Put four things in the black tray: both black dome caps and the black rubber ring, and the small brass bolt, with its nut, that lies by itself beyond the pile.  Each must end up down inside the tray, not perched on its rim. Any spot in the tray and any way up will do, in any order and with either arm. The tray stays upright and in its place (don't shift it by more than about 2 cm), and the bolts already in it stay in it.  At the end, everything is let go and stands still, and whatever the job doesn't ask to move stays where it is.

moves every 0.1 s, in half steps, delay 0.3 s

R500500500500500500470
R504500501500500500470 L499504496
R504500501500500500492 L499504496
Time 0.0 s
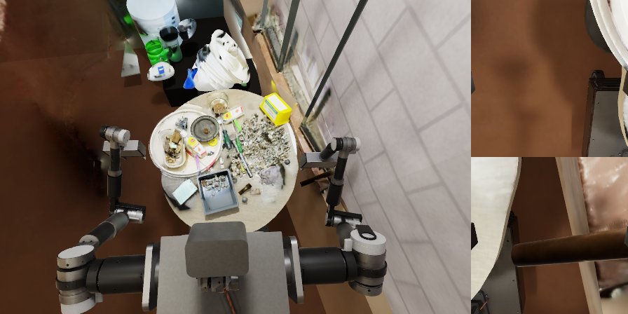C570 R593789335498600498600502504082e606775273 L381784345498600501600502503082e378768279

hold
L500504497
L501504499
hold
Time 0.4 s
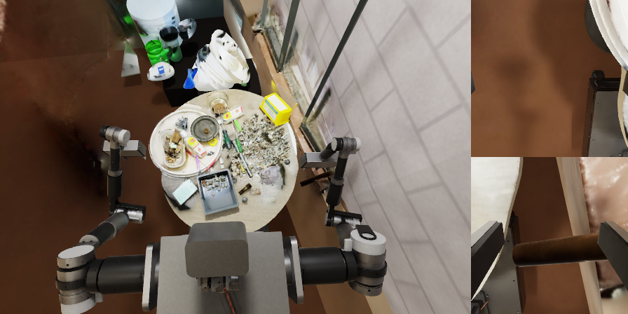C570 R593789335497600498600503504052e605775274 L381784345498600501600502503082e378768279

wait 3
R472510523500488500500e477500511
R405528566503460500500e428494535
R351536594504438499500e391488549
R370524573506448497500e407486542
R436506530503476500500e456492518
R486500506
hold
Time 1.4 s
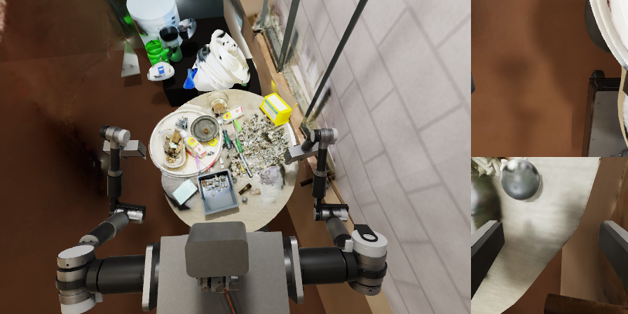C570 R573795348499600500594501534052e593774280 L381784345498600501600502503082e378768279

hold
hold
R501526499501494499500e506508486
R507574493501480499500e520520460
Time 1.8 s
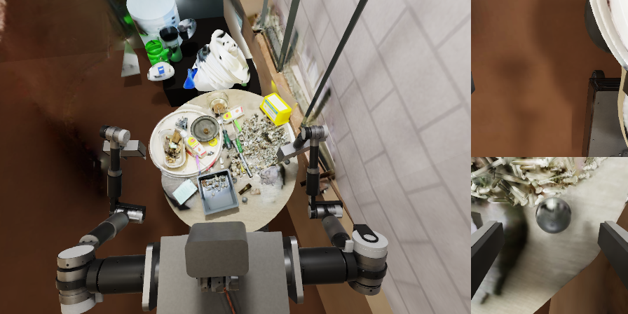C570 R568795351499600500592501540052e589774280 L381784345498600501600502503082e378768279

R509584486497476500500e524522453
R507546487497490500500e513510476
R501510496
hold
hold
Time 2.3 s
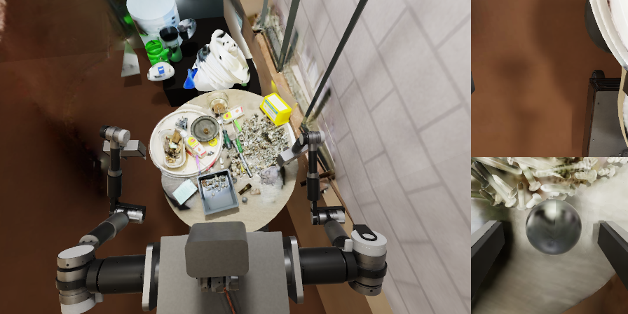C570 R569808349499600500587501550052e591776275 L381784345498600501600502503082e378768279

hold
R500500500500500500472
R500500500500500500472
R500500500500500500493
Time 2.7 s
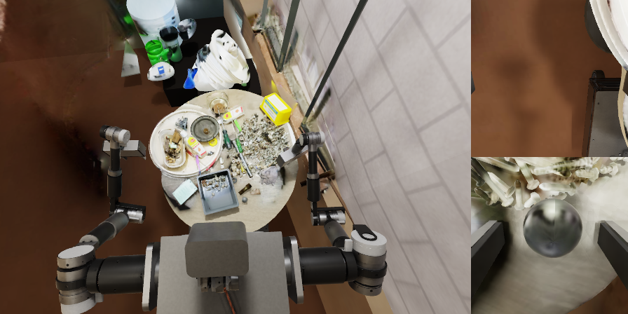C570 R569808349499600500587501550052e591776275 L381784345498600501600502503082e378768279

R500500500500500500495
R500500500500500500495
hold
R500488500500500500506
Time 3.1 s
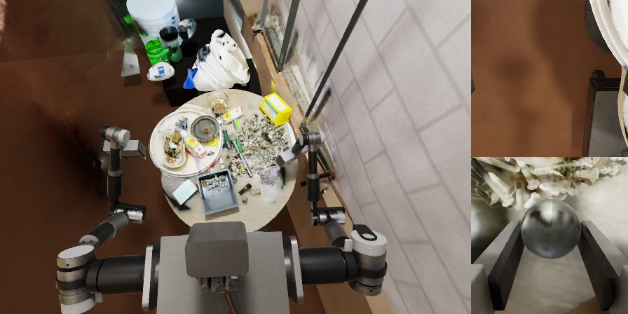C570 R569808349499600500587501550028e591776275 L381784345498600501600502503082e378768279

R500476500
R500472503
R500472503
R500470503
R500470500
R500472500
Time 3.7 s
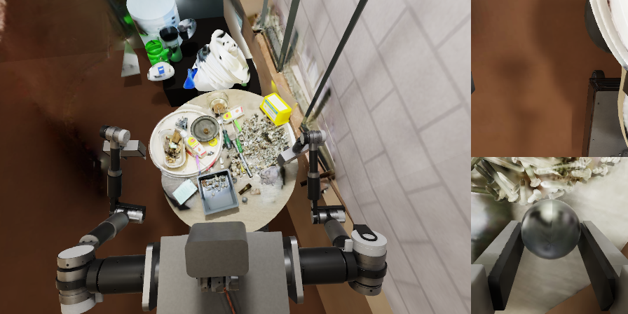C570 R569803349499600500587500550028e591775277 L381784345498600501600502503082e378768279

R500472503
R500470503
R500470503
R499484501
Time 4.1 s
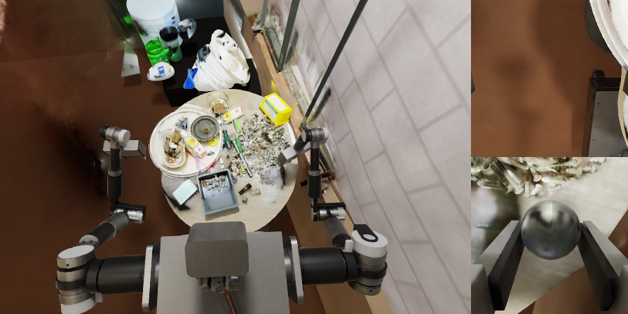C570 R570797349500600500587500550028e591774280 L381784345498600501600502503082e378768279

R500496500
hold
hold
hold
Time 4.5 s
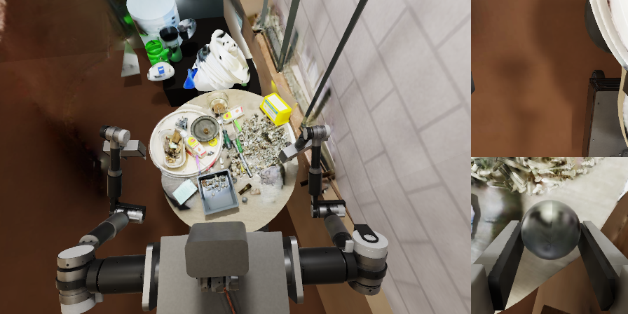C570 R570793349499600501587500550028e591773283 L381784345498600501600502503082e378768279

R483498500500494500500e494498503
R438496494501478501500e480496508
R378492483501460504500e463494511
R332488464501442504500e446490517
R306484442501430504500e436486518
R298482419503422503500e431482518
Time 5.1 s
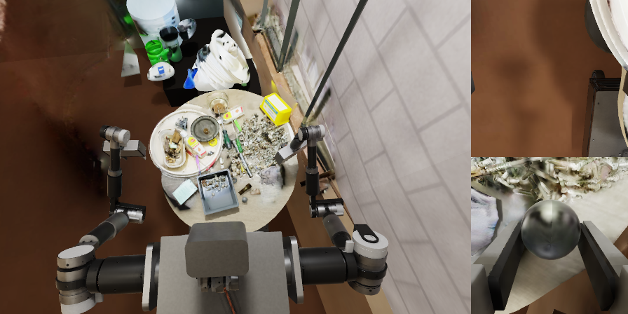C570 R556792347498600500578501563028e586772284 L381784345498600501600502503082e378768279

R306484399503420500500e431480518
R329490385501422499500e433478515
R362494384501428496500e441478514
R396498395503440494500e449480511
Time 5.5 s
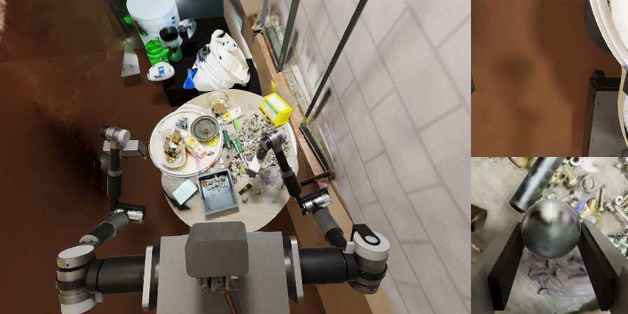C570 R521789333496600500540502592028e575769287 L381784345498600501600502503082e378768279

R429502418503454494500e462484507
R463502452501472496500e479490504
R486500483501490499500e492496503
R497500497
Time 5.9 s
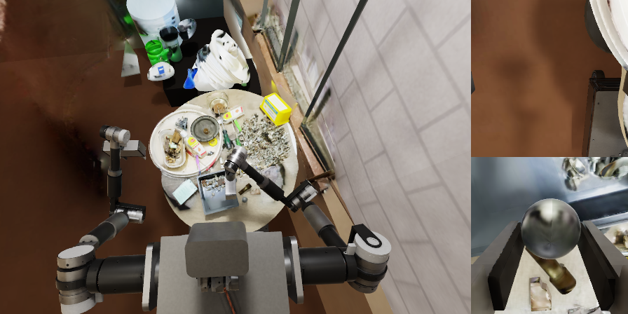C570 R492789308499600499489501599028e564765289 L381784345498600501600502503082e378768279

hold
hold
hold
R499534501e513512490
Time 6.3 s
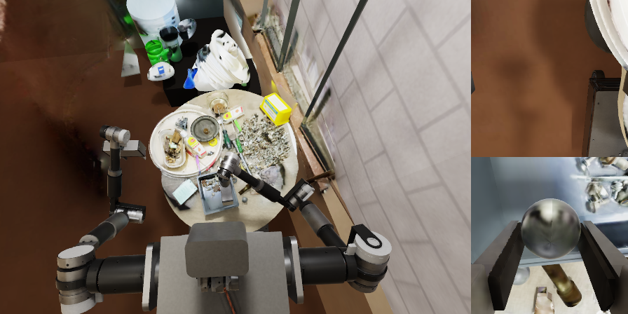C570 R491789306500600500484500599028e563765289 L381784345498600501600502503082e378768279

R500602500e537532469
R507620496e543536463
R508564494e523520480
R504514496
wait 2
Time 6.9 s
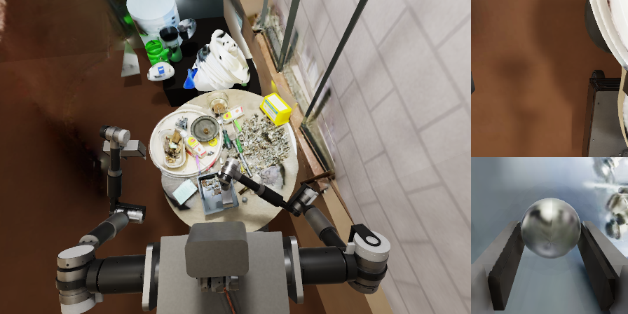C570 R491805306500600500485500599028e567769285 L381784345498600501600502503082e378768279

hold
R501500501500500500514
R500500500500500500510
hold
hold
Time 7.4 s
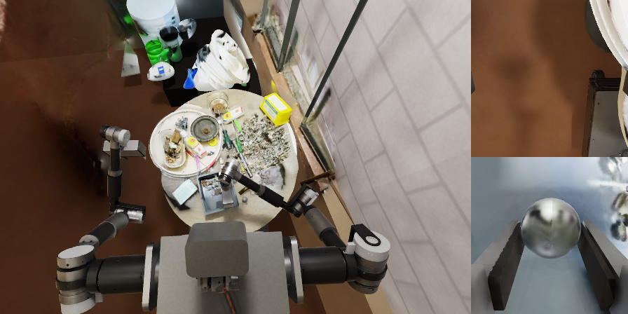C570 R491806306500600500485500599033e568770285 L381784345498600501600502503082e378768279

hold
hold
hold
R500488500
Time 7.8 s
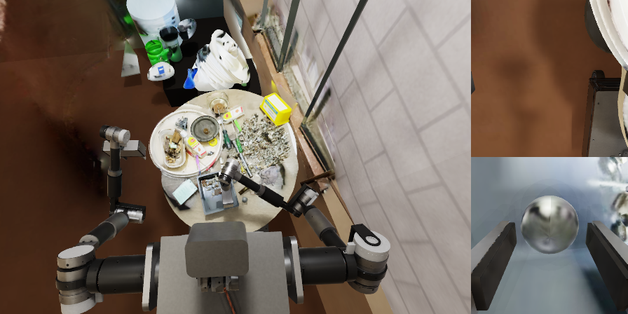C570 R491806306500600500485500599038e568770285 L381784345498600501600502503082e378768279

R500476500
R499472501
R499472501
R500470500
R499470501500500500510e496486521
R499472501500500500510e497484523
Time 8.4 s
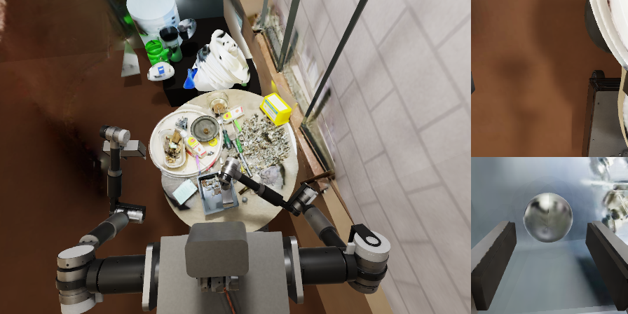C570 R491802306500600500484500599038e567768286 L381784345498600501600502503082e378768279

R500472503
R500470500
R499470501
R499484501
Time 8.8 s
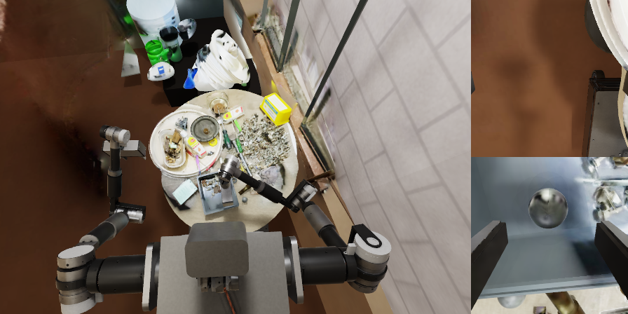C570 R491796306500600500484500599048e565766289 L381784345498600501600502503082e378768279

R499496501
hold
hold
R504498496501504504500e504512484
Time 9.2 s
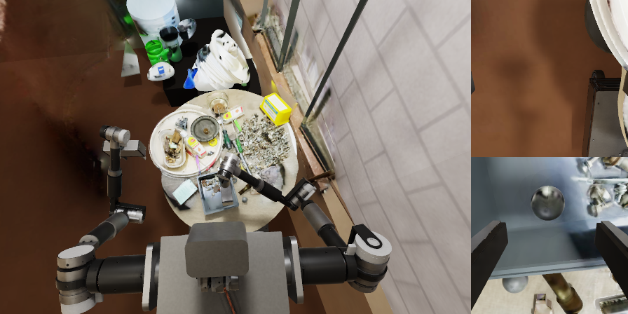C570 R491791306500600500484500599048e564765289 L381784345498600501600502503082e378768279

R516498484501520513500e509538441
R538500473500540520500e516564388
R574504469499556521500e522572352
R605510469497564514500e524562340
R612516471496562507500e522542357
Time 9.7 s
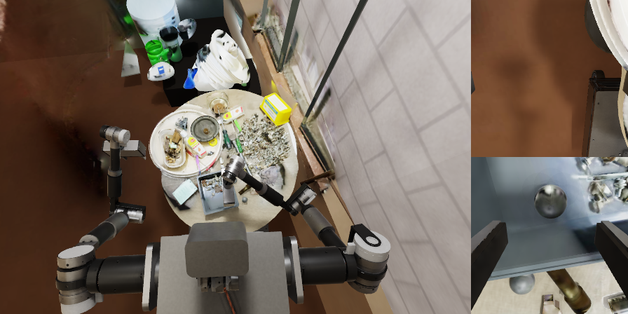C570 R494790304491600503499497600048e565771278 L381784345498600501600502503082e378768279

R581514476497542503500e514522404
R534508486497516500500e507508459
R507504496
hold
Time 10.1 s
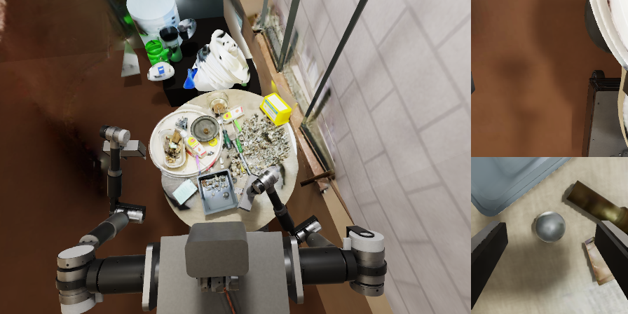C570 R515792299487599506539500592048e569780254 L381784345498600501600502503082e378768279

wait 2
R493528504e509504486
R482586510e527510462
R484602504e531510455
R496556496e518506476
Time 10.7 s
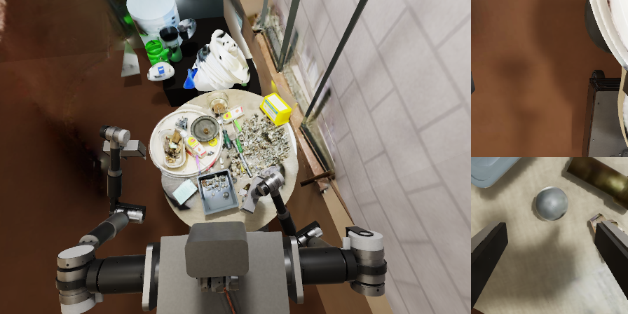C570 R514795300486599506541500591048e571781249 L381784345498600501600502503082e378768279

R500512497
hold
hold
hold
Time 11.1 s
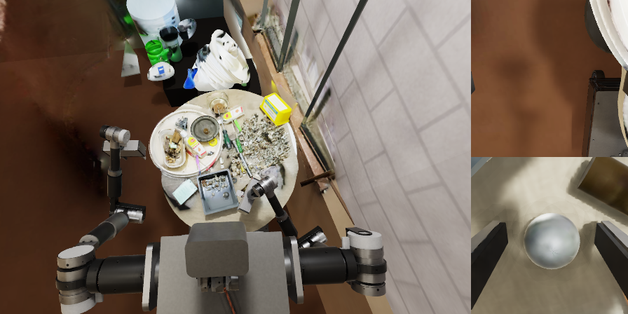C570 R512808300486599505540501591048e574783244 L381784345498600501600502503082e378768279

R500500500500500500475
R500500500500500500475
R500500500500500500494
hold
hold
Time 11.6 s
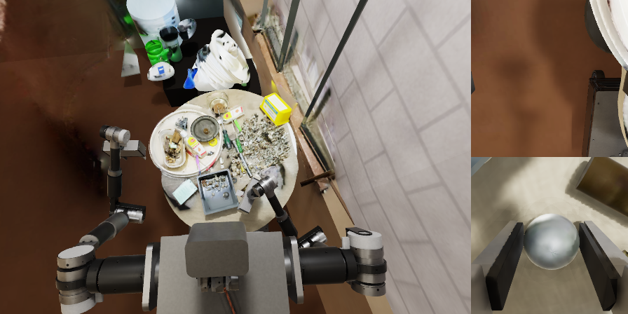C570 R512807300486599505540501591029e574783244 L381784345498600501600502503082e378768279

hold
R501488499500500500506
R503476497
R501472499
R503472500
R503472500
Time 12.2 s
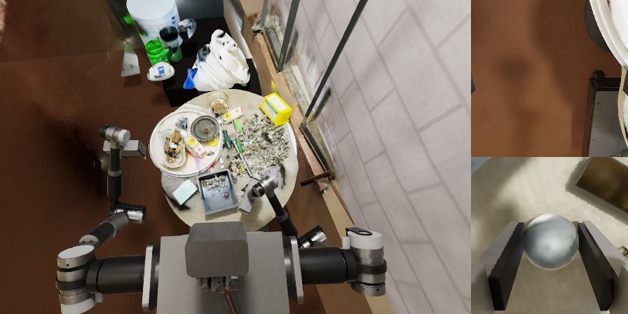C570 R513805300487599505540501592028e574783245 L381784345498600501600502503082e378768279

R503474500
R501472499e503498528
R501472499e503496531
R504472501
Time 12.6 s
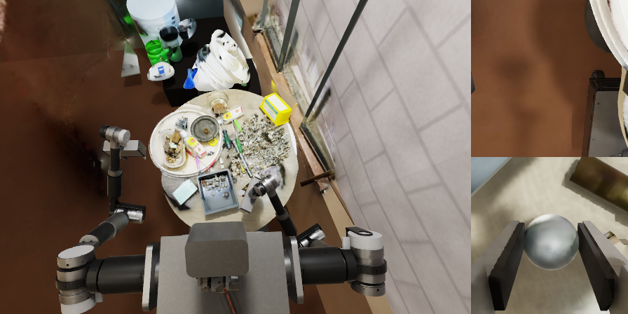C570 R514800300487599505540500591028e572782247 L381784345498600501600502503082e378768279

R503472500
R503472500
R503474500
R500484500e503498520
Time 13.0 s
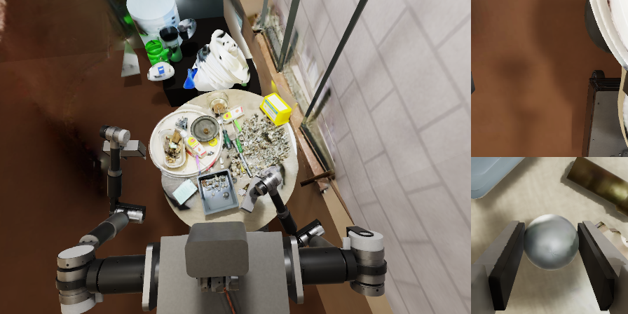C570 R514795300487599505540500591028e572781252 L381784345498600501600502503082e378768279

R500496500e507500513
hold
hold
hold
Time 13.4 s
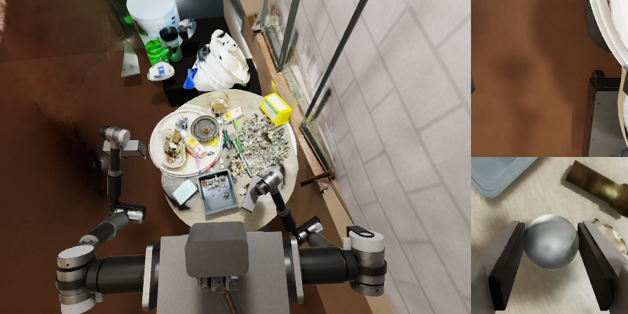C570 R514790299486599505540501591028e570780255 L381784345498600501600502503082e378768279

hold
R483496503500494500500e496496513
R445490507501478501500e483486545
R404486508503458500500e473472583
R383484507503444497500e463456613
R384486505503440492500e459438626
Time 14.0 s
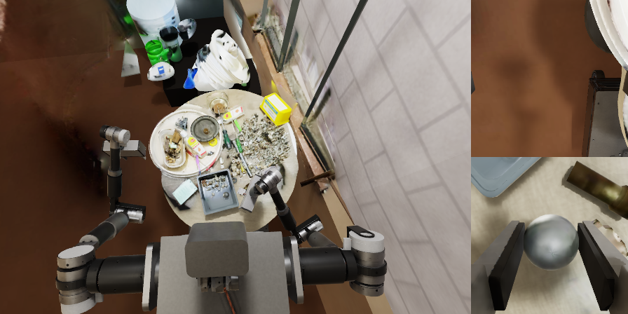C570 R512790299486599505536501593028e570779259 L381784345498600501600502503082e378768279

R405494504501446484500e456428623
R432500508503454480500e460424607
R459502513501468482500e470434583
R479502513501482487500e481456552
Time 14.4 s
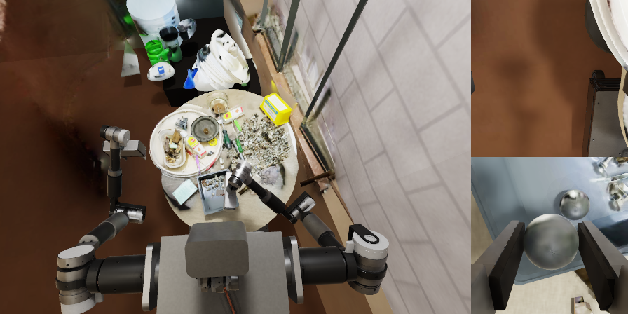C570 R487788300491600499493500600028e562769282 L381784345498600501600502503082e378768279

R494500508503494494500e493482521
hold
hold
hold
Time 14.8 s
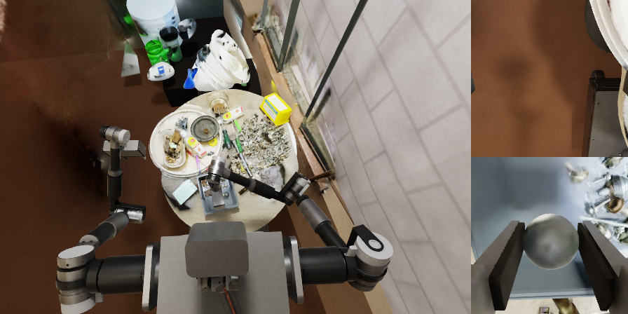C570 R481788301500600500478500597028e558759295 L381784345498600501600502503082e378768279

hold
R497536500e511512492
R499604501e534534475
R506618497e540540469
R510564493e523522483
R503514497
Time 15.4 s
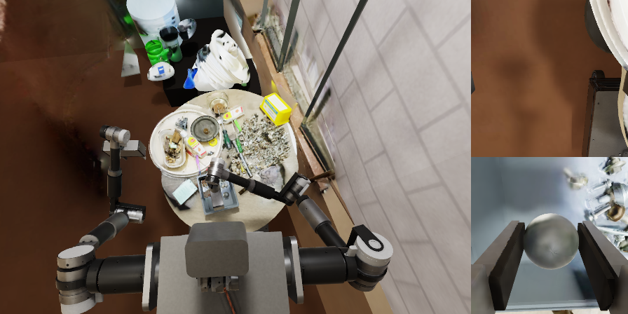C570 R480797302499600500477499597028e559760294 L381784345498600501600502503082e378768279

hold
hold
hold
R500500500500500500514
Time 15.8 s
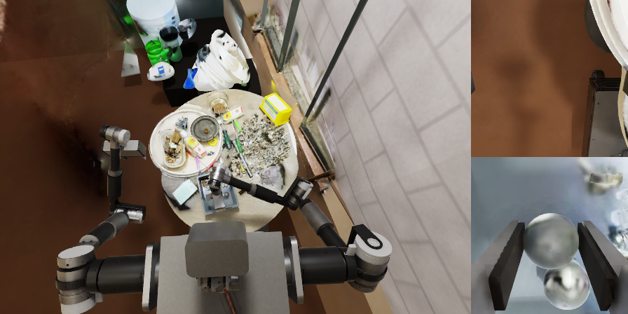C570 R481806301500600500478500597028e563764291 L381784345498600501600502503082e378768279

R500500500500500500510
hold
hold
hold
hold
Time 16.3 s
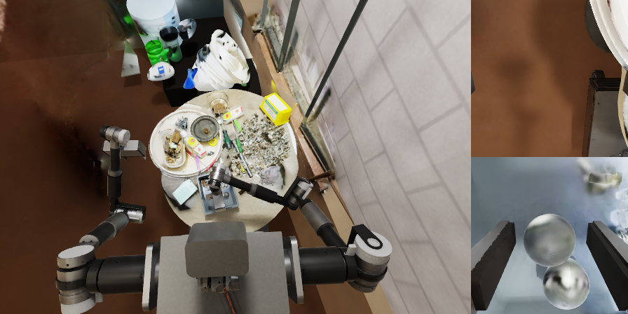C570 R481806301500600500478500597038e563764291 L381784345498600501600502503082e378768279

hold
R500488500
R500476500
R500472500
R500472500
R499470501
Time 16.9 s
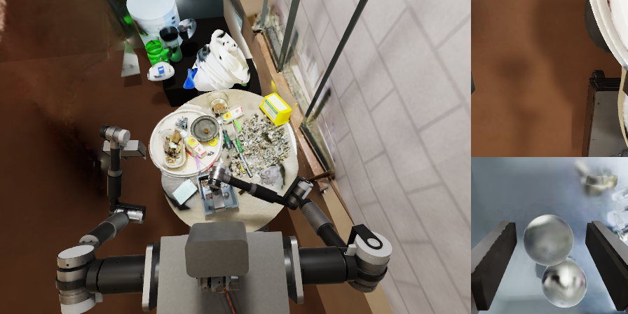C570 R481804301500600500477500597038e562763292 L381784345498600501600502503082e378768279

R499470501500500500509
R499470501500500500509e487496499
R499472501e489496500
R499472499
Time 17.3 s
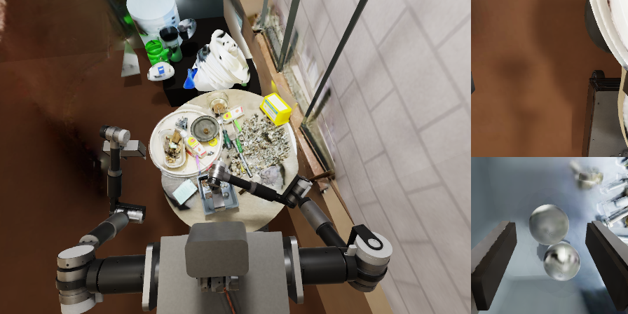C570 R481798301500600500477500597041e561762293 L381784345498600501600502503082e378768279

R499472499
R499482501
R499494501
hold
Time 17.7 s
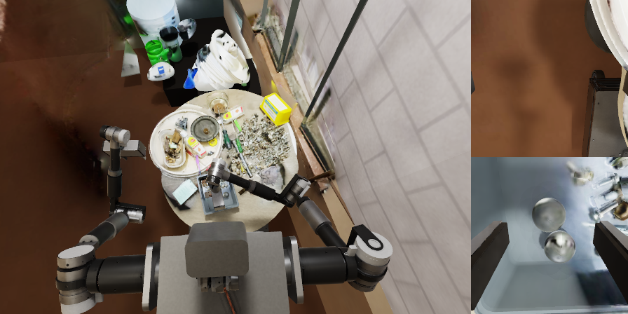C570 R481792301500600500477500597046e559760294 L381784345498600501600502503082e378768279

hold
R500498503500500503500e503504497
R503494511499498507500e506510489
R506488523494494511500e509518480
R513486535493494516500e511524472
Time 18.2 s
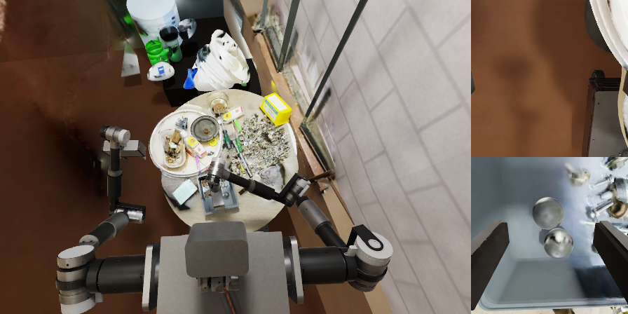C570 R481790301499600500477500597046e558761293 L381784345498600501600502503082e378768279

R524488547494496517500e514530463
R538494552494498517500e517532458
R552502555494498517500e520532455
R564510555496500516500e521530456
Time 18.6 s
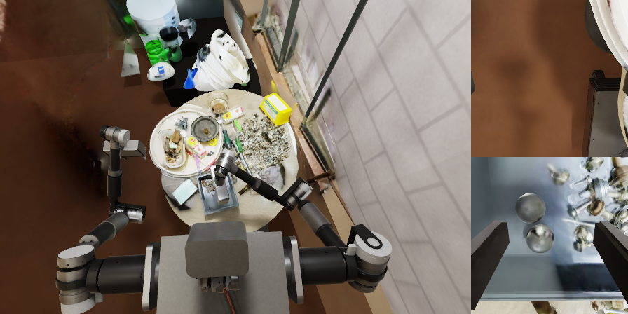C570 R483788308490599497473500596046e560764289 L381784345498600501600502503082e378768279

R569516550497502511500e520526460
R568518540499502507500e516520465
R557518528499502504500e513516473
R535512516e507508484
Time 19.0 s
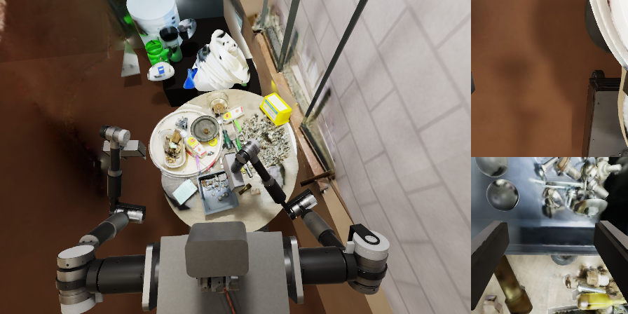C570 R494788320479598494471499596047e564770281 L381784345498600501600502503082e378768279

R514506506e503504494
hold
hold
hold
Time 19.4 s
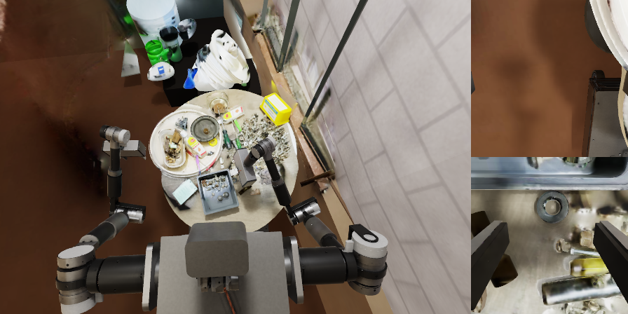C570 R504791325476597494472499596047e566773276 L381784345498600501600502503082e378768279

hold
R492534500e504508484
R475600497e513520459
R476616490e514522452
R492562489e507512473
R500514494
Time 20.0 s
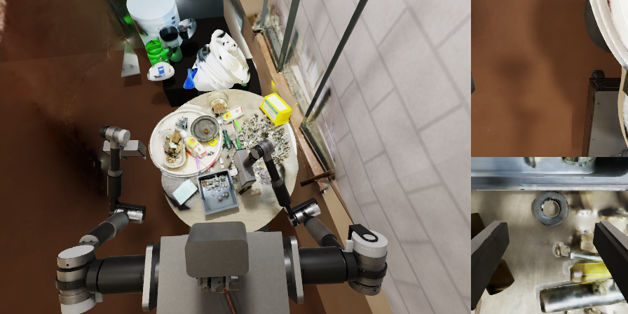C570 R502797326476597494472499596047e566774274 L381784345498600501600502503082e378768279

hold
hold
hold
R500498500499500501477
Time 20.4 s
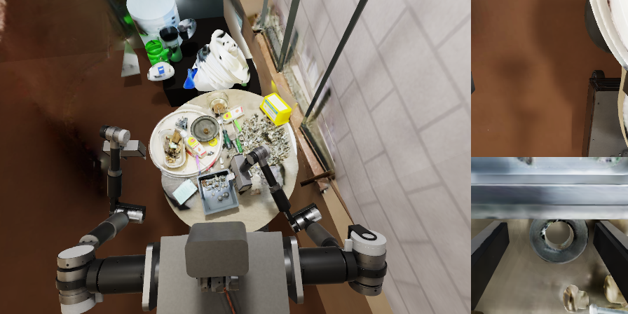C570 R500808324477597493472500596047e568776269 L381784345498600501600502503082e378768279

R500500500499500501477
R500500500500500500494
R500500500500500500495
R500500500500500500495
hold
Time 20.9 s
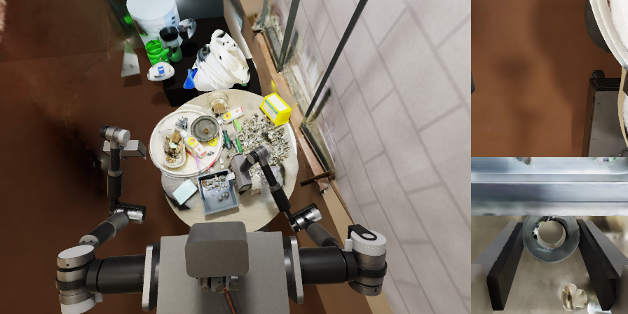C570 R500808324476597493472500596029e568776269 L381784345498600501600502503082e378768279

R501488501500500500506
R506476503
R507472504
R506472503
R506472503
R506474503e511494523
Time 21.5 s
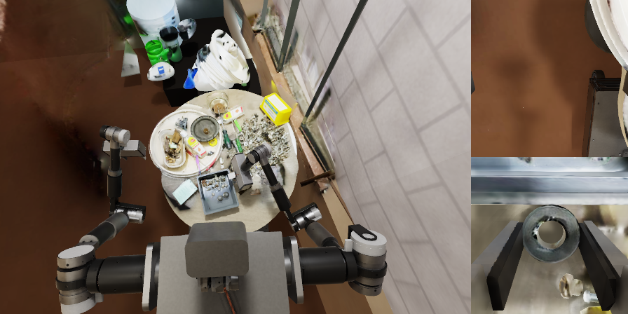C570 R501806325476597493472500596029e568776270 L381784345498600501600502503082e378768279

R506474503e514494525
R508474506
R507472504
R506472503
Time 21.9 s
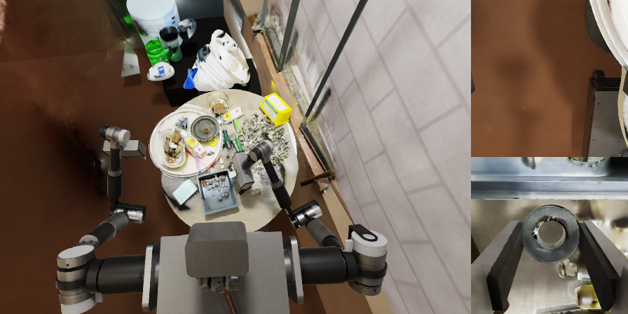C570 R502800325476597493472500596029e568775273 L381784345498600501600502503082e378768279

R506472503
R506472503
R503484503e507494516
R499496501e510498510
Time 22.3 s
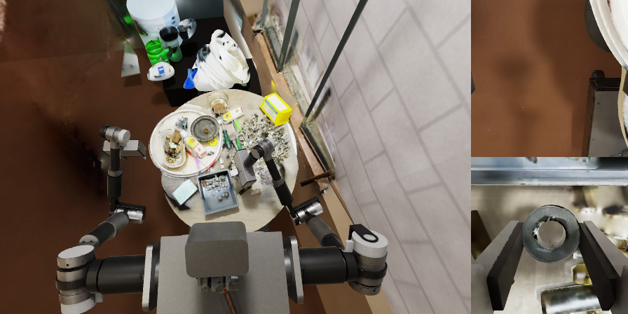C570 R504794325476597493472500596029e569773276 L381784345498600501600502503082e378768279

hold
hold
hold
R492496497e499498504
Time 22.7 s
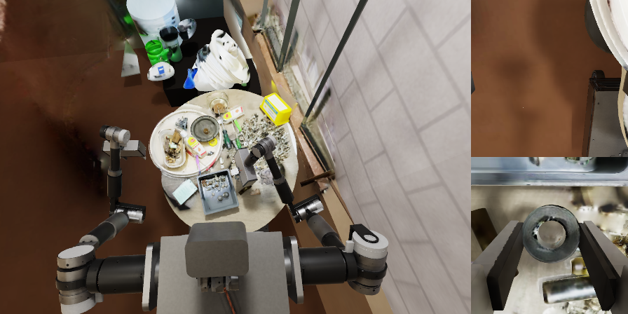C570 R504791325476597493472500596029e569772279 L381784345498600501600502503082e378768279

R468488487e491492514
R438478474501498499500e483482528
R417470459503496497500e474472540
R407470446503496494500e469464548
R411476436503496492500e466458554
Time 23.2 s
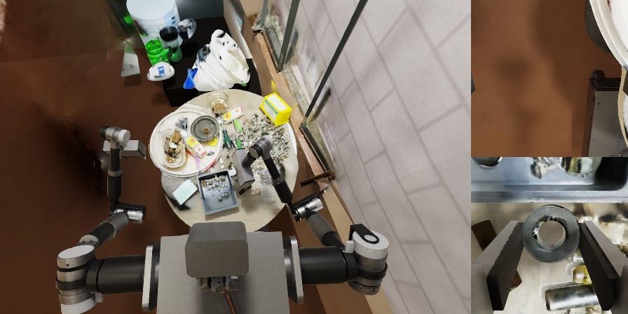C570 R498789322477597493472500596029e567770282 L381784345498600501600502503082e378768279

R424486429504498487500e466452556
R441498429504500484500e467448555
R456508436506504480500e467448549
R476516448507506479500e470450544
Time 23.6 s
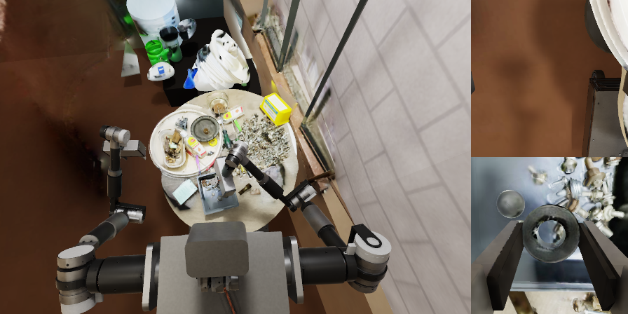C570 R481785311481598494471501596029e562764291 L381784345498600501600502503082e378768279

R489518460507506482500e477456537
R499516476506506486500e484466527
R501510487506502492500e491480517
R501504496e497492506
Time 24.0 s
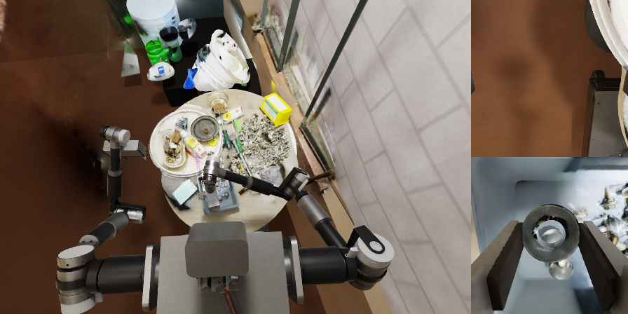C570 R473787297496600498476501597029e556753301 L381784345498600501600502503082e378768279

hold
hold
hold
hold
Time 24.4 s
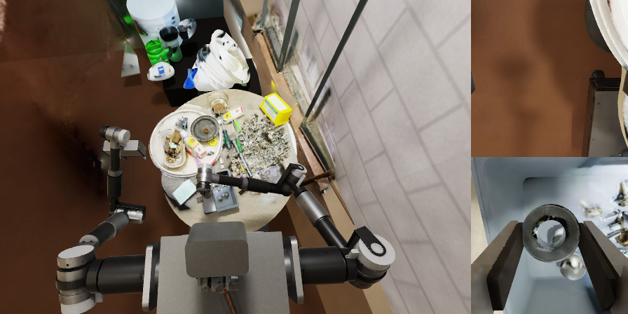C570 R474789295500600500477500597029e554750303 L381784345498600501600502503082e378768279

R499536501e510514493
R499604501e528536477
R507620499e533542473
R510564496e520522486
R504514499
hold
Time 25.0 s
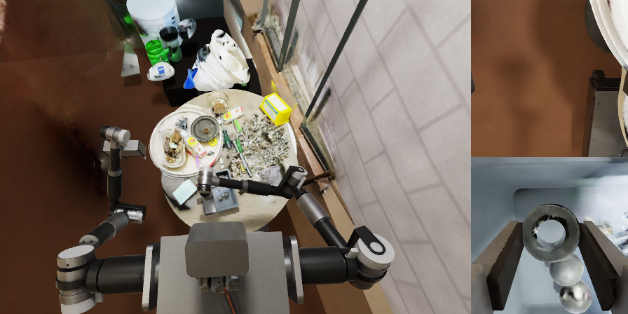C570 R473801295499600500477500597029e557753301 L381784345498600501600502503082e378768279

hold
hold
R500500500500500500514
R500500500500500500509
hold
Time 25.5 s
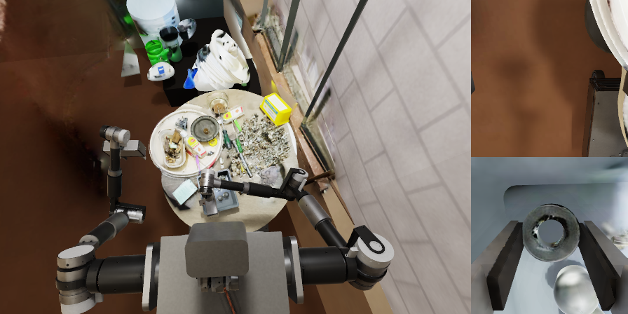C570 R474807295500600500477500597029e559756300 L381784345498600501600502503082e378768279

hold
hold
hold
hold
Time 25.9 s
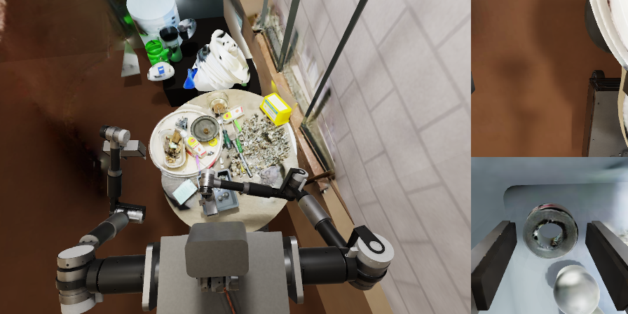C570 R474807295500600500477500597038e559756300 L381784345498600501600502503082e378768279

R499488499
R499476499
R499470501e487514476
R499470501e485520467
R497472494
R497472497499500501488
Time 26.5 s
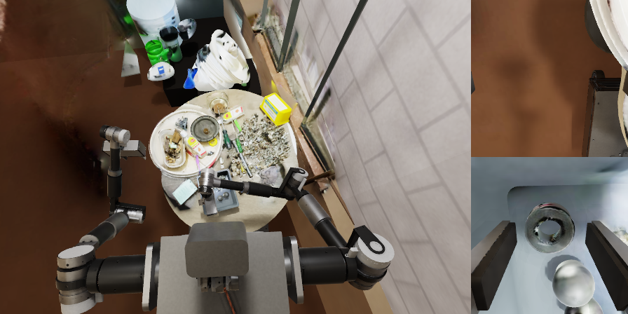C570 R473803296500600501477499597038e558755300 L381784345498600501600502503082e378768279

R500472500500500500488e487504487
R500472500e484506484
R497472497
R499470499
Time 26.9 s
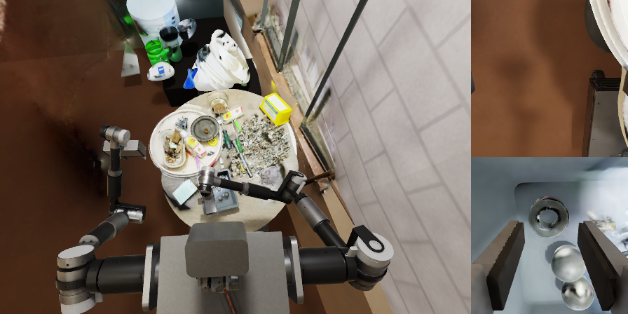C570 R473797295500600500477500597027e555757296 L381784345498600501600502503082e378768279

R499482499
R499496501
hold
hold
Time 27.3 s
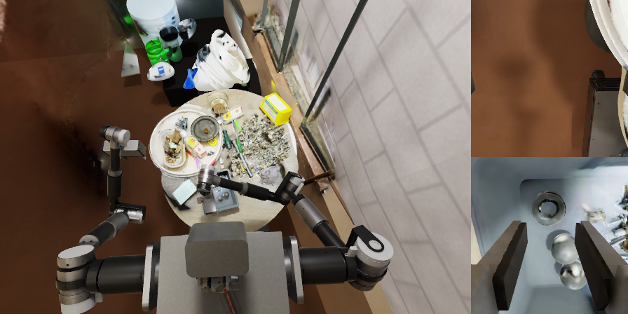C570 R473792295500600500477500597026e553757295 L381784345498600501600502503082e378768279

R499498513499502501500e501500501
R493494549501506504500e501496507
R491488599504510507500e503490514
R500482647507514507500e504482521
R515478685508518509500e506476528
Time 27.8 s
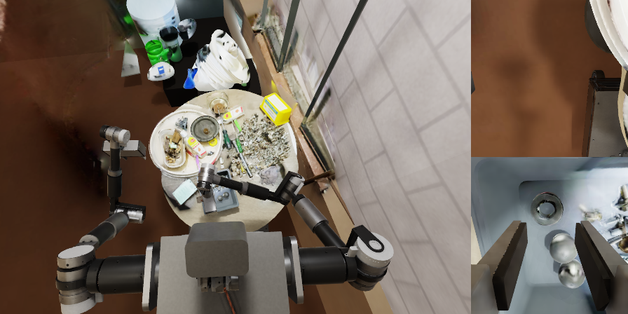C570 R473791299499600500479499598026e553755296 L381784345498600501600502503082e378768279

R538476711508520509500e510472533
R567480724507520504500e510466535
R596486724504518501500e511462540
R620494708503514500500e513458541
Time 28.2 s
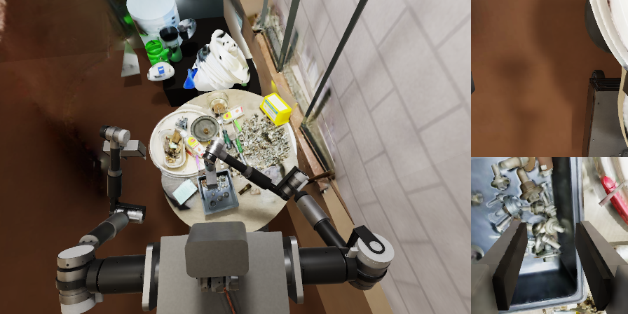C570 R475787337493599507490492599026e554751301 L381784345498600501600502503082e378768279

R637504683500510497500e517458540
R642516652497504497500e517456540
R638526619494498497500e520456537
R626534587490494496500e518456535
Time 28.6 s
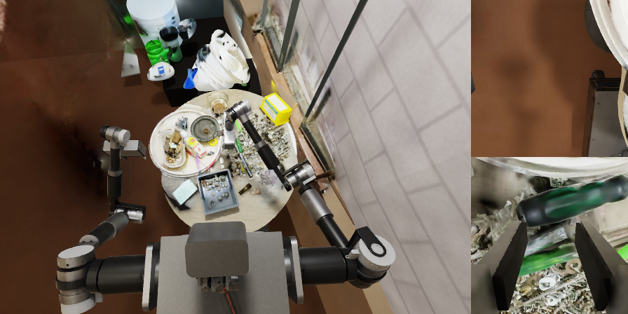C570 R495786377494599511499489599026e556744308 L381784345498600501600502503082e378768279

R605534560489490497500e518458533
R581530538489488500500e517464525
R559526523492488500500e514472520
R540520511494490503500e511482514
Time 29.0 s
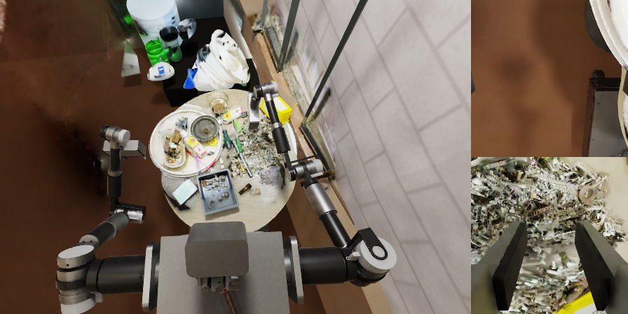C570 R525793402497600505494495600026e560735316 L381784345498600501600502503082e378768279

R521512504496494501500e507490507
R507504501e503494503
hold
hold
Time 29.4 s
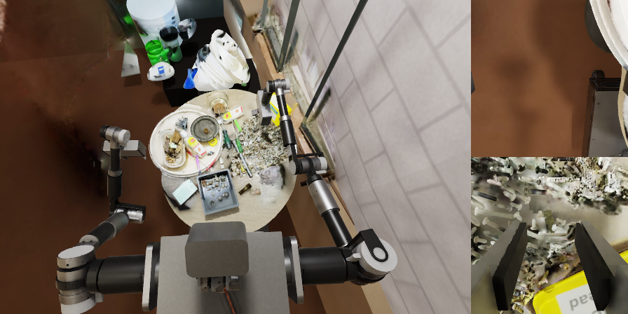C570 R535797405497600500487499599026e563730320 L381784345498600501600502503082e378768279

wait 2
R500508500500496500494
R501514499500492500494
R500514497500494500500
R500514497500494500500
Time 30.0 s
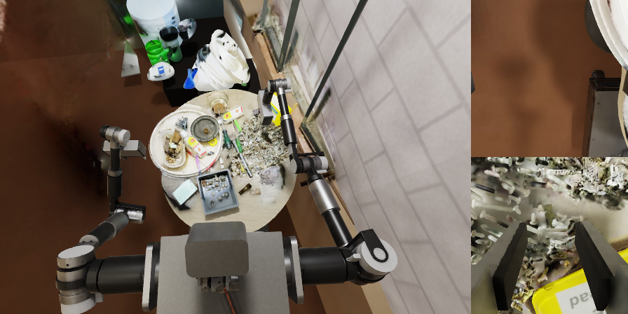C570 R535797405497600500486500599024e563729320 L381784345498600501600502503082e378768279

R500512497
R499510499500496497500
R500510500500496497500
R500510497500496500500
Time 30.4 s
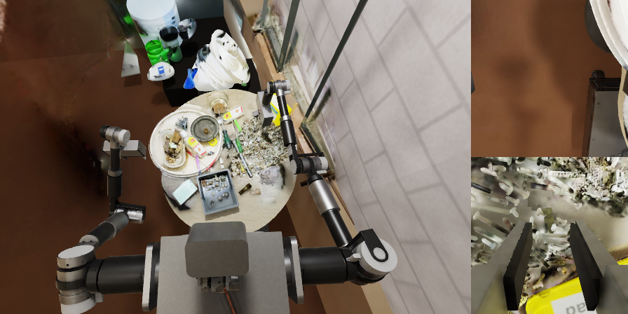C570 R535800405497600500481499598020e563730320 L381784345498600501600502503082e378768279

R501508499
R501508499500496500500
R500506500
R500506500499496499500
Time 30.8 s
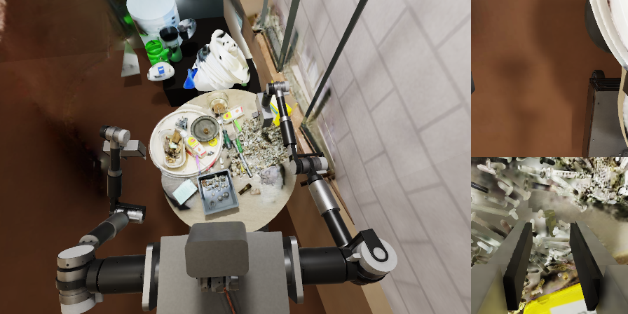C570 R535802405498600500479499598020e563730320 L381784345498600501600502503082e378768279

R500504500
R500502500500496500500
R499504499500494500500
R500506500
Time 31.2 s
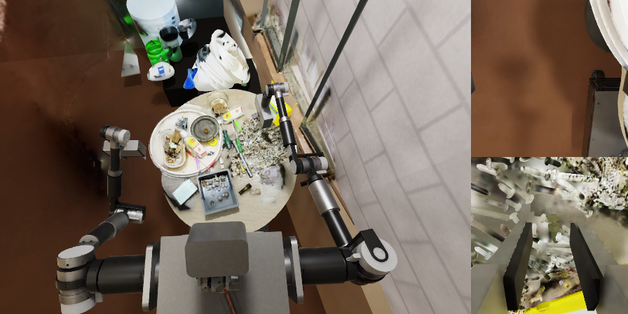C570 R535804404498600499476500597020e563730320 L381784345498600501600502503082e378768279

R501506499501496499500
R501506499501494499500
R499506499
R499504499499496499500
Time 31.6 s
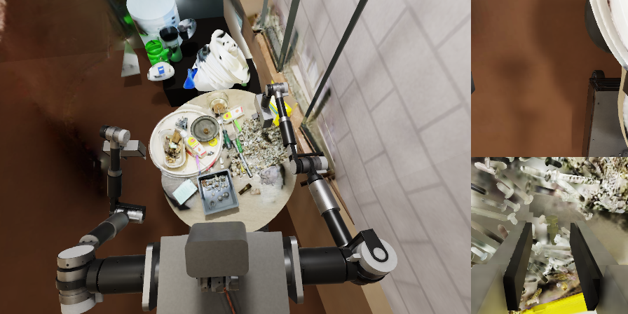C570 R535804405498600500472499596020e563730320 L381784345498600501600502503082e378768279

R501504499499494499500
R500504500
hold
hold
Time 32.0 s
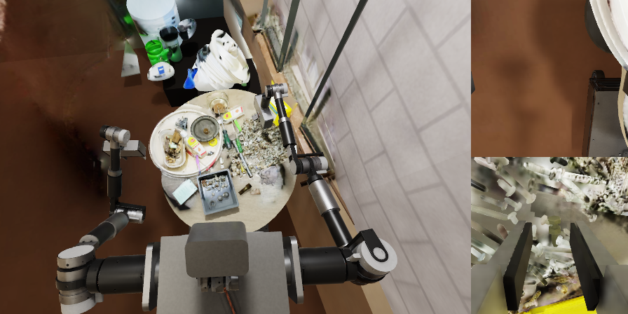C570 R535805404499600500469500595020e563730320 L381784345498600501600502503082e378768279

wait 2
R501504501
R501506501
R500506500
R500506500
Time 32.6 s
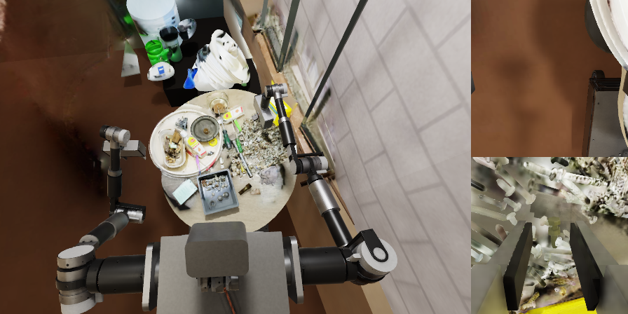C570 R535806404499600500468500595020e563730320 L381784345498600501600502503082e378768279

R500506500
R500504500
R500504500
R500506500
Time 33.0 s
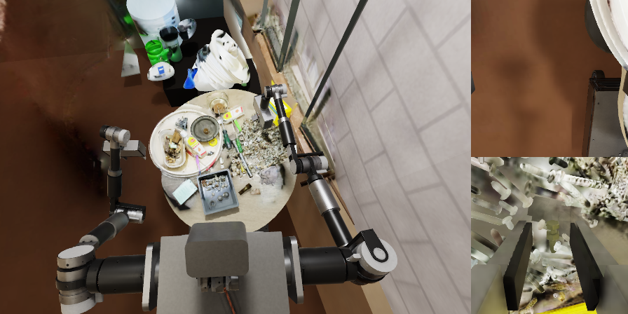C570 R535807405499600500468500595020e563730320 L381784345498600501600502503082e378768279

R500506500
R500504500
R500504500
R500504500
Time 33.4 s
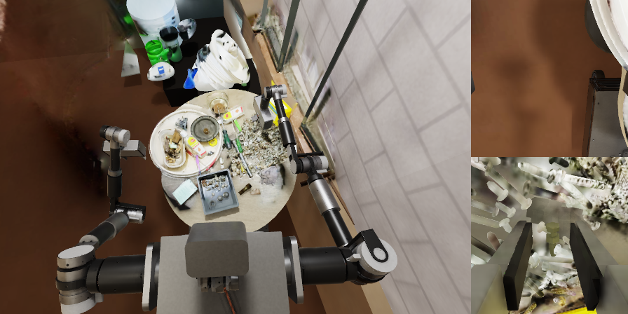C570 R535808405499600500468500595020e563729320 L381784345498600501600502503082e378768279

R499504501
R499506501
hold
hold
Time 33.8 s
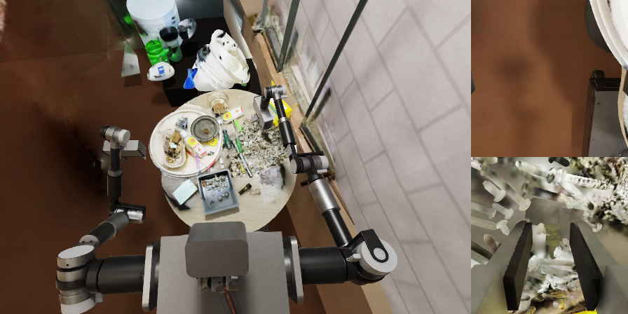C570 R535809405499600500468500595020e563729320 L381784345498600501600502503082e378768279

hold
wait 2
R501500501500498500486
R501500501500498500486
hold
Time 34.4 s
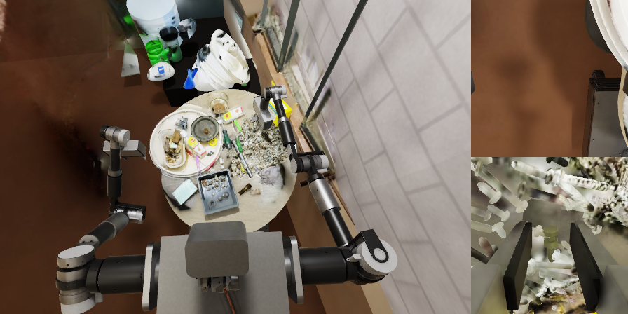C570 R535810405499600500468500595020e563729321 L381784345498600501600502503082e378768279

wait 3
R499488499
R499476499
R500472500
R500474500
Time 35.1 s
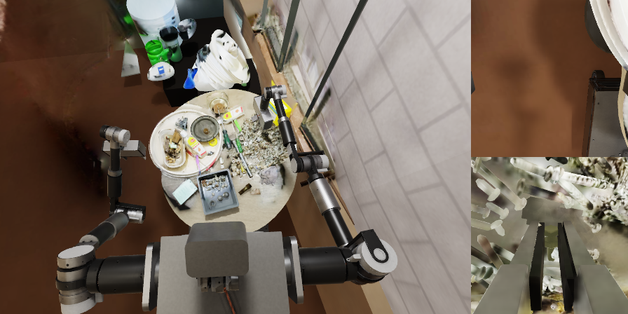C570 R535809405499600500467500595007e563728321 L381784345498600501600502503082e378768279

R500474500
R500484500
R500482500
R500476500
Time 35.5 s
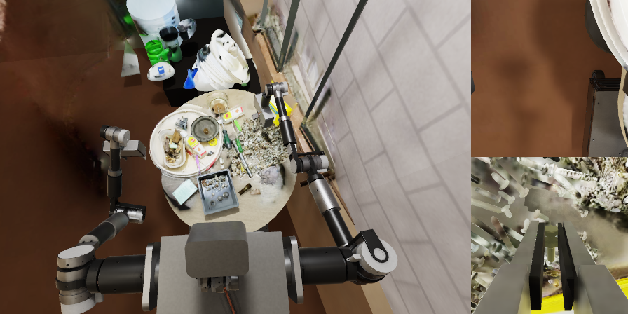C570 R535804406499600500468500595007e563729321 L381784345498600501600502503082e378768279

R499472501
R499472501
R500472500
R500484500
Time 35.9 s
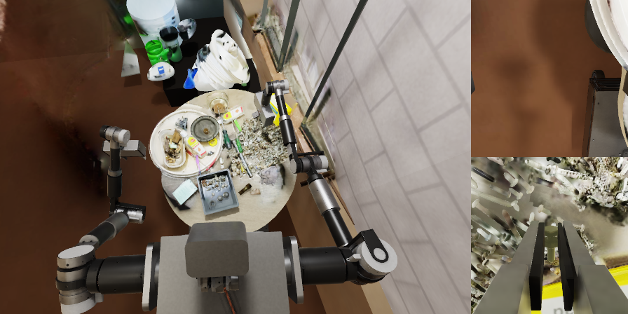C570 R535799405499600500468500595007e563729320 L381784345498600501600502503082e378768279

R499494501
hold
hold
hold
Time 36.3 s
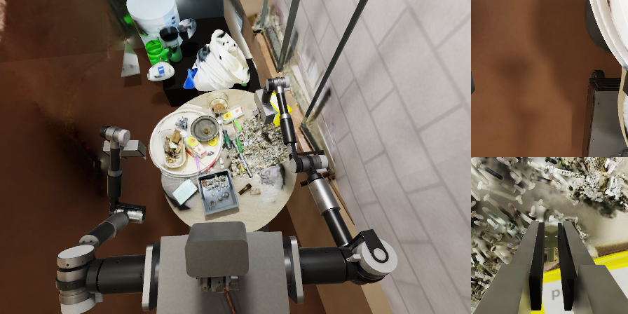C570 R535795405499600500467499595007e562728321 L381784345498600501600502503082e378768279

hold
R499500499500502500500e500506497
R494496494503506500500e499514493
R487492487504512499500e497526486
R477490477504514499500e497534480
R466486466506516500500e497544475
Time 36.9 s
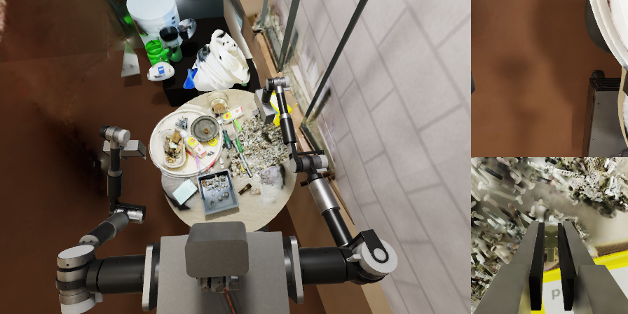C570 R535794405499600501468499595007e562729320 L381784345498600501600502503082e378768279

R451486450507516499500e496552467
R434486428506512500500e496558462
R420488405506508500500e497562455
R410492381504506501500e499564450
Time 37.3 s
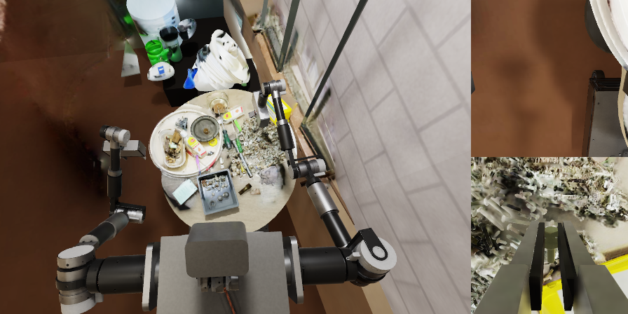C570 R529791399500600504480496598007e562737316 L381784345498600501600502503082e378768279

R401496353e500562446
R404502330501496501500e502562445
R414506312499490501500e502558442
R431510300494486500500e503552443
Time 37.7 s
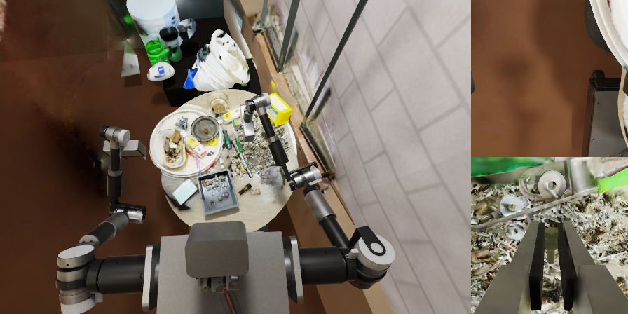C570 R511788377499600507487493599007e561749307 L381784345498600501600502503082e378768279

R447510299494484500500e503546446
R465510309496484499500e503540449
R481508327494486497500e502532456
R493506357494488497500e501524465
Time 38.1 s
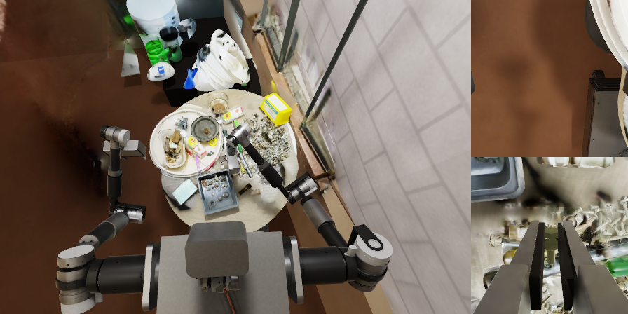C570 R495789337497600505480495598007e562760295 L381784345498600501600502503082e378768279

R500504395497490497500e501518473
R503502441499494499500e500510483
R500500477e500504494
R499500496
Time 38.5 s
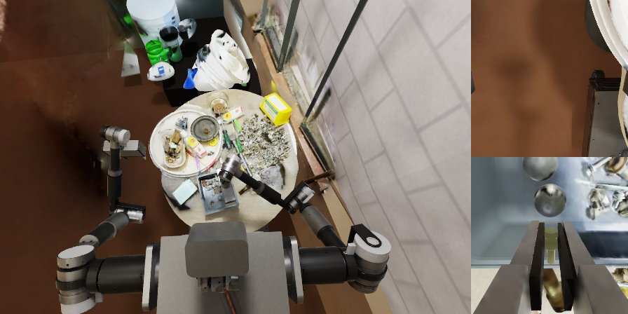C570 R491790303499600501471499596007e562766287 L381784345498600501600502503082e378768279

hold
hold
hold
R500536500e516512490
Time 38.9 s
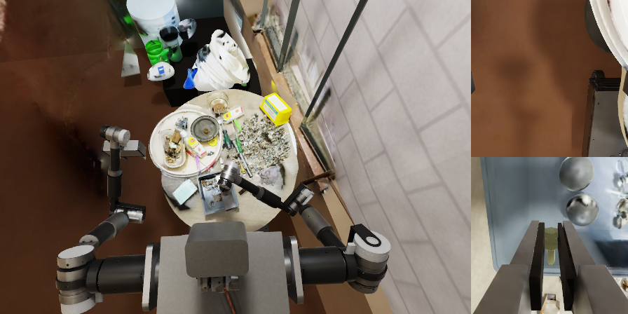C570 R491790298499600500469500595007e563768285 L381784345498600501600502503082e378768279

R500604500e541530470
R507620496e548534463
R511564494e526518480
R504514499
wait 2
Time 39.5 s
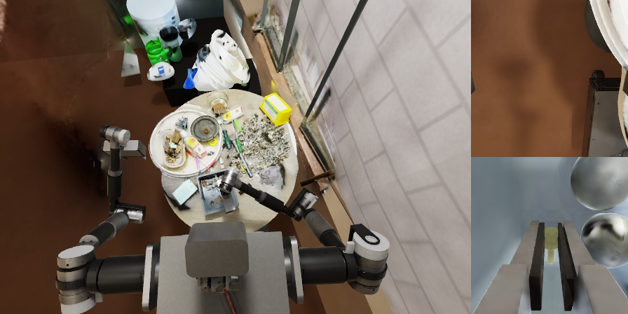C570 R492807298500600500470500595007e569772281 L381784345498600501600502503082e378768279

hold
R500500500500498500507
R500500500500500500507
hold
hold
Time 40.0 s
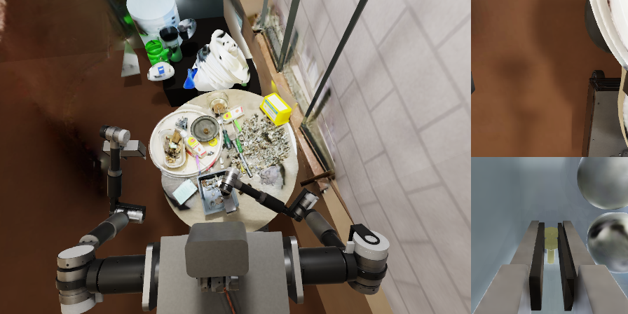C570 R492808298500600500469500595008e569772280 L381784345498600501600502503082e378768279

hold
hold
R501488499
R500476500
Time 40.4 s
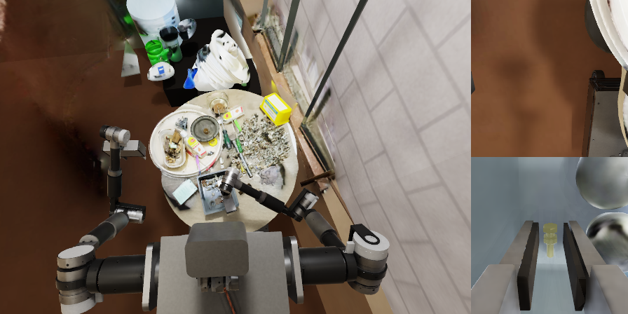C570 R492808298500600500469500595013e569772280 L381784345498600501600502503082e378768279

R497472500
R499472501
R500472500
R500470500
R499470501
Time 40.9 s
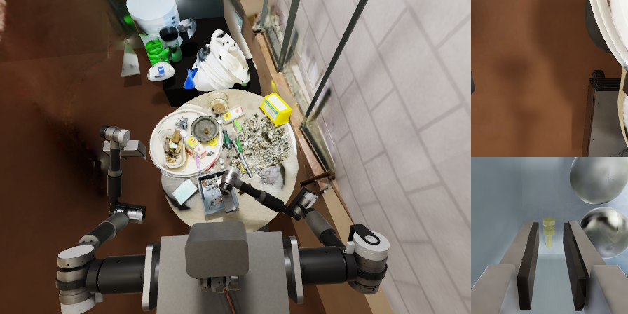C570 R492803298500600500469500595013e568771281 L381784345498600501600502503082e378768279

R499472501e494486523
R497472500e496484524
R500472503
R499472501
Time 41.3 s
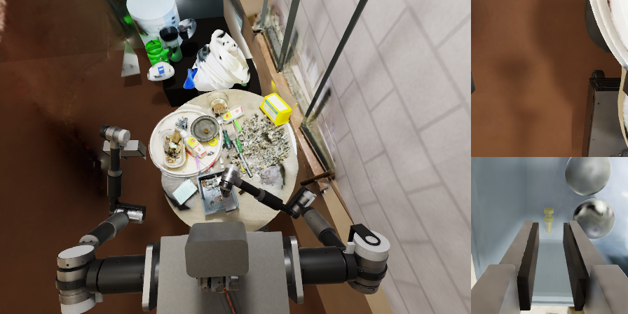C570 R492797298499600500469500595013e565770283 L381784345498600501600502503082e378768279

R499470501
R500470500500500500540
R500472500500500500540
R497472500500498500532e493484521
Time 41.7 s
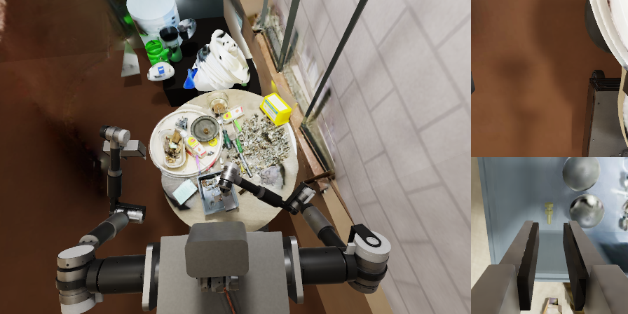C570 R492792298500600500469500595013e564767287 L381784345498600501600502503082e378768279

R497470500500500500517e494482525
R500470503
R500472503
R499484501
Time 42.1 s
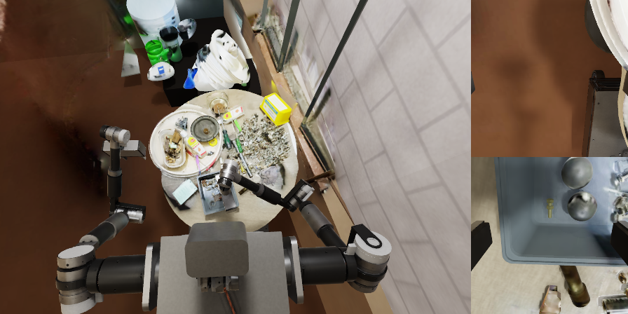C570 R491785298500600500469500595068e562764290 L381784345498600501600502503082e378768279

R500496500
R500500500
hold
hold
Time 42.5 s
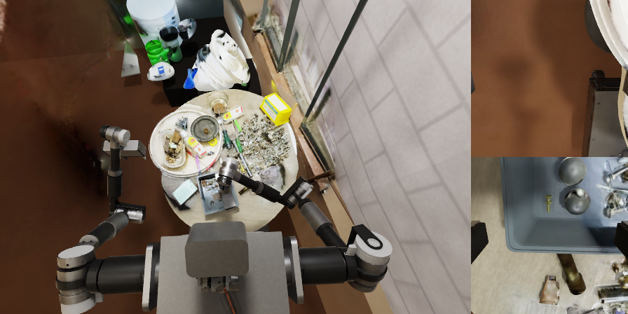C570 R491781298500600500469500595070e560762292 L381784345498600501600502503082e378768279

hold
hold
hold
hold
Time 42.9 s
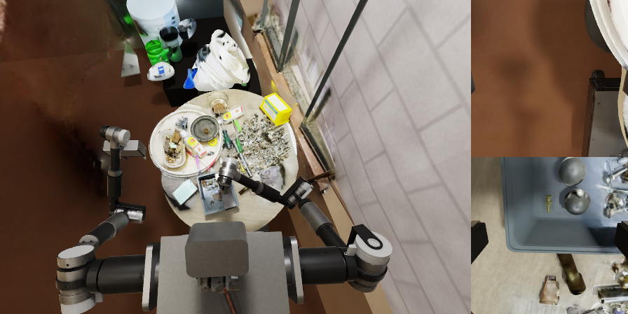C570 R491781298500600500469500595070e560762292 L381784345498600501600502503082e378768279

hold
hold
hold
hold
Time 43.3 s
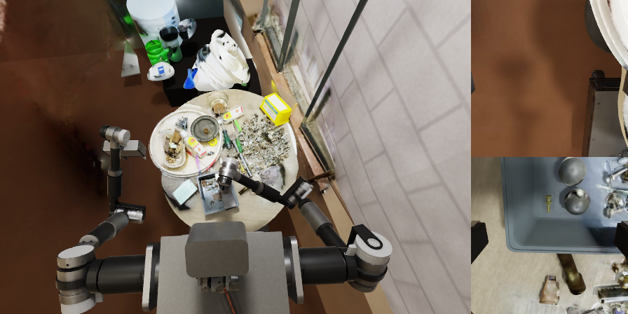C570 R491781298500600500469500595070e560762292 L381784345498600501600502503082e378768279

hold
hold
hold
hold
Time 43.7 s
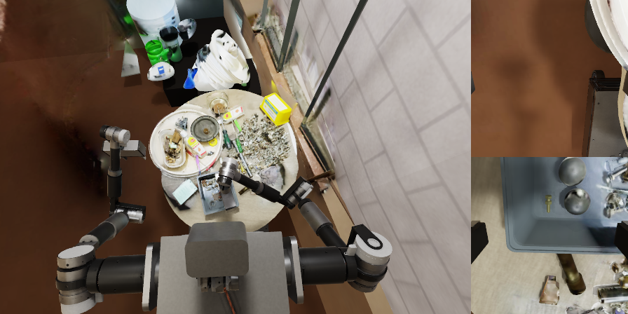C570 R491781298500600500469500595070e560762292 L381784345498600501600502503082e378768279

done
